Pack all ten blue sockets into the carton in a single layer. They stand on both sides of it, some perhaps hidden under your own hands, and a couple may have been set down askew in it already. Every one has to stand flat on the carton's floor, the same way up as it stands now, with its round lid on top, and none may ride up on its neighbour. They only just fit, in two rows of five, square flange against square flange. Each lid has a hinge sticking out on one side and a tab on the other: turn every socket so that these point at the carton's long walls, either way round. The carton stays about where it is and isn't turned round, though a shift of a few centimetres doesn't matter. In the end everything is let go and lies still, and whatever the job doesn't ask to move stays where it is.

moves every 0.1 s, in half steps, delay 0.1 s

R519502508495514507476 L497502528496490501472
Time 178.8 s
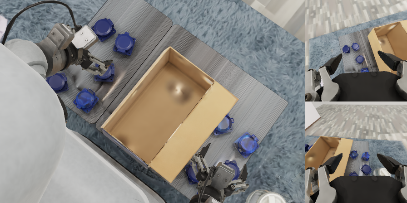C579 R547779267542558569587497450101e482679153 L462775335533587536569504427101e362681263

R535504515493526513476 L493506555493478503472
R544500529496532514484e506532533 L493510575494474502479
R546506525493532513500e519534533 L494518569493474503494e539536533
R534516526491528515500 L490532564491474505500e536534545
R534520526494530515500 L495538561493478503500
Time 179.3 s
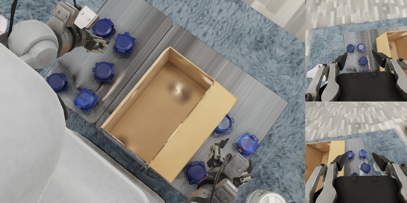C579 R554782270549569553572502431078e482685161 L460778348524590535582501442074e370688265

R533528519494532515500e511540555 L494548551493476503500
R533536512491532515500e524538552 L492552547491474505500
R524538514490528516500 L494556541491474505500e545526543
R518540516493530516500 L497556541491476505500
R522542511493532516500e517532569 L499556531491478505500
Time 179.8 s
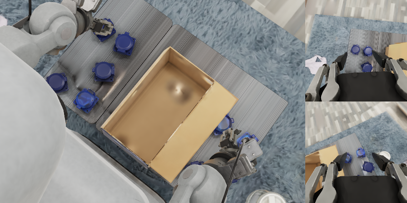C579 R560790274551580533549505413078e482695177 L459791359513594532592500462074e382696273

R519544508491532518500e530530563 L497554528493476503500e543518537
R519540511491530515500 L496544521494478502500e525510541
R512538511491530515500 L494532518495486504500
R508526504495518509500e531514532 L499518508497492503500
R510520502495516509500e539512523 L501514507497492503500
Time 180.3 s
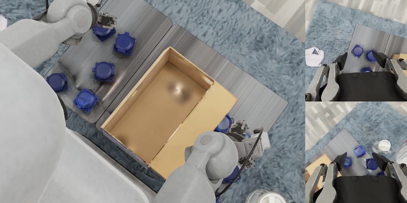C579 R563799276545588513522504402078e485701194 L458801364505596528598501478074e391699281

R510524497492518509500 L501516507496492501500e496496539
R508516509495514507500 L501512507497494500500e484492547
R505516503495514507500e532506518 L494510512500496503500
R504516499496514508500e543506509 L501514504498494501500
R510512502497510505500 L501514504498492501500e501496530
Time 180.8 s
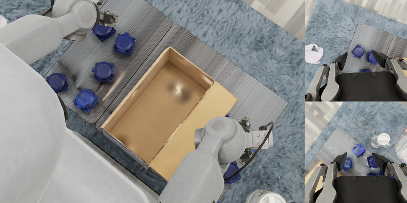C579 R564804277539592503507500400078e492703201 L458805366503597526599501484074e392699287

R504506502498506501500 L500508503e489492537
R503508500497508503500e533502499 L498500507
R502512499497510505500e545502502
R510510502495508504500
R505510503497508503500 Le487490526
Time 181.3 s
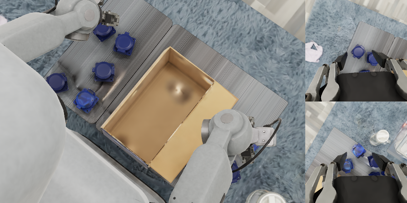C579 R565806277535594497499498400078e500704202 L459806366502597525599501487074e391698291

R503506503e522500502 Le487490526
Re522500492 L498498504
R505500496
hold
hold
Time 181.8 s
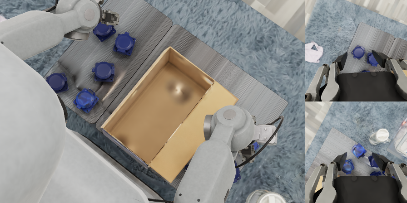C579 R566807278534594496496497400078e503704204 L459806366502597526599502487074e390698294

hold
hold
hold
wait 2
L500528500500502500500
L500554500500504500500
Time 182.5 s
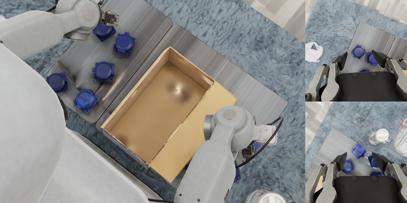C579 R566807278534594496496497400078e503704204 L459807366502597526599501487074e390697294

L495568497
L495568497498502501500
L496550498e521502519
L493534498
L499524498498502501494
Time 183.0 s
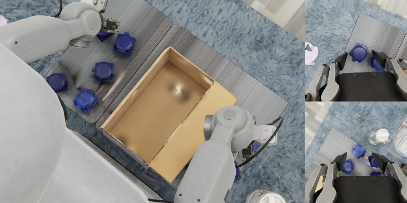C579 R566807278534594496496497400078e503704204 L458820366503597525599501485074e396698298

L497520500498500501494
L502512499500500500467
L502504499500500500470
L500500497500500500479
L500500497500500500486
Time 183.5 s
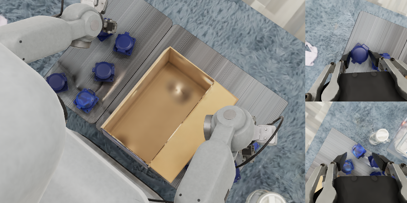C579 R566807278534594496496497400078e503704204 L458823367502597525599501485054e397698299

L513466487500512500486
L525432477500522500486
L538404474502526499490
L546394471500526497490
L554394465500526497490e452472526
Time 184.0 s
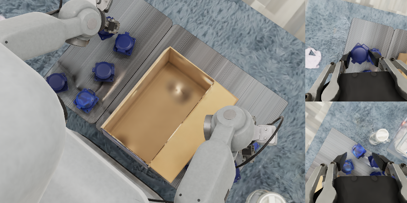C579 R566807278534594496496497400078e503704204 L462809363505597525596502471054e389696299

L555398463500526497490e460470537
L563412457502528499490
L572422455502526499490
L568446453499526498490e504486540
L564462459500526497490e507482553
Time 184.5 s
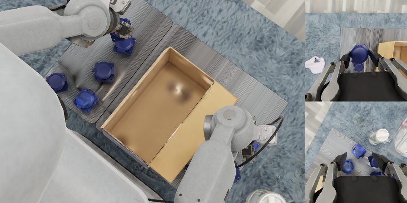C579 R566807278534594496496497400078e503704204 L476788353511597522587502451054e383691304

L555474466503526500490
L559482458500526500490
L560490457499526498490e530494540
L561494458499526498490e532490549
L558496464503526500490
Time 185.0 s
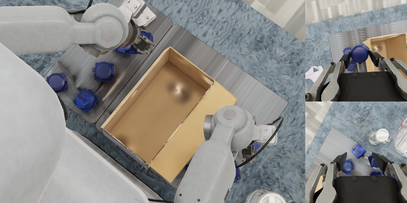C579 R566807278534594496496497400078e503704204 L491783343516597519574501432054e388689314

L557500459501526502490
L559504452500526500490e544494536
L557504459500524500490e548488546
L555510463500526500490
L557518462500526500490
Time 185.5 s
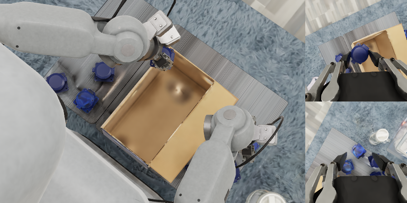C579 R566807278534594496496497400078e503704204 L505783333520597515557501418054e399688323

L550530463501524502490
L546536465501524502490e562488535
L542544469500526500490e565480543
L539546479503526500490
L527550483503524503490
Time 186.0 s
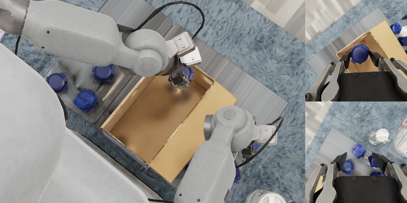C579 R566807278534594496496497400078e503704204 L518791323524597510536501407054e413687329

L523546484501520502490e556484522
L515534496501514502490e547480526
L508528501503514500490
L509526498503512500490
L503520497501508502490e530486515
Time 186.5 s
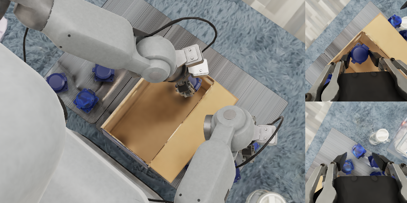C579 R566807278534594496496497400078e503704204 L523801320525597507521501402054e424684333

L506514498500508500490e532480518
L507512502501510502490
L504514499501508502490
L504508499
L500508500e519486511
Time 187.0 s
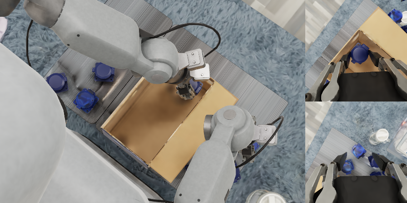C579 R566807278534594496496497400078e503704204 L524805319524597505515502401054e430682335

L504508499500504500490e524484514
L506510501502508499490
L506510501502506499490
L500506500
hold
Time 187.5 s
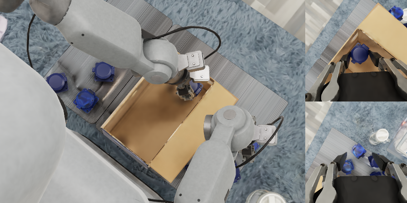C579 R566807278534594496496497400078e503704204 L525807319525597505512502401054e434681336

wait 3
R503526500 L506520498
R504554502 L509540495500498500490
R500564497e541500519 L501554494
R497564497498502501500e545498518 L492558496
R503546497 L491550502
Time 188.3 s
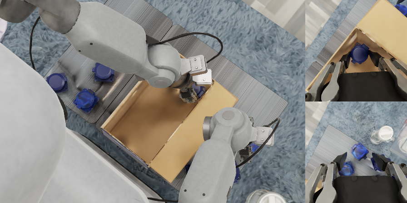C579 R566817278534594496495498400078e507704206 L527814318526597505512502401054e438683331

R500532497 L493544503
R499524498498500501490 L493530501
R496520501498500501490e529496505 L492522499
R497510503500500500464e533496496 L496512498498500501514
R503500500499496498469 L497506497498500501510
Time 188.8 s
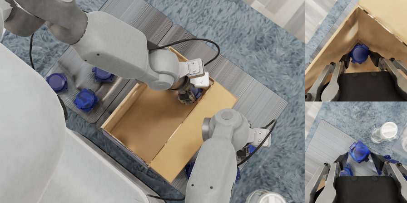C579 R566824278534594495494497400065e513704209 L526822319525597505512502401054e441686327

R498498501500498500479 L497500497500500500507
R498498501501500502486 L497496497
R492462509500486500486e524494463 L497468497
R486426514500470500486e534488434 L497444500
R481400528503462500490 L487428516499494498500
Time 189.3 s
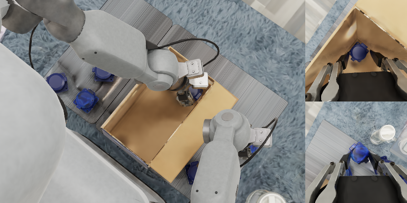C579 R566820277534594496501495400054e518703205 L525818318524597505512502401062e438685329

R474390531504464499490 L469426525499490498500
R467388539504466499490 L448424537500488500500
R461390541503466500490 L444418539499488498500
R450398553504464502490 L446422541497490497515
R442408559503464500490 L443432544499490498515
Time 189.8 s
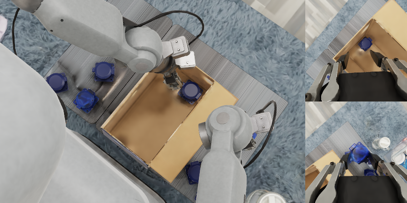C579 R560794283533594507532495406054e524699191 L513800327524597507522502402064e421676341

R441434555503466500490 L446448538500488500511e445454534
R449454554506466501490 L454460535499488498500e457458527
R452472549503466500490 L454472535499490498500
R449478549500466500490e548488521 L446482538500488500500
R448486550500464500490e557486529 L446492538500488500500
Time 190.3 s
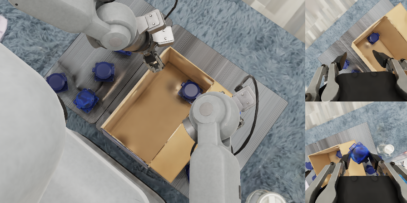C579 R546782295529594517560497420054e528698192 L499790338523597509532502405077e407666348

R453490550502464499490 L449498539500488500500
R448500550502466499490 L445510537500488500500
R450506546500466500490e544488542 L446516535500488500500
R447514545500464500490e552482548 L446528535498488501500
R459518545500464497490 L449536536498486501500
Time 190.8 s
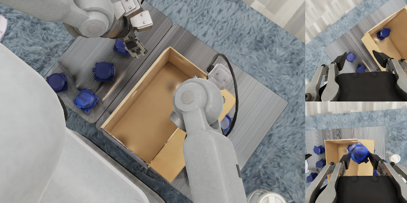C579 R533781307521594526582497442054e538695201 L486791347523597512541501409077e397663348

R456528541499466498490 L454542532501486502500
R453532540500466500490e534484558 L457546527501488502500
R456538538500466500490e541478564 L468540518498490501500
R468540536499466498490 L478530515500490500500
R469548532499466498490 L488524510500492500500
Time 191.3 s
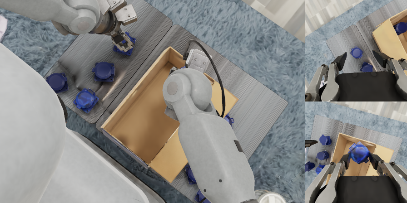C579 R522789318512594532596498471054e547692214 L477801354521597514550502414077e395665346

R467550529499466498490 L488522504
R486534511497480497490e525476554 L493512503
R490530510499482498490e529470556 L494512505500496500500
R489532519500476497490 L493516503500494500500
R493530513499482498490 L493514501
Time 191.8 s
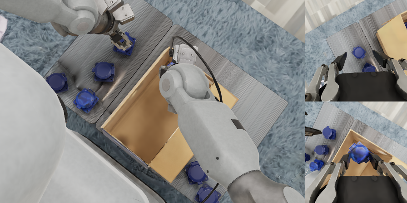C579 R516799324505594534600497494054e552687227 L475805356520597515554502416077e396667345

R489524512500484500490 L496508501
R493522511499482498490e512476547
R495516507499488498490e515474544
R502510509500490497490
R495514504500490500490
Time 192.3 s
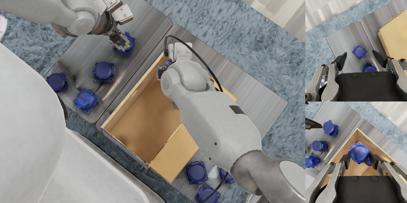C579 R515804326500594534600497508054e553683237 L474806356520597515554502416077e396667345

R492512506500490500490
R497506505e506484526
R497506505500494500490e507482528
R499508506502492499490
R497510505502492499490
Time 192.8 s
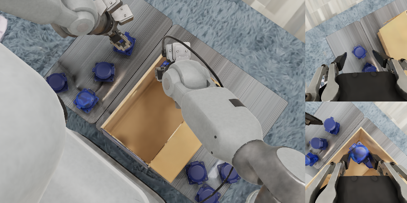C579 R513807327498594534599497515054e554681242 L474806356520597515555502416077e396668344

R494508502500492500490
R495504504e499490518
R501500504e501492514
hold
hold
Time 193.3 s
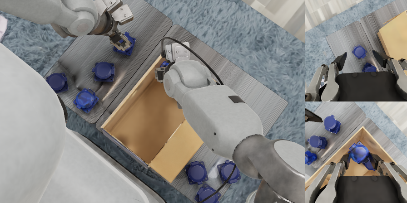C579 R513808327497594534598497518054e553680245 L474806356520597515555502416077e396668344

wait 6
R500522500500502500490 L502526496
R503542500500506500490 L503552495500504500500
R503556495 L497564497
R505558493 L490564503501504502500
R506552495 L491550505
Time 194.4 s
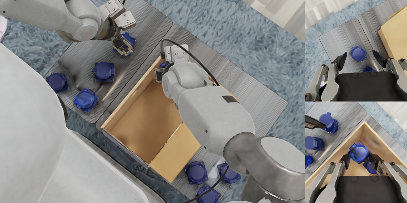C579 R513815329497594535599497516054e548683247 L476815355522597514553501415077e401673342

R506546495 L490536503
R506532495 L493524503501500502491
R506520495 L494520502501500502491
R505510496499500498514 L496510501501500502464
R500506497500500500510 L497504500501500502469
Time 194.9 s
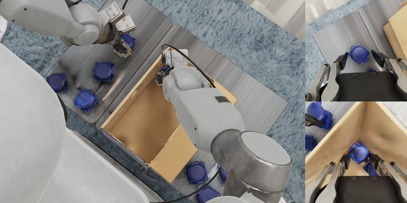C579 R514823328498594534599497516054e542686249 L475823355521597515553501415066e405677339

R497500497500500500507 L497500500500500500479
R499496496 L499500498498502501486
R497470497 L502468478500518500486
R499444498 L507434458500534500486e460460527
R506432475501490502500 L516410443500540500490e451448532
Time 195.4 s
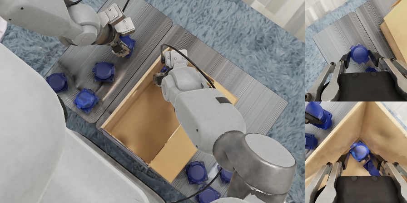C579 R514820327498594534599496516063e545684247 L475819353521597513545502411054e403675341

R506432447501480502500 L527400437499538498490
R517434419500478500500e587454433 L530396432497538497490
R512428413501478502500e584446430 L525398429499540498490
R505440429501482504515 L521418434499534498490
R501456448500484503515 L521436440499528498490
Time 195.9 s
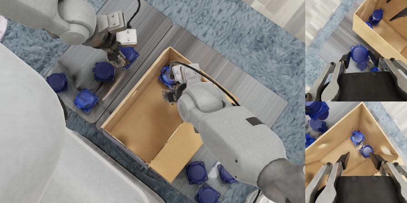C579 R520804312493594533595496530065e564674234 L479796338524597505512502401054e395662348

R502464455500486500510 L513446446500526500490
R504478466500490500500 L511464466500518500490
R506478459500488500500e529462492 L513468462499522498490
R510470448500482500500e536450487 L511466450500532500490
R510478461500486500500 L510474461500524500490
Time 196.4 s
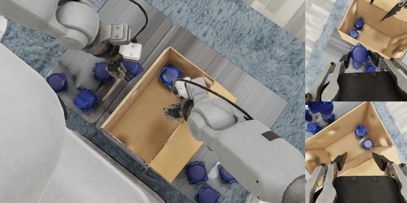C579 R521796301489594532591496541077e573665228 L482785326525597499490501401054e395656351

R509482460501488502500 L513480459500524500490e532480521
R509476447501482502500 L513480446500534500490e544478523
R520480430497480500500e530452473 L519482434502542499490
R515482432498480501500 L515490436502540499490
R516490431500480500500 L515500432500540500490
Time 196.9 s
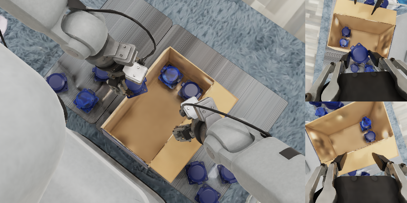C579 R526791288484594530583497555077e580655222 L487781312524597492462502408054e405653355

R518496427500480500500 L514508435501540502490e578496511
R515506429498480501500 L514518437501538502490e589498508
R516512431498480501500 L513526446501540502490
R519524434500480500500 L511536450501540502490
R524534434499480498500 L512542454502538499490
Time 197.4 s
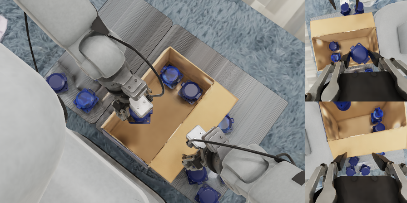C579 R529792272478594527571497570077e583649217 L491785294519597483431501427054e424655356

R519542441499482498500 L509548457502538499490
R516548446499482498500e492520493 L506554459501538502490
R510542458497484500500 L505554465501536502490
R508530475498490501500 L504548476503532500490
R506518488500492500500 L500536487503522500490
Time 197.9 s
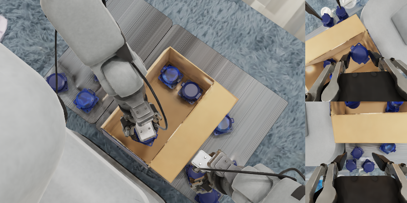C579 R533801260474594523559497581077e582651216 L495796283513596477411502455054e442660350

R505518483500492500500 L500530490501520502490
R500518484500492500500 L501526492501520502490
R503514487 L503518495503514500490e504518486
R500514490498494501500 L500516497500512500490e494520489
R500514490500494500500 L499516493500510500490
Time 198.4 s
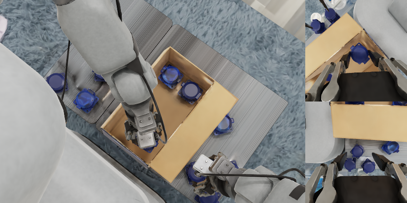C579 R534805258473594521554496584077e581653217 L495803279509597476404502471054e449663345

R501514489500494500500 L504514499502510499490
R498510488 L500508497500506500490
R501504494 L497508500501506502490e488514494
R499502496 L497510497501508502490e488518492
R497502497 L502510493500506500490
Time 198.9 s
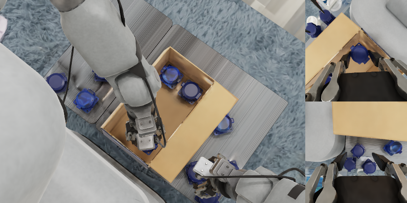C579 R535807257472594521552496586077e581654218 L495805278507597476402502479054e450666343

R497500497 L503510497500508500490
R497500497 L502506499
R497500497 L500504503e492506499
L497502503e490506500
hold
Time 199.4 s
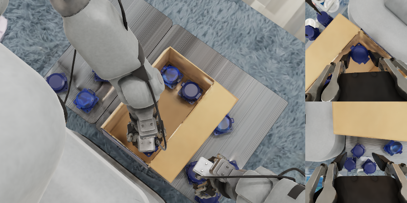C579 R535807257472594521551497586077e580654218 L496807277506597475401502483054e450668341

hold
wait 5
R497526500 L499520498
R496554501 L497540497
R500566503 L496552495
R507564505 L496554498e485546466
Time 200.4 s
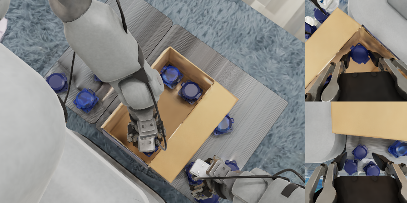C579 R533814257471594520551497586077e578659220 L496812277506597475402502482054e449671339

R508548504 L497548500e479544468
R508532504 L499540496
R507522505500502497490 L500528497
R505520506500502497490e489518496 L502518499
R504512505500502500464 L502508499500500500514e485514491
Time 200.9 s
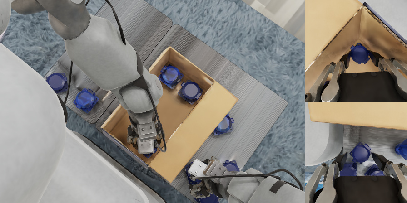C579 R533823257472594520551497586072e573666223 L495821277506597476402501482054e447679333

R505504503500502500469 L500502497500500500510e481514495
R507500505502500499480 L501498494497498500507
R505500503502500499486 L499494496
R507462502500496500486 L497468497
R508424501500492500486 L499444498
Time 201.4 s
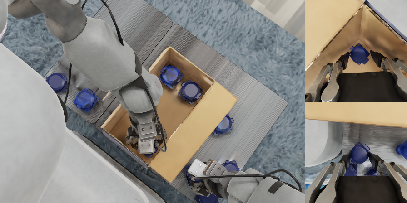C579 R533823257472594520551497586054e573666222 L495821277506597475402501482062e444680333

R514398499502490499490 L493424511e459466551
R515390490501488502490 L478414518e445460557
R508384491501488502490 L459412528
R503382503502488499490e532418441 L449412539
R475404520501488502490e519446459 L449436539500500500515
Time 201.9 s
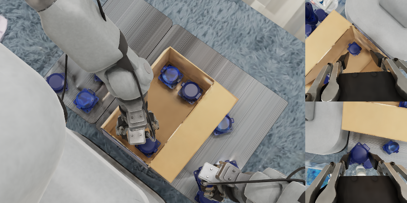C579 R537798254471594516542497591054e583647215 L488802283506597475402501482062e433670345

R458428534503492503490 L454460529500500500515
R465450530503494500490 L467478516500502500511
R461470529503492500490 L462486526
R449482533501490502490 L455484534
R439490542501488502490 L443490544e442474514
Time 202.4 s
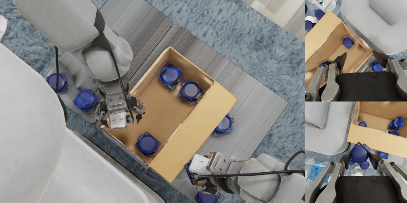C579 R529785259469594514535497594054e586640212 L478794291506597476402501482077e422661353

R440494543500488500490 L443496541e441478509
R439498539500488500490 L443502538
R438498537501488502490e486530540 L444506535
R438498537500488500490e484532538 L444516539
R440498540500488500490 L446522541
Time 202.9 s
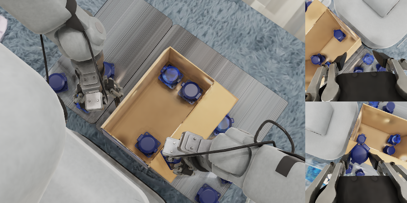C579 R514784269468594511525497597054e583646225 L464794301506597475402502482077e410655355

R440498543503488500490 L447530540
R444502539502490499490 L449534533
R442502536500490500490 L462532523
R444500539500490500490 L471528518
R446502541500490500490 L480524511e491512492
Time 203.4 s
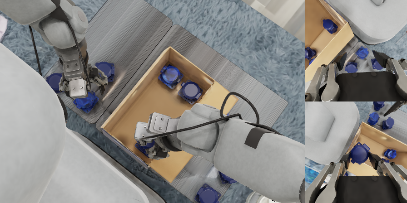C579 R498784278466594508514497599054e577653238 L454800310506597476402502482077e405655355

R443504541502488499490 L482522507500498500500e491514492
R448518537502488499490 L488522504
R451528534500490500490 L487522506
R469548528500490500490 L491514502
R478560523502490499490 L496504498
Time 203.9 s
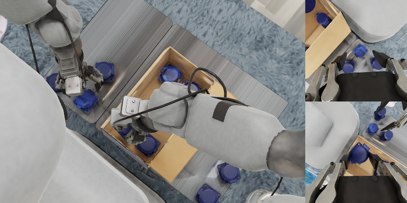C579 R483788287465594504504497600054e568659251 L450806312507597476402502481077e404657353

R496564511500490497490
R500556503499492498490
R507542502499494498490e481530492
R504532502500494500490e486528488
R501528504500498500490
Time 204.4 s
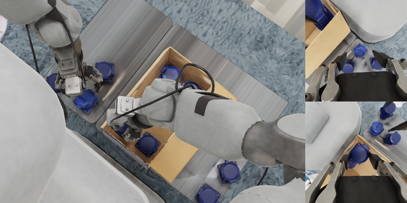C579 R481800289465594501495497600054e559667255 L450806312507597476402502481077e404658353

R505520503
R503516503502496499490
R501516502
R501516502500496500490e492520486
R501510502e496518483
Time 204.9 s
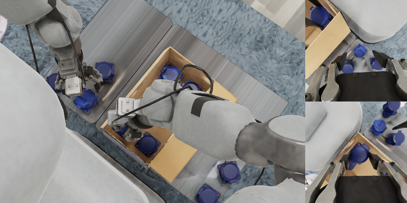C579 R481805289466594500491496600054e557670255 L450806312506597476402502481077e404658353

R500508503
R503510503
R503512503500498500490
R501512504
R501506504e495512491
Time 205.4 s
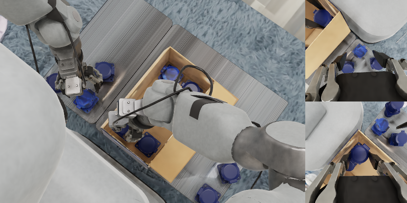C579 R481807290465594500490497599054e556672253 L450806312506597476402502481077e404658353

R503504500e498510488
hold
R503500503
R503500503
R504500502
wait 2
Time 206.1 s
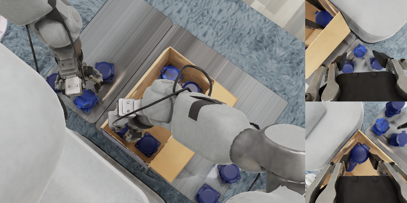C579 R481808289465594500490497599054e555674252 L450806312506597476402502481077e404658353

hold
hold
R501520504 L496528495500504500500
R501542504500498500490 L492554493500508500500
R501554502 L488564494500506503500
R502556499 L488564502501504502500
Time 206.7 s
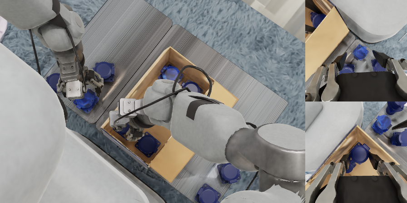C579 R481813290465594500489497599054e552676252 L450812310506597475401502485077e407662351

R503550497e468536482 L495548504
R503542497e470534478 L494532505
R497528497 L498522504500500500491
R497518500 L500520503500500500491
R498508501500500500514 L501510502500500500464
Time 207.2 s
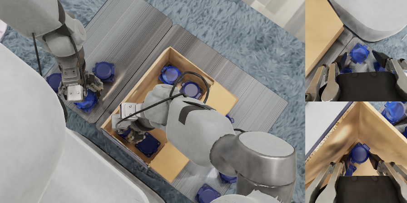C579 R482823290466594499489497599054e545683250 L449822311505597475401502486073e412669347

R498502501500500500510 L501502502500500500468
R498496501500500500507e500508484 L503498503500498500479
R497494500e503508482 L503498503500498500486
R493468498 L518464501500486500486
R493444498 L533428499500472500486
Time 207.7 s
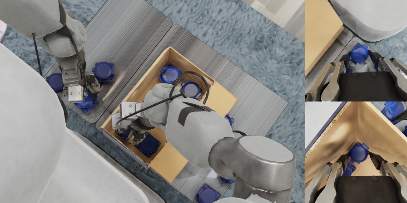C579 R482822290466594499490497599063e546684247 L449822310505597475401501484054e411669347

R519432505503504503500 L552402497500466497490
R546432506503508503500 L559392494500466497490e438448519
R572432501501512502500e574460448 L565390489499468498490e442456511
R575424504501512504500e572456442 L572392488497468497490
R578426504501514504500 L583400492499468496490
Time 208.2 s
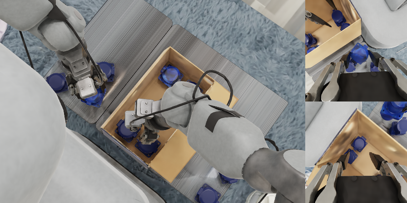C579 R494807289465594502497497600063e560675240 L459799310511597479411501455054e398658351

R580430507503512503500 L586410492500468497490
R568446505503512503500 L583432492499468496490
R558458505503512503500 L575452494499468496490
R554468503501512504500 L567474495500468500490
R558470502501512504500 L570484488499468498490
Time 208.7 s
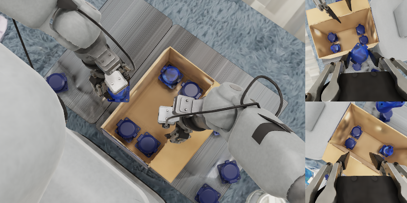C579 R512793289463593507509496600063e573665228 L478782310518597484428502430054e396656352

R564476503501512502500 L574494490499468498490
R562480501501512502500 L568504492500468500490
R561488502501512502500e510490464 L569516493500466500490
R568494502501514502500e506494467 L565526491497466500490
R567504500500514503500 L559536494499466498490
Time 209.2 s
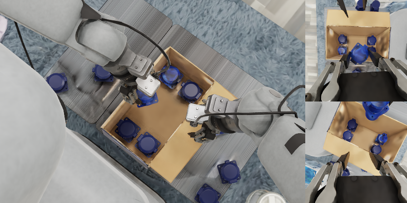C579 R529788290462592512520496598063e578660220 L495783307523597490453502412054e402667346

R570512498500514503500 L554542497500466500490e541546472
R568520499501514502500 L546550494498466501490e547542472
R569528496500514500500 L546552499501470502490
R562536497500514503500 L537556498500468503490
R557542498500514503500 L533554496498468501490
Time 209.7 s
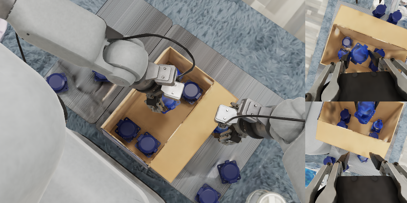C579 R545792289462591517532496595063e578660216 L509794306525597497481502402054e411679338

R534528498500508500500 L516534497500480500490e528514487
R526526497500508500500 L509524498500486500490e528500503
R524530501501508502500 L512520506501488502490
R523528497498508501500 L511516504500488500490
R519524498498508501500 L510516500500488500490
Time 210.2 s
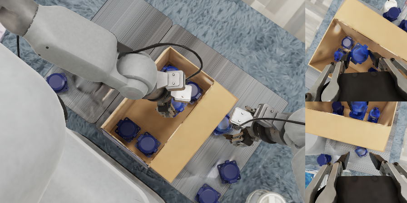C579 R554800289462590520540496592063e575663217 L513802306525597501499502400054e417685332

R514522502501506502500 L507518499500488500490e526500500
R509518498 L507510497500490500490e528492513
R507514499500504500500 L507510505501494502490
R505512503 L508510504500492500490
R504512499500504500500 L507512502500492500490
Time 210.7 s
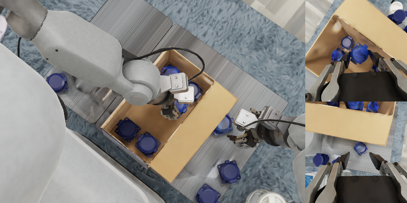C579 R557804289463590522544496590063e574666218 L515805305525597503508502400054e421685331

R502508499e492512496 L503508497e518494506
R502508499 L502502499e521488514
R503510500500504503500 L502498506
R506512501 L504498505
R504512499
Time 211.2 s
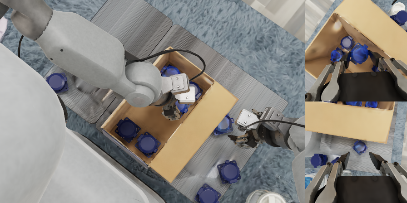C579 R558806289463590523546496589063e572668218 L515807305525597504511501401054e424685332

R502506499 Le513490510
Le512490511
hold
hold
hold
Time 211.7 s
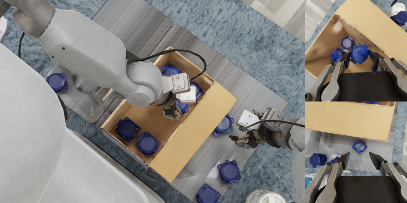C579 R559807289463590523546496588063e571669219 L516807305525597504511502401054e425684333

hold
hold
hold
hold
hold
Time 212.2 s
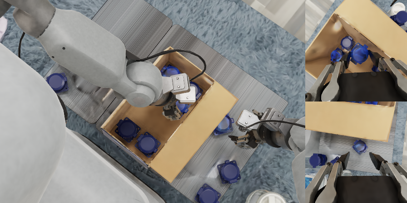C579 R559807289463590523546496588063e571670220 L516807305525597504511501401054e426684333

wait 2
R492518506500502500509 L503522503
R487536513500502500509 L505542506
R483546514500500500507 L499554506
R489546512 L491560502
R493542508 L492554499
R493540508 L490546500
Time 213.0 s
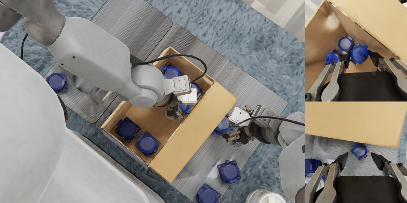C579 R554816292462589524547496588072e565676226 L517817306525597504511501401054e431687329

R497530505 L493532501
R500522503 L493522501
R503516500 L502510506
R501514502 L508504514
R497514503500500500495 L513502520
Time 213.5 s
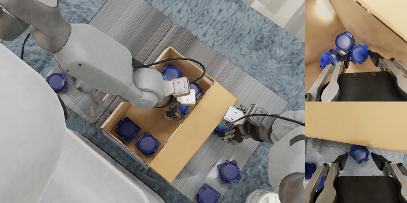C579 R552822294462590523547497588072e559680232 L517822307525597504511501401054e434689325

R497514503500500500495 L514502524
R501510502499502498467 L509502518
R504504499499502498470 L504502515
R504500499500500500480 L500502510503500500514
R502500499500500500486 L498502510503500500510
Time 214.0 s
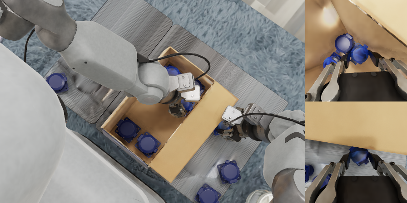C579 R552824295463590523547497588054e557682233 L520823309525597503510501401055e436688325

R517474489500506500486 L498498507500500500507
R529450479500512500486 L498496501
R529448485502510499490 L497496503
R526432487503510500490 L498470501
R529412479503514503490 L498444501
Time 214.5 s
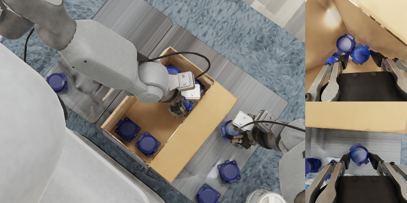C579 R558817289465590525554497584054e566675222 L520821310525597504510501401063e434687327

R533392481503516500490e554436401 L482430509500494500500
R512382498503516500490e542436405 L459426513499486498500
R466384528505514503490 L437424517499484498500
R448396534504514502490 L431420517499486498500
R442428536504512502490 L436434510497488500515
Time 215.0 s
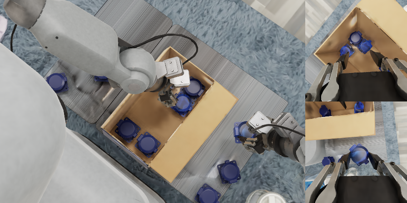C579 R562792285470591530567497574054e576661202 L510804316524597508520503402063e420681336

R447458533504510502490 L445448508497488500515
R456476525501510502490 L452458508497490500511e453466525
R449482523501512502490 L448464511497488500500e455466524
R441484532503514500490 L447466520500486500500
R429488534501514502490 L439474520500484500500
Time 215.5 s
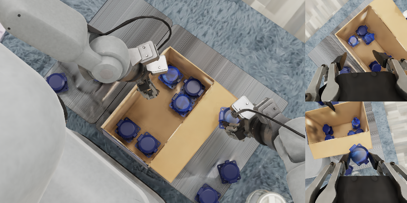C579 R550783292474590535575496566054e576660198 L495792321523597510532502405077e404673342

R426492536501514502490 L439480516499484498500
R431496535501516502490e475540504 L434492517500484500500
R432500534501516502490e472542507 L435500519498484501500
R431506535501516502490 L434510517497484500500
R432512534501516502490 L435516521500484500500
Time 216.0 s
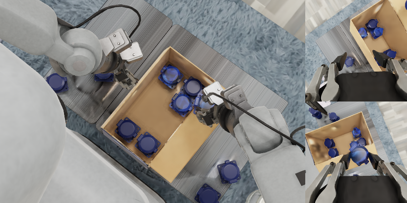C579 R534783301480590538585496553054e571669200 L480789326522597513546502411077e391668342

R435520531501516502490 L435530519500484503500
R439524529501516502490 L441536516498484501500
R443532528498516501490e465540530 L445542518500484500500
R449538526498518501490e466536535 L451546516501484502500
R455544524500516500490 L463540509500486503500
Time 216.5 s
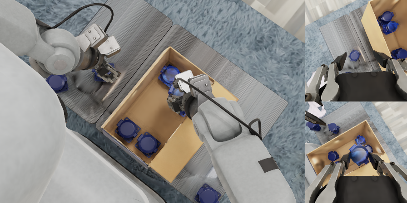C579 R518789309486590542592497539054e561680206 L467797331520597517558502419077e384667340

R457550519500516500490 L475532504498488501500e489516480
R461552516500516500490 L484524503499492498500e491514482
R471544515500514500490e469524528 L486520501500494500500
R483532508497512500490e486510527 L488514502498496501500
R491526508499508498490 L491514502498494501500
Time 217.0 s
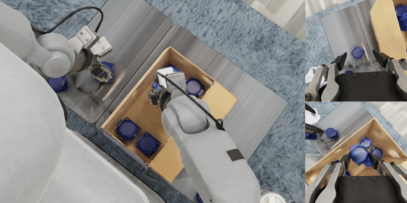C579 R507800313491590543597497526054e551689212 L462804333518597518565502424077e383670337

R492522512502508499490 L490516503500494500500
R494518505500506500490 L492514499
R494514502500506500490e500500516 L493508498
R499512506500506500490e503496520
R497512505502502499490
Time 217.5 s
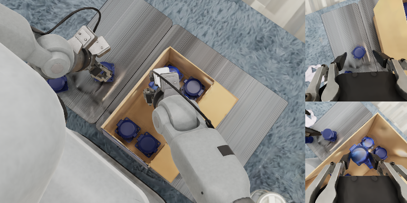C579 R505805314494590543598497520054e548691216 L460806333518597518567502426077e383671336

R499506506
R500506503499502498490
R497510503499504498490e502498519
R494512502e502496519
R498510504502502499490
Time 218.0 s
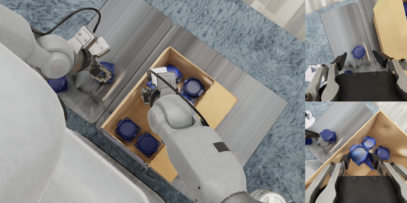C579 R504807315495590543599497517054e548691219 L460806333518597518567501426077e383671336

R502504506
hold
hold
hold
R501520504 L500526500
R501540507 L498552501
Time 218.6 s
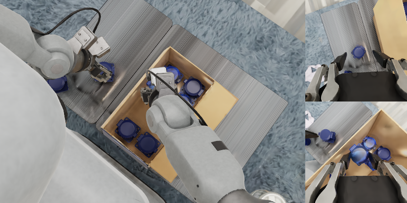C579 R504809316496590544599496516054e547692220 L460807333518597518567501426077e384672335

R503554500 L493564501
R505558493 L488564502
R507552492 L490548500
R505544493 L491532502
R503530495 L494524502501500502491
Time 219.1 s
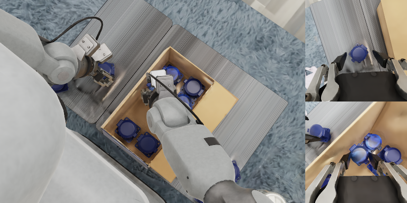C579 R504820317496589545599497516054e541694225 L460820333518597518567501426077e389678332

R503520495 L497520500501502502491
R508510504 L496512498500502500464
R513504516 L497504500500500500468
R516500520 L497500500500500503478
R522500521 L497500500500500503486
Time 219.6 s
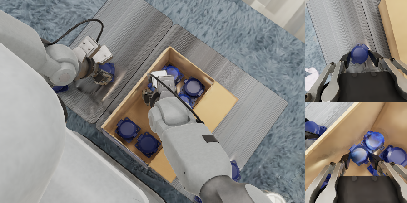C579 R504824318496590544599497516054e539695227 L460823333518597518567501425054e391680331

R516500513 L505472491500504500486e481490502
R512500508 L516444482500510500486e472478510
R507500505 L517456483499506498490
R505500503500498500514 L523454484499506498490
R507502502499498498510 L522440485500508500490
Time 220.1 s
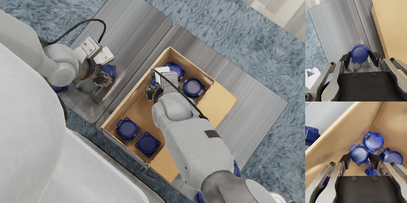C579 R506824320496590544599497516055e539694229 L462815330518597517563502422054e387677332

R507500502499500498506 L524442486500508497490
R500498500 L527444479499508498490
R500496500 L522438477500510500490
R500494500 L528440480500508500490
R503468500 L533436474500510500490
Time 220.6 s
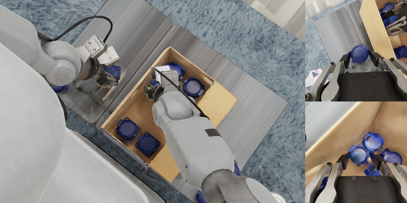C579 R506824321496590544599497516062e540694229 L467801326519597516558502418054e384672335

R503444500 L539426466499512498490e490490503
R509422492501504502500 L549422458500512497490e494496499
R517414479501510502500 L552426456500512497490
R524426466500510503500 L543450458499512498490
R517438461500508503500e548472454 L539468471499508498490
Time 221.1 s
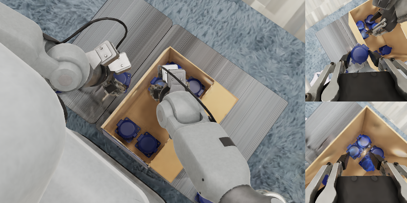C579 R512809317499590543599496511062e549690220 L476785317521597514549502413054e384671336

R524446460498508501500e547468460 L530480476500508500490
R527454460500508500515 L536484471500510500490
R532460457500512500515 L542490463500512500490
R534472447498512501510 L543502461499512498490
R534478447497512503500e530468458 L540510463502512499490
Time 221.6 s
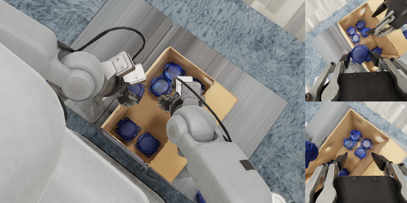C579 R520798305503591542600496502076e558683208 L485781309522597511541501409054e390674336

R539484446497514503500e530468461 L536520468503512500490
R540486447498512501500 L536526466500514500490e551518503
R540492445498512501500 L531534472500512500490e553514506
R539496443498512501500 L531536478501512502490
R539498443497514500500 L528540477501512502490
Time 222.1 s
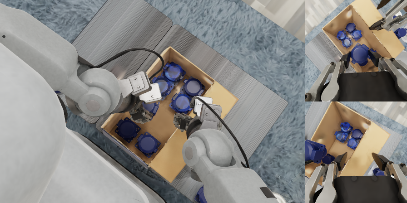C579 R530794291506592539599498490077e564676196 L494788300524597509531501405054e401680335

R540500442497514500500 L527542479503512500490
R539502443498512501500 L521546481501512502490
R543504442498514501500 L519546482501512502490e547510498
R542506443497514500500 L515540490501510502490e542504502
R539508443496512501500 L513532494501510502490
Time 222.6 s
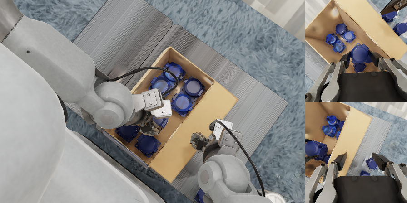C579 R541795276511592536597497477077e566670186 L501798293524597506521501402054e412684333

R540514445497512503500 L510526497503508500490
R543518445497514500500 L510522497502508499490
R540526447496514498500 L507518497500506500490
R532528457497512500500 L506514501
R525522467498508501500 L506508501503504500490e521496507
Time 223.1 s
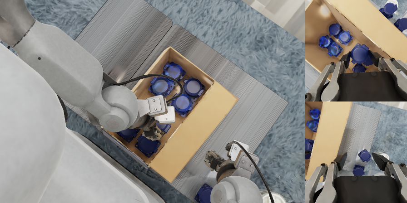C579 R550799264514593533594497466077e567666180 L503804291525597505515501401054e417685332

R521520472497508500500 L506510498e523494507
R518520478497508500500 L507512499500506500490
R512516486 L504510502
R508514491500504500500 L502504506
R507512492 L503500503
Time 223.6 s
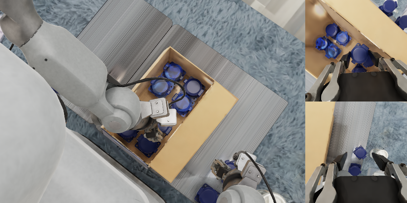C579 R554803259516594531592497461077e566666179 L504807291525597504512501401054e421685332

R505514491497504500500 L504498502
R503508495
R500508497
R502510493500502500500
R504512492500504500500 Le513494507
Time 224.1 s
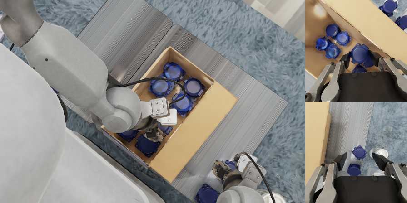C579 R555806258517594530591497459077e565667179 L504807291525597504512501401054e422685332

R504512492 Le513494507
R502508496
R502504499
hold
hold
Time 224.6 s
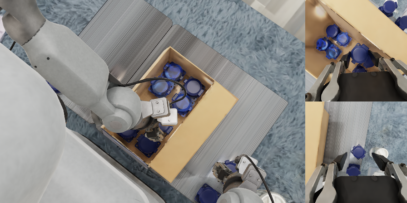C579 R556807257518594530591496458077e565668179 L504807291525597504511501401054e423684333

hold
hold
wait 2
R500526500 L501520502500502500490
R500552500 L505540503500504500490
R502564496497502500500 L501552507
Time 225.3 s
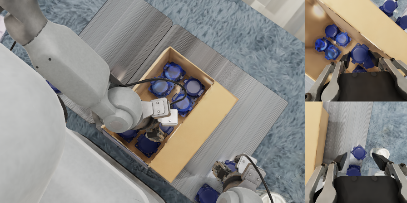C579 R555811258517594531591497458077e564670181 L505809291525597504511501401054e424685332

R504564492 L494556502
R505546493 L492550499
R507532492 L492544499
R505524493500500500490 L494530499
R500520497500500500491 L494520499e493514482
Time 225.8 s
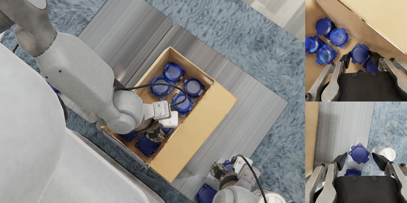C579 R556822257517594529590497457075e559677186 L506820292525597504510501401054e428688327

R502512496499500498464 L487510487e483514483
R500504497500500500469 L476506473
R500500497500500500480 L472504469
R500500497500500500486 L474502467
R493470501500496500486 L482502478
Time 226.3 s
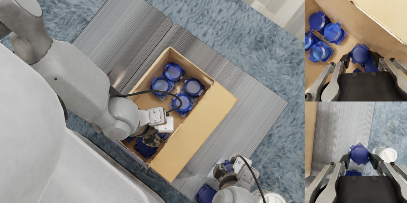C579 R556824257517594530590497457054e559678186 L503822288525597504510502401054e425690324

R487442506500492500486 L489502486
R484440513500492500490e515472470 L493502495
R482436519503492500490e511472473 L493502495500500500514
R480430516503492500490 L493502495500500500510
R480426513501492502490 L493502495500502500507
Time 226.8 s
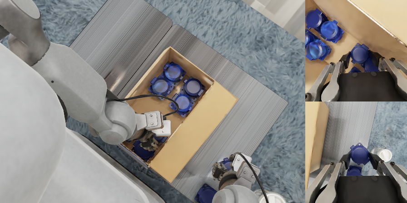C579 R553812258516594530592496462054e562672181 L501822286525597504510501401058e424691324

R484446518501494502490 L495502497
R485446523503494500490 L496500498e487504493
R478438520503494500490 L496498498e487504493
R475428523501492502490 L496496498
R481450521501494502490 L500496500
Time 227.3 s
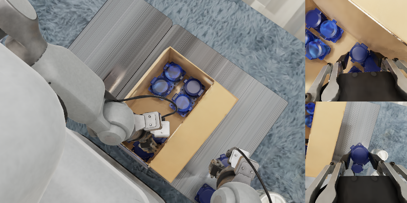C579 R549797260514594530594496467054e566665177 L500822285526597504509501400062e422691323

R469448532503492500490e499496493 L501470502
R449438536500490500490e497502497 L501444502
R441446542503490500490 L495430507500494500500
R444464539504490502490 L484430513499486498500
R461478529501492502490 L483444511499488498500
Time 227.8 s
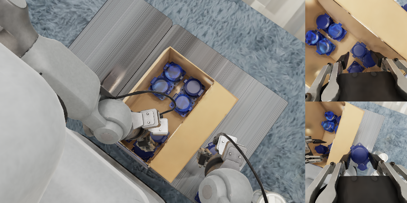C579 R539785267512594532597496474054e566664177 L498812286524597505513502401062e417688327

R466484528500492500490 L474450513499490498500
R463488530502492499490 L463450517499490498500
R455490531503490500490 L454450522500488500500
R449494533501488502490e503518539 L456456522502484499515
R444494539500488500490e503522549 L455462521500482497515
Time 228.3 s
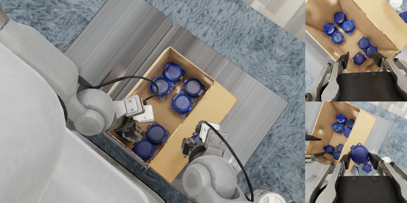C579 R530783274509594533598497482054e564669182 L488799292523597508525502403064e404683332

R443496544500488500490 L446472523499482498511
R440500540500488500490 L444478527499482498500e431478494
R444506539500488500490 L444484529500482500500e433480490
R444510539500488500490e494524559 L443488531500480500500
R449518539502488499490e496520565 L444490532500480500500
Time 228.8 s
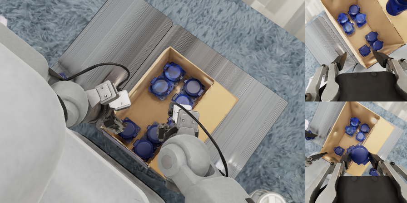C579 R514783284505594533600497492054e562677194 L474794298522597512541502409077e389677333

R450524537502486499490 L441494532500482500500
R454534532500488500490 L441496532502482499500
R457540532499488498490 L438498532502482499500
R461546529499488498490e488516568 L439500529500482500500
R463550527500488500490e491510572 L438500532500480500500
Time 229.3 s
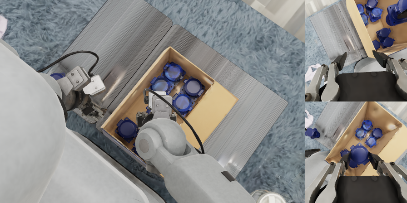C579 R501791293501594534600498503054e558684208 L458793306520597516557502418077e378670332

R476554524500488497490 L441502532500480500500e455476485
R479554519500488497490 L441504532500482500500e457476485
R486544514499490498490 L439508533500482500500
R493534511499492498490e494500541 L439510536501482502500
R498526510500494497490e499496540 L439516536503482500500
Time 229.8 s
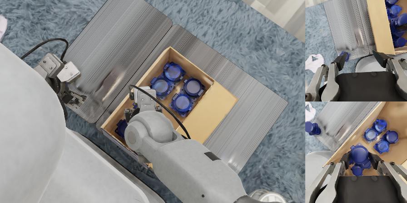C579 R493803298498594534599498513054e554687220 L443794313517597518571501429077e368664330

R498522507500494497490 L442520534503482500500
R498512504 L462514520501490502500
R499512506502496499490 L471514518500490500500
R496512508 L472520520500488500500
R497512505e500494526 L469520519501492502500
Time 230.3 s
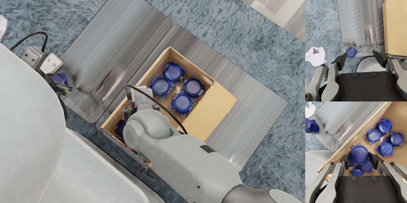C579 R492807299497594534598497517054e553687226 L432798318514597520580501440077e365661329

R500506503e504490525 L480518516502492499500e492504486
R505500503 L483516514502490499500e493508485
R505498503 L486512508501494502500
L495512507500496500500
L495512507502494499500
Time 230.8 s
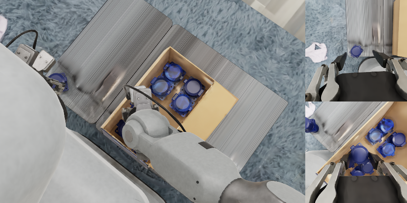C579 R491808300497594534598497518054e553686229 L427802321512597522584501446077e364662327

L493512508
Re507492515 L497506503
Re505490516 L499506506500498500500
L499508506500496500500
L498510507500496500500
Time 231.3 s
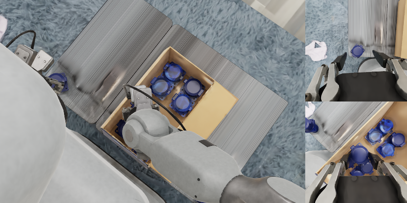C579 R492808300497594534598496518054e553685230 L425805322511597522586502450077e364663326

L497510505
L498504504
L501502502
L504500502
L504500502
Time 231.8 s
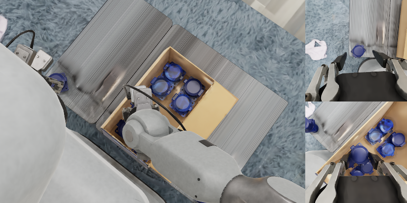C579 R492808300497594534598496518054e554685231 L424806322510597522587502451077e364664326

L503500503
L503500503
hold
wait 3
R500522503 L501526502
R499542506 L501552504
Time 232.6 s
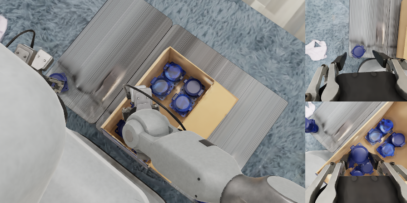C579 R491808300497594535598497518054e553685231 L425807323511597522587501451077e365665326

R507556499 L495562507
R509560492 L492562509
R508552494 L492546506
R506546495 L494532505
R506532495 L495522504503500500491
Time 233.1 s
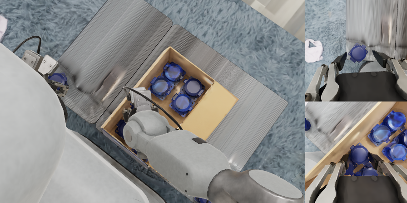C579 R491820302497594535598497518054e547689234 L425820323511597522587501450077e370673322

R507522492e486512488 L497518503502500499491
R496512485e489512480 L497510500500500500464
R487506474 L497502503501500502468
R485504468 L500500500500500500479
R482504471 L500500500500500500486
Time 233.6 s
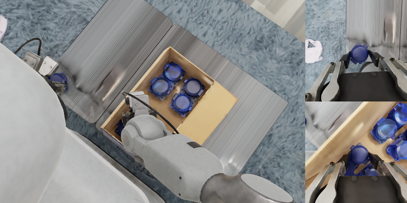C579 R490823299497594535598496518054e544691232 L425823323511597523587502450054e371675321

R487502480 L521480494500506500486
R493502485 L543460486500512500486
R499502493 L542464489500510497490
R499504493498500501514 L544464491502510499490e493492501
R499504493498500501510e496506485 L544458488503512500490e493492501
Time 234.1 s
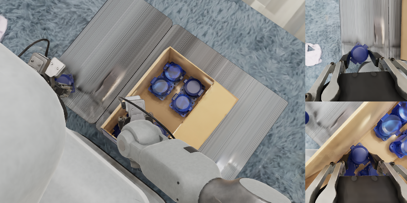C579 R488823297497594535598496518054e543692230 L431817321513597523583502444054e371673323

R502504493497500500507e495506484 L552456484500508497490
R502502493 L550456483500510497490
R502498499 L552452489502512499490
R503496500 L550454486502512499490
R502470499 L563446483502514499490
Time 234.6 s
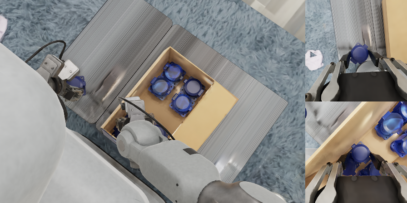C579 R487823296497594534598497518063e544692228 L442806318515596523577503437054e371672324

R503444500 L571438479502516499490
R514428489 L585434478502516496490
R527426473504498502500 L584436474502516496490
R537436463 L571448476500514497490e512512498
R531442465 L556460483500512497490e509510495
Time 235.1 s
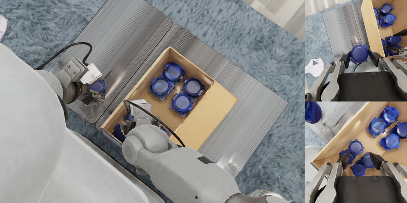C579 R493810290497594534598496517063e553687222 L459792312518596522568504427054e374673327

R529444466500496500500 L547466488502510499490
R518464481 L529478492502506499490
R522468482500498500515 L533478494500508497490
R532460469500498500515 L535478492502512499490
R538464467502498499510 L538478493502510499490
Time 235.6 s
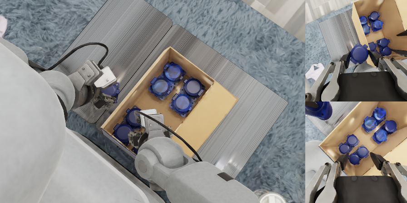C579 R500800282497594534598497518071e563679213 L468786310520596521561504421054e377675327

R532468469 L544478488502512499490
R535468464 L550478486502516499490
R544470459 L559480484503516497490
R543474458500496500500e530454463 L560484485504516499490
R543480458e527454463 L559498484502518499490
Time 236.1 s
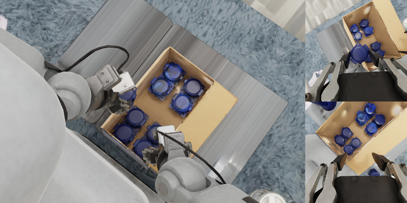C579 R510793271496594534598497519077e571669202 L480781306524595520551505414054e384678328

R549486458 L558508486502516499490
R547492457 L551522490504516499490e544522498
R548496454 L550528488504516499490
R549502456 L541538490503516500490
R549506456502496499500 L542540492503516500490
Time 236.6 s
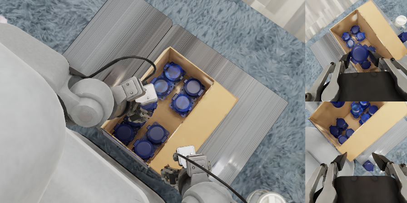C579 R521791259495594534598498520077e576658193 L494785301528595518537506408054e395684328

R550514454 L536544494504516502490
R554520452 L533546494503518500490
R550528454 L530550496503518500490e553504509
R549534456e492496473 L528552500506516501490e556504509
R543540458497496497500e491504479 L530548499506516501490
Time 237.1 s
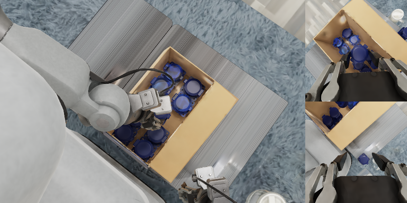C579 R532795248495593535598498521077e577653187 L503797298530594515523508403054e406687328

R538538467 L524544498503514500490
R527526483 L515528503503508500490
R518520491 L509524505503508500490
R512518490 L511524501502508499490
R512516490 L510522502503506500490
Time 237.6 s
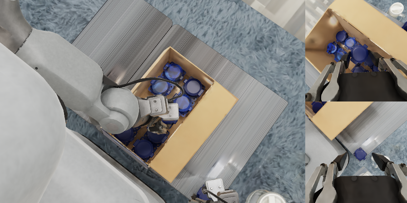C579 R538802242495594534597497522077e576654185 L508806297532594513513509401054e415688327

R511516491 L505518503
R508516494 L503514503e517498505
R506514495 L501512504e512496506
R503510495 L502506506
R505508496 L503504503
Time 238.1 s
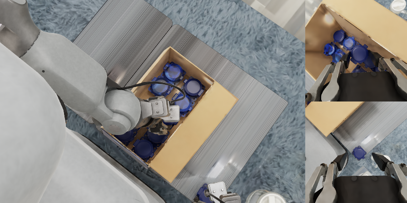C579 R540805241495594534598497522077e575655185 L509810297531594513511510401054e419689327

R505510496 L503506503
R506512495 L503508503
R505512493 L501506502
R503508495
R502504499
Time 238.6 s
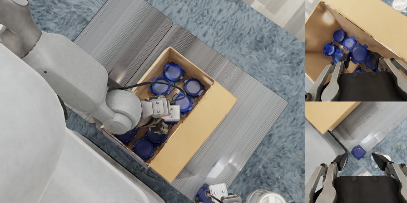C579 R541807240495594534598497522077e575656186 L509811298531594513511511401054e419689326

hold
hold
hold
hold
hold
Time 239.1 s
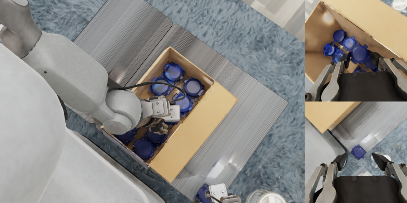C579 R541807240495594534597497523077e575657186 L509811298532594513511511401054e420689326

hold
R500526500 L502514499
R502552499 L503528497
R503564497 L499534498
R506564495 L496536501
R507546497 L497532505
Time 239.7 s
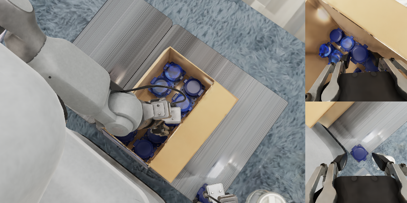C579 R540817240495594534597497523077e572663190 L510816297532594513510510401054e422691324

R507532497 L498528507
R506522498500500500490 L499520506
R500518500500500500490 L500514503
R503510500500500500464 L495508497
R501502502500500500469 L490502490
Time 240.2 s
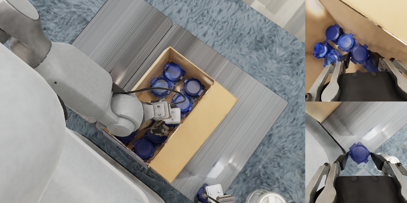C579 R541824239495594534597497524064e569669193 L510821298532594513511510401054e424692321

R503500500502500499480e497502490 L491502492495500504490e489504496
R501498502502500499486e497500490 L497502497491500508490e496500501
R498470504500502500486 L498504501491498508490
R496440511500502500486 L498504501491500508490
R489440519 L498502501492500506490
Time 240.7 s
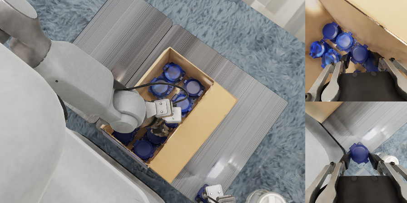C579 R541821239496594533597496523054e570667190 L509822297528596508510506401054e423692321

R482438522 L500502503495500504490
R483430521503500500490 L500502503497500503490
R486424524 L500502503495500504490
R485450520
R484450525504500499490e501480476 L500502503500500503514
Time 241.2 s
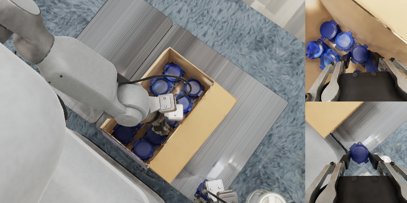C579 R539806242496594534597496522054e574657185 L509822297526597504510502400054e425692322

R486438527e502474470 L498500501500500500510
R479428532 L500500500500500500507
R482452525
R480456536 L500498503
R477452542504500499490 L498496501
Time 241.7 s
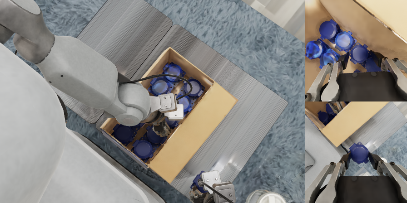C579 R535793247497594534597495522054e575652181 L509822297525597504510501400062e425691323

R475450551507500499490 L500494500
R470460549 L500470503
R468466556 L503444503
R463474563504500499490 L490434513500496497500
R466482560 L475438520500492497500e457470542
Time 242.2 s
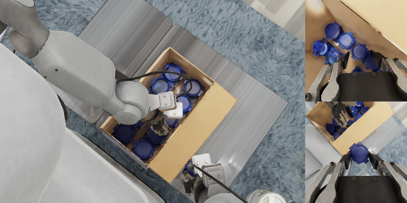C579 R529784258498593536597494522054e576653183 L508815298525597505510502401062e421689326

R473488543 L469458519499494498500e468472536
R477490539504500499490 L474456518499496498500
R479494540 L465450523499494498500
R474496544 L460446527500494497500
R484496528 L480464516
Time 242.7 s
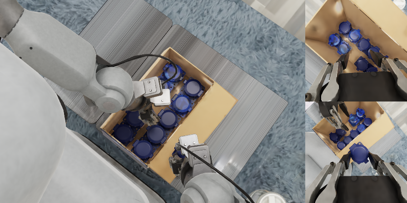C579 R522783268498593538597493522054e575659189 L499804304525597506516502401062e410682334

R489498527502502499490 L478466515499496498505e479472525
R484500534 L469456525500494500505e468462531
R474498544504500499490 L458450537502494499500
R489498527 L476466514
R486502524e501512533 L474470516500496500500
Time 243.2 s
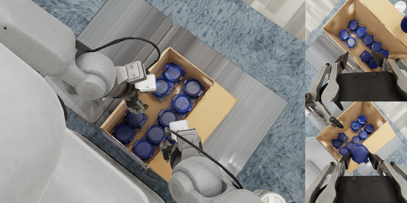C579 R517782276499592539597492521054e573665196 L490794309525597507521502402067e400674340

R482504535e498518545 L464460526502494499500
R476500547503500497490 L458458534502494499500
R476506550 L458462531500492497500
R470514555503502497490 L459462533500490497500
R468522556 L451472534499490498500e455456511
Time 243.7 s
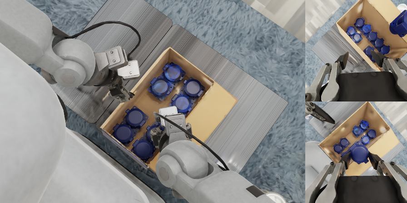C579 R511784286500592539598491520054e571670205 L480786316525596509526502404067e389666343

R469530553e476530563 L451480534500490497500
R473536550503502497490e475526564 L451492534502490499500
R479540550 L453498528500492500500
R481550541 L461502521500494500500
R480552539502502499490 L468504518500494500500
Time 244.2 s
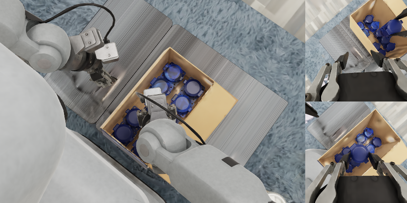C579 R502792298501591541598490519054e563678219 L468782325526596512535502406067e380657344

R484556534 L476506512499494498500
R487552526503502497490 L479506509
R495538517 L485504507
R495532509 L487506506500496500500
R493528513e481510521 L489508506
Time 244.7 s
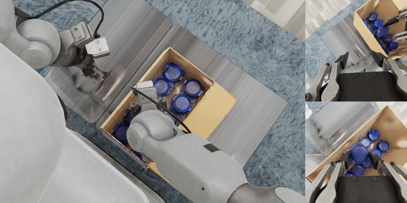C579 R498804305503590543598488518054e555685226 L464783327526596512538501407067e376655343

R494526512 L488510504
R498518510 L491506505
R502516506 L494504502
R500514503 L496502501
R499514498
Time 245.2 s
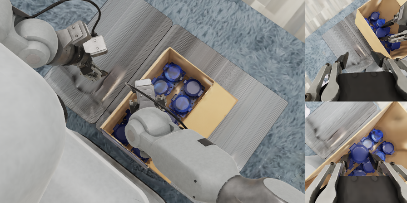C579 R497809307503590543598488518054e552687230 L462784328526596512539501408067e376655343

R498510501
R498510501
R498510501
R497512500
R498506501
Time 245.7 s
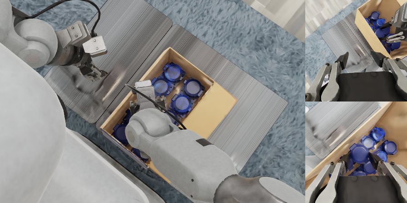C579 R497812307503590543598488518054e550688230 L462784328526596512539501408067e376655343

hold
hold
hold
R496512498
R495526497
R496534495
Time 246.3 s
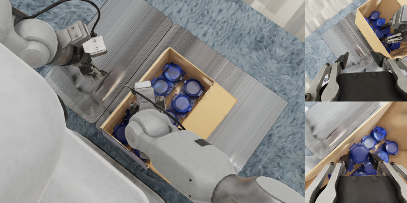C579 R497814307503590543598488518054e549688231 L462784328526596512539501408067e376654343

R502536496
R504532499
R507528502
R505520503e482512494
R503514500e484512490
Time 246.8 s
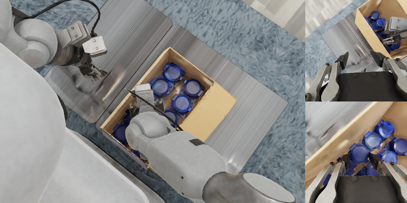C579 R497822308503590543598488518054e544691232 L462784328526596512539501408067e376654343

R495508491
R491502489
R495500494497500503490
R496500498492500506490
R497502500489500509490
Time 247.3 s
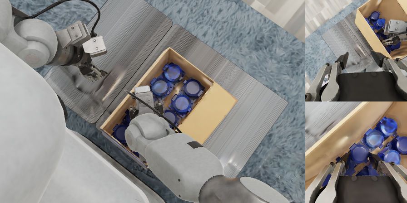C579 R496823306502591541598489518054e543692231 L462784328526596512539501408067e376654343

R501502502489500509490
R503502503492500506490
R501502504494500505490
R501502502497502503514
R501502502500502500510
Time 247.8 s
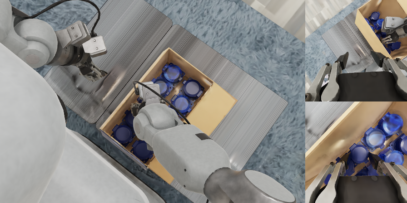C579 R497824306497594535598497519054e544691233 L462784328526596512539501408067e376654343

R500498500500500500507
R498494501
R498466501
R501442502
R503422500
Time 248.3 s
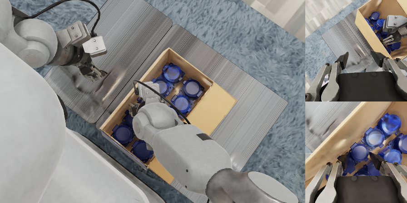C579 R497820305497594534598496519063e546690232 L462784328526596512539501408067e376654343

R501414494
R503404487501500502505
R503394485501500502505
R503410487
R501430489
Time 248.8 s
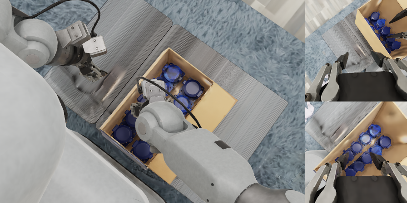C579 R499799302498594533598496518067e558682225 L462784328526596512539501408067e376654343

R504452489e532468502
R504464492e531466513
R508474494
R506482488
R506488488
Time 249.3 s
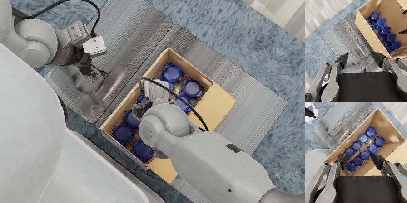C579 R501789299497594534598497518067e565676223 L462784328526596512539501408067e376654343

R506490488e520476512
R507492489e519474518
R507494497
R503498497
hold
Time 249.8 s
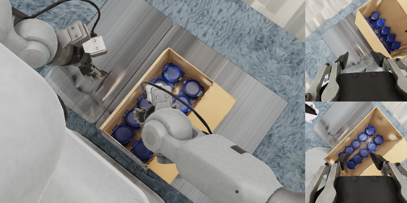C579 R502788296497594534598497518067e568673225 L462784328526596512539501408067e376654343

hold
hold
hold
hold
hold
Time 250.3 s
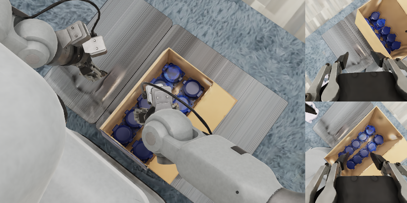C579 R502788296497594534598497518067e568672224 L462784328526596512539501408067e376654343

hold
hold
hold
hold
hold
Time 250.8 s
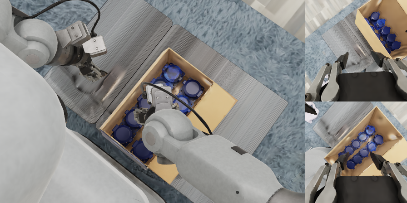C579 R502788296497594534598497518067e568672224 L462784328526596512539501408067e376654343

hold
hold
hold
hold
hold
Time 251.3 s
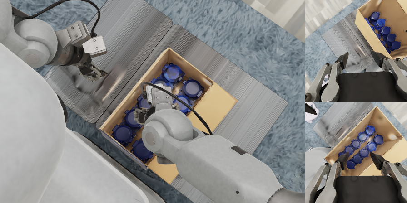C579 R502788296497594534598497518067e568672224 L462784328526596512539501408067e376654343

done
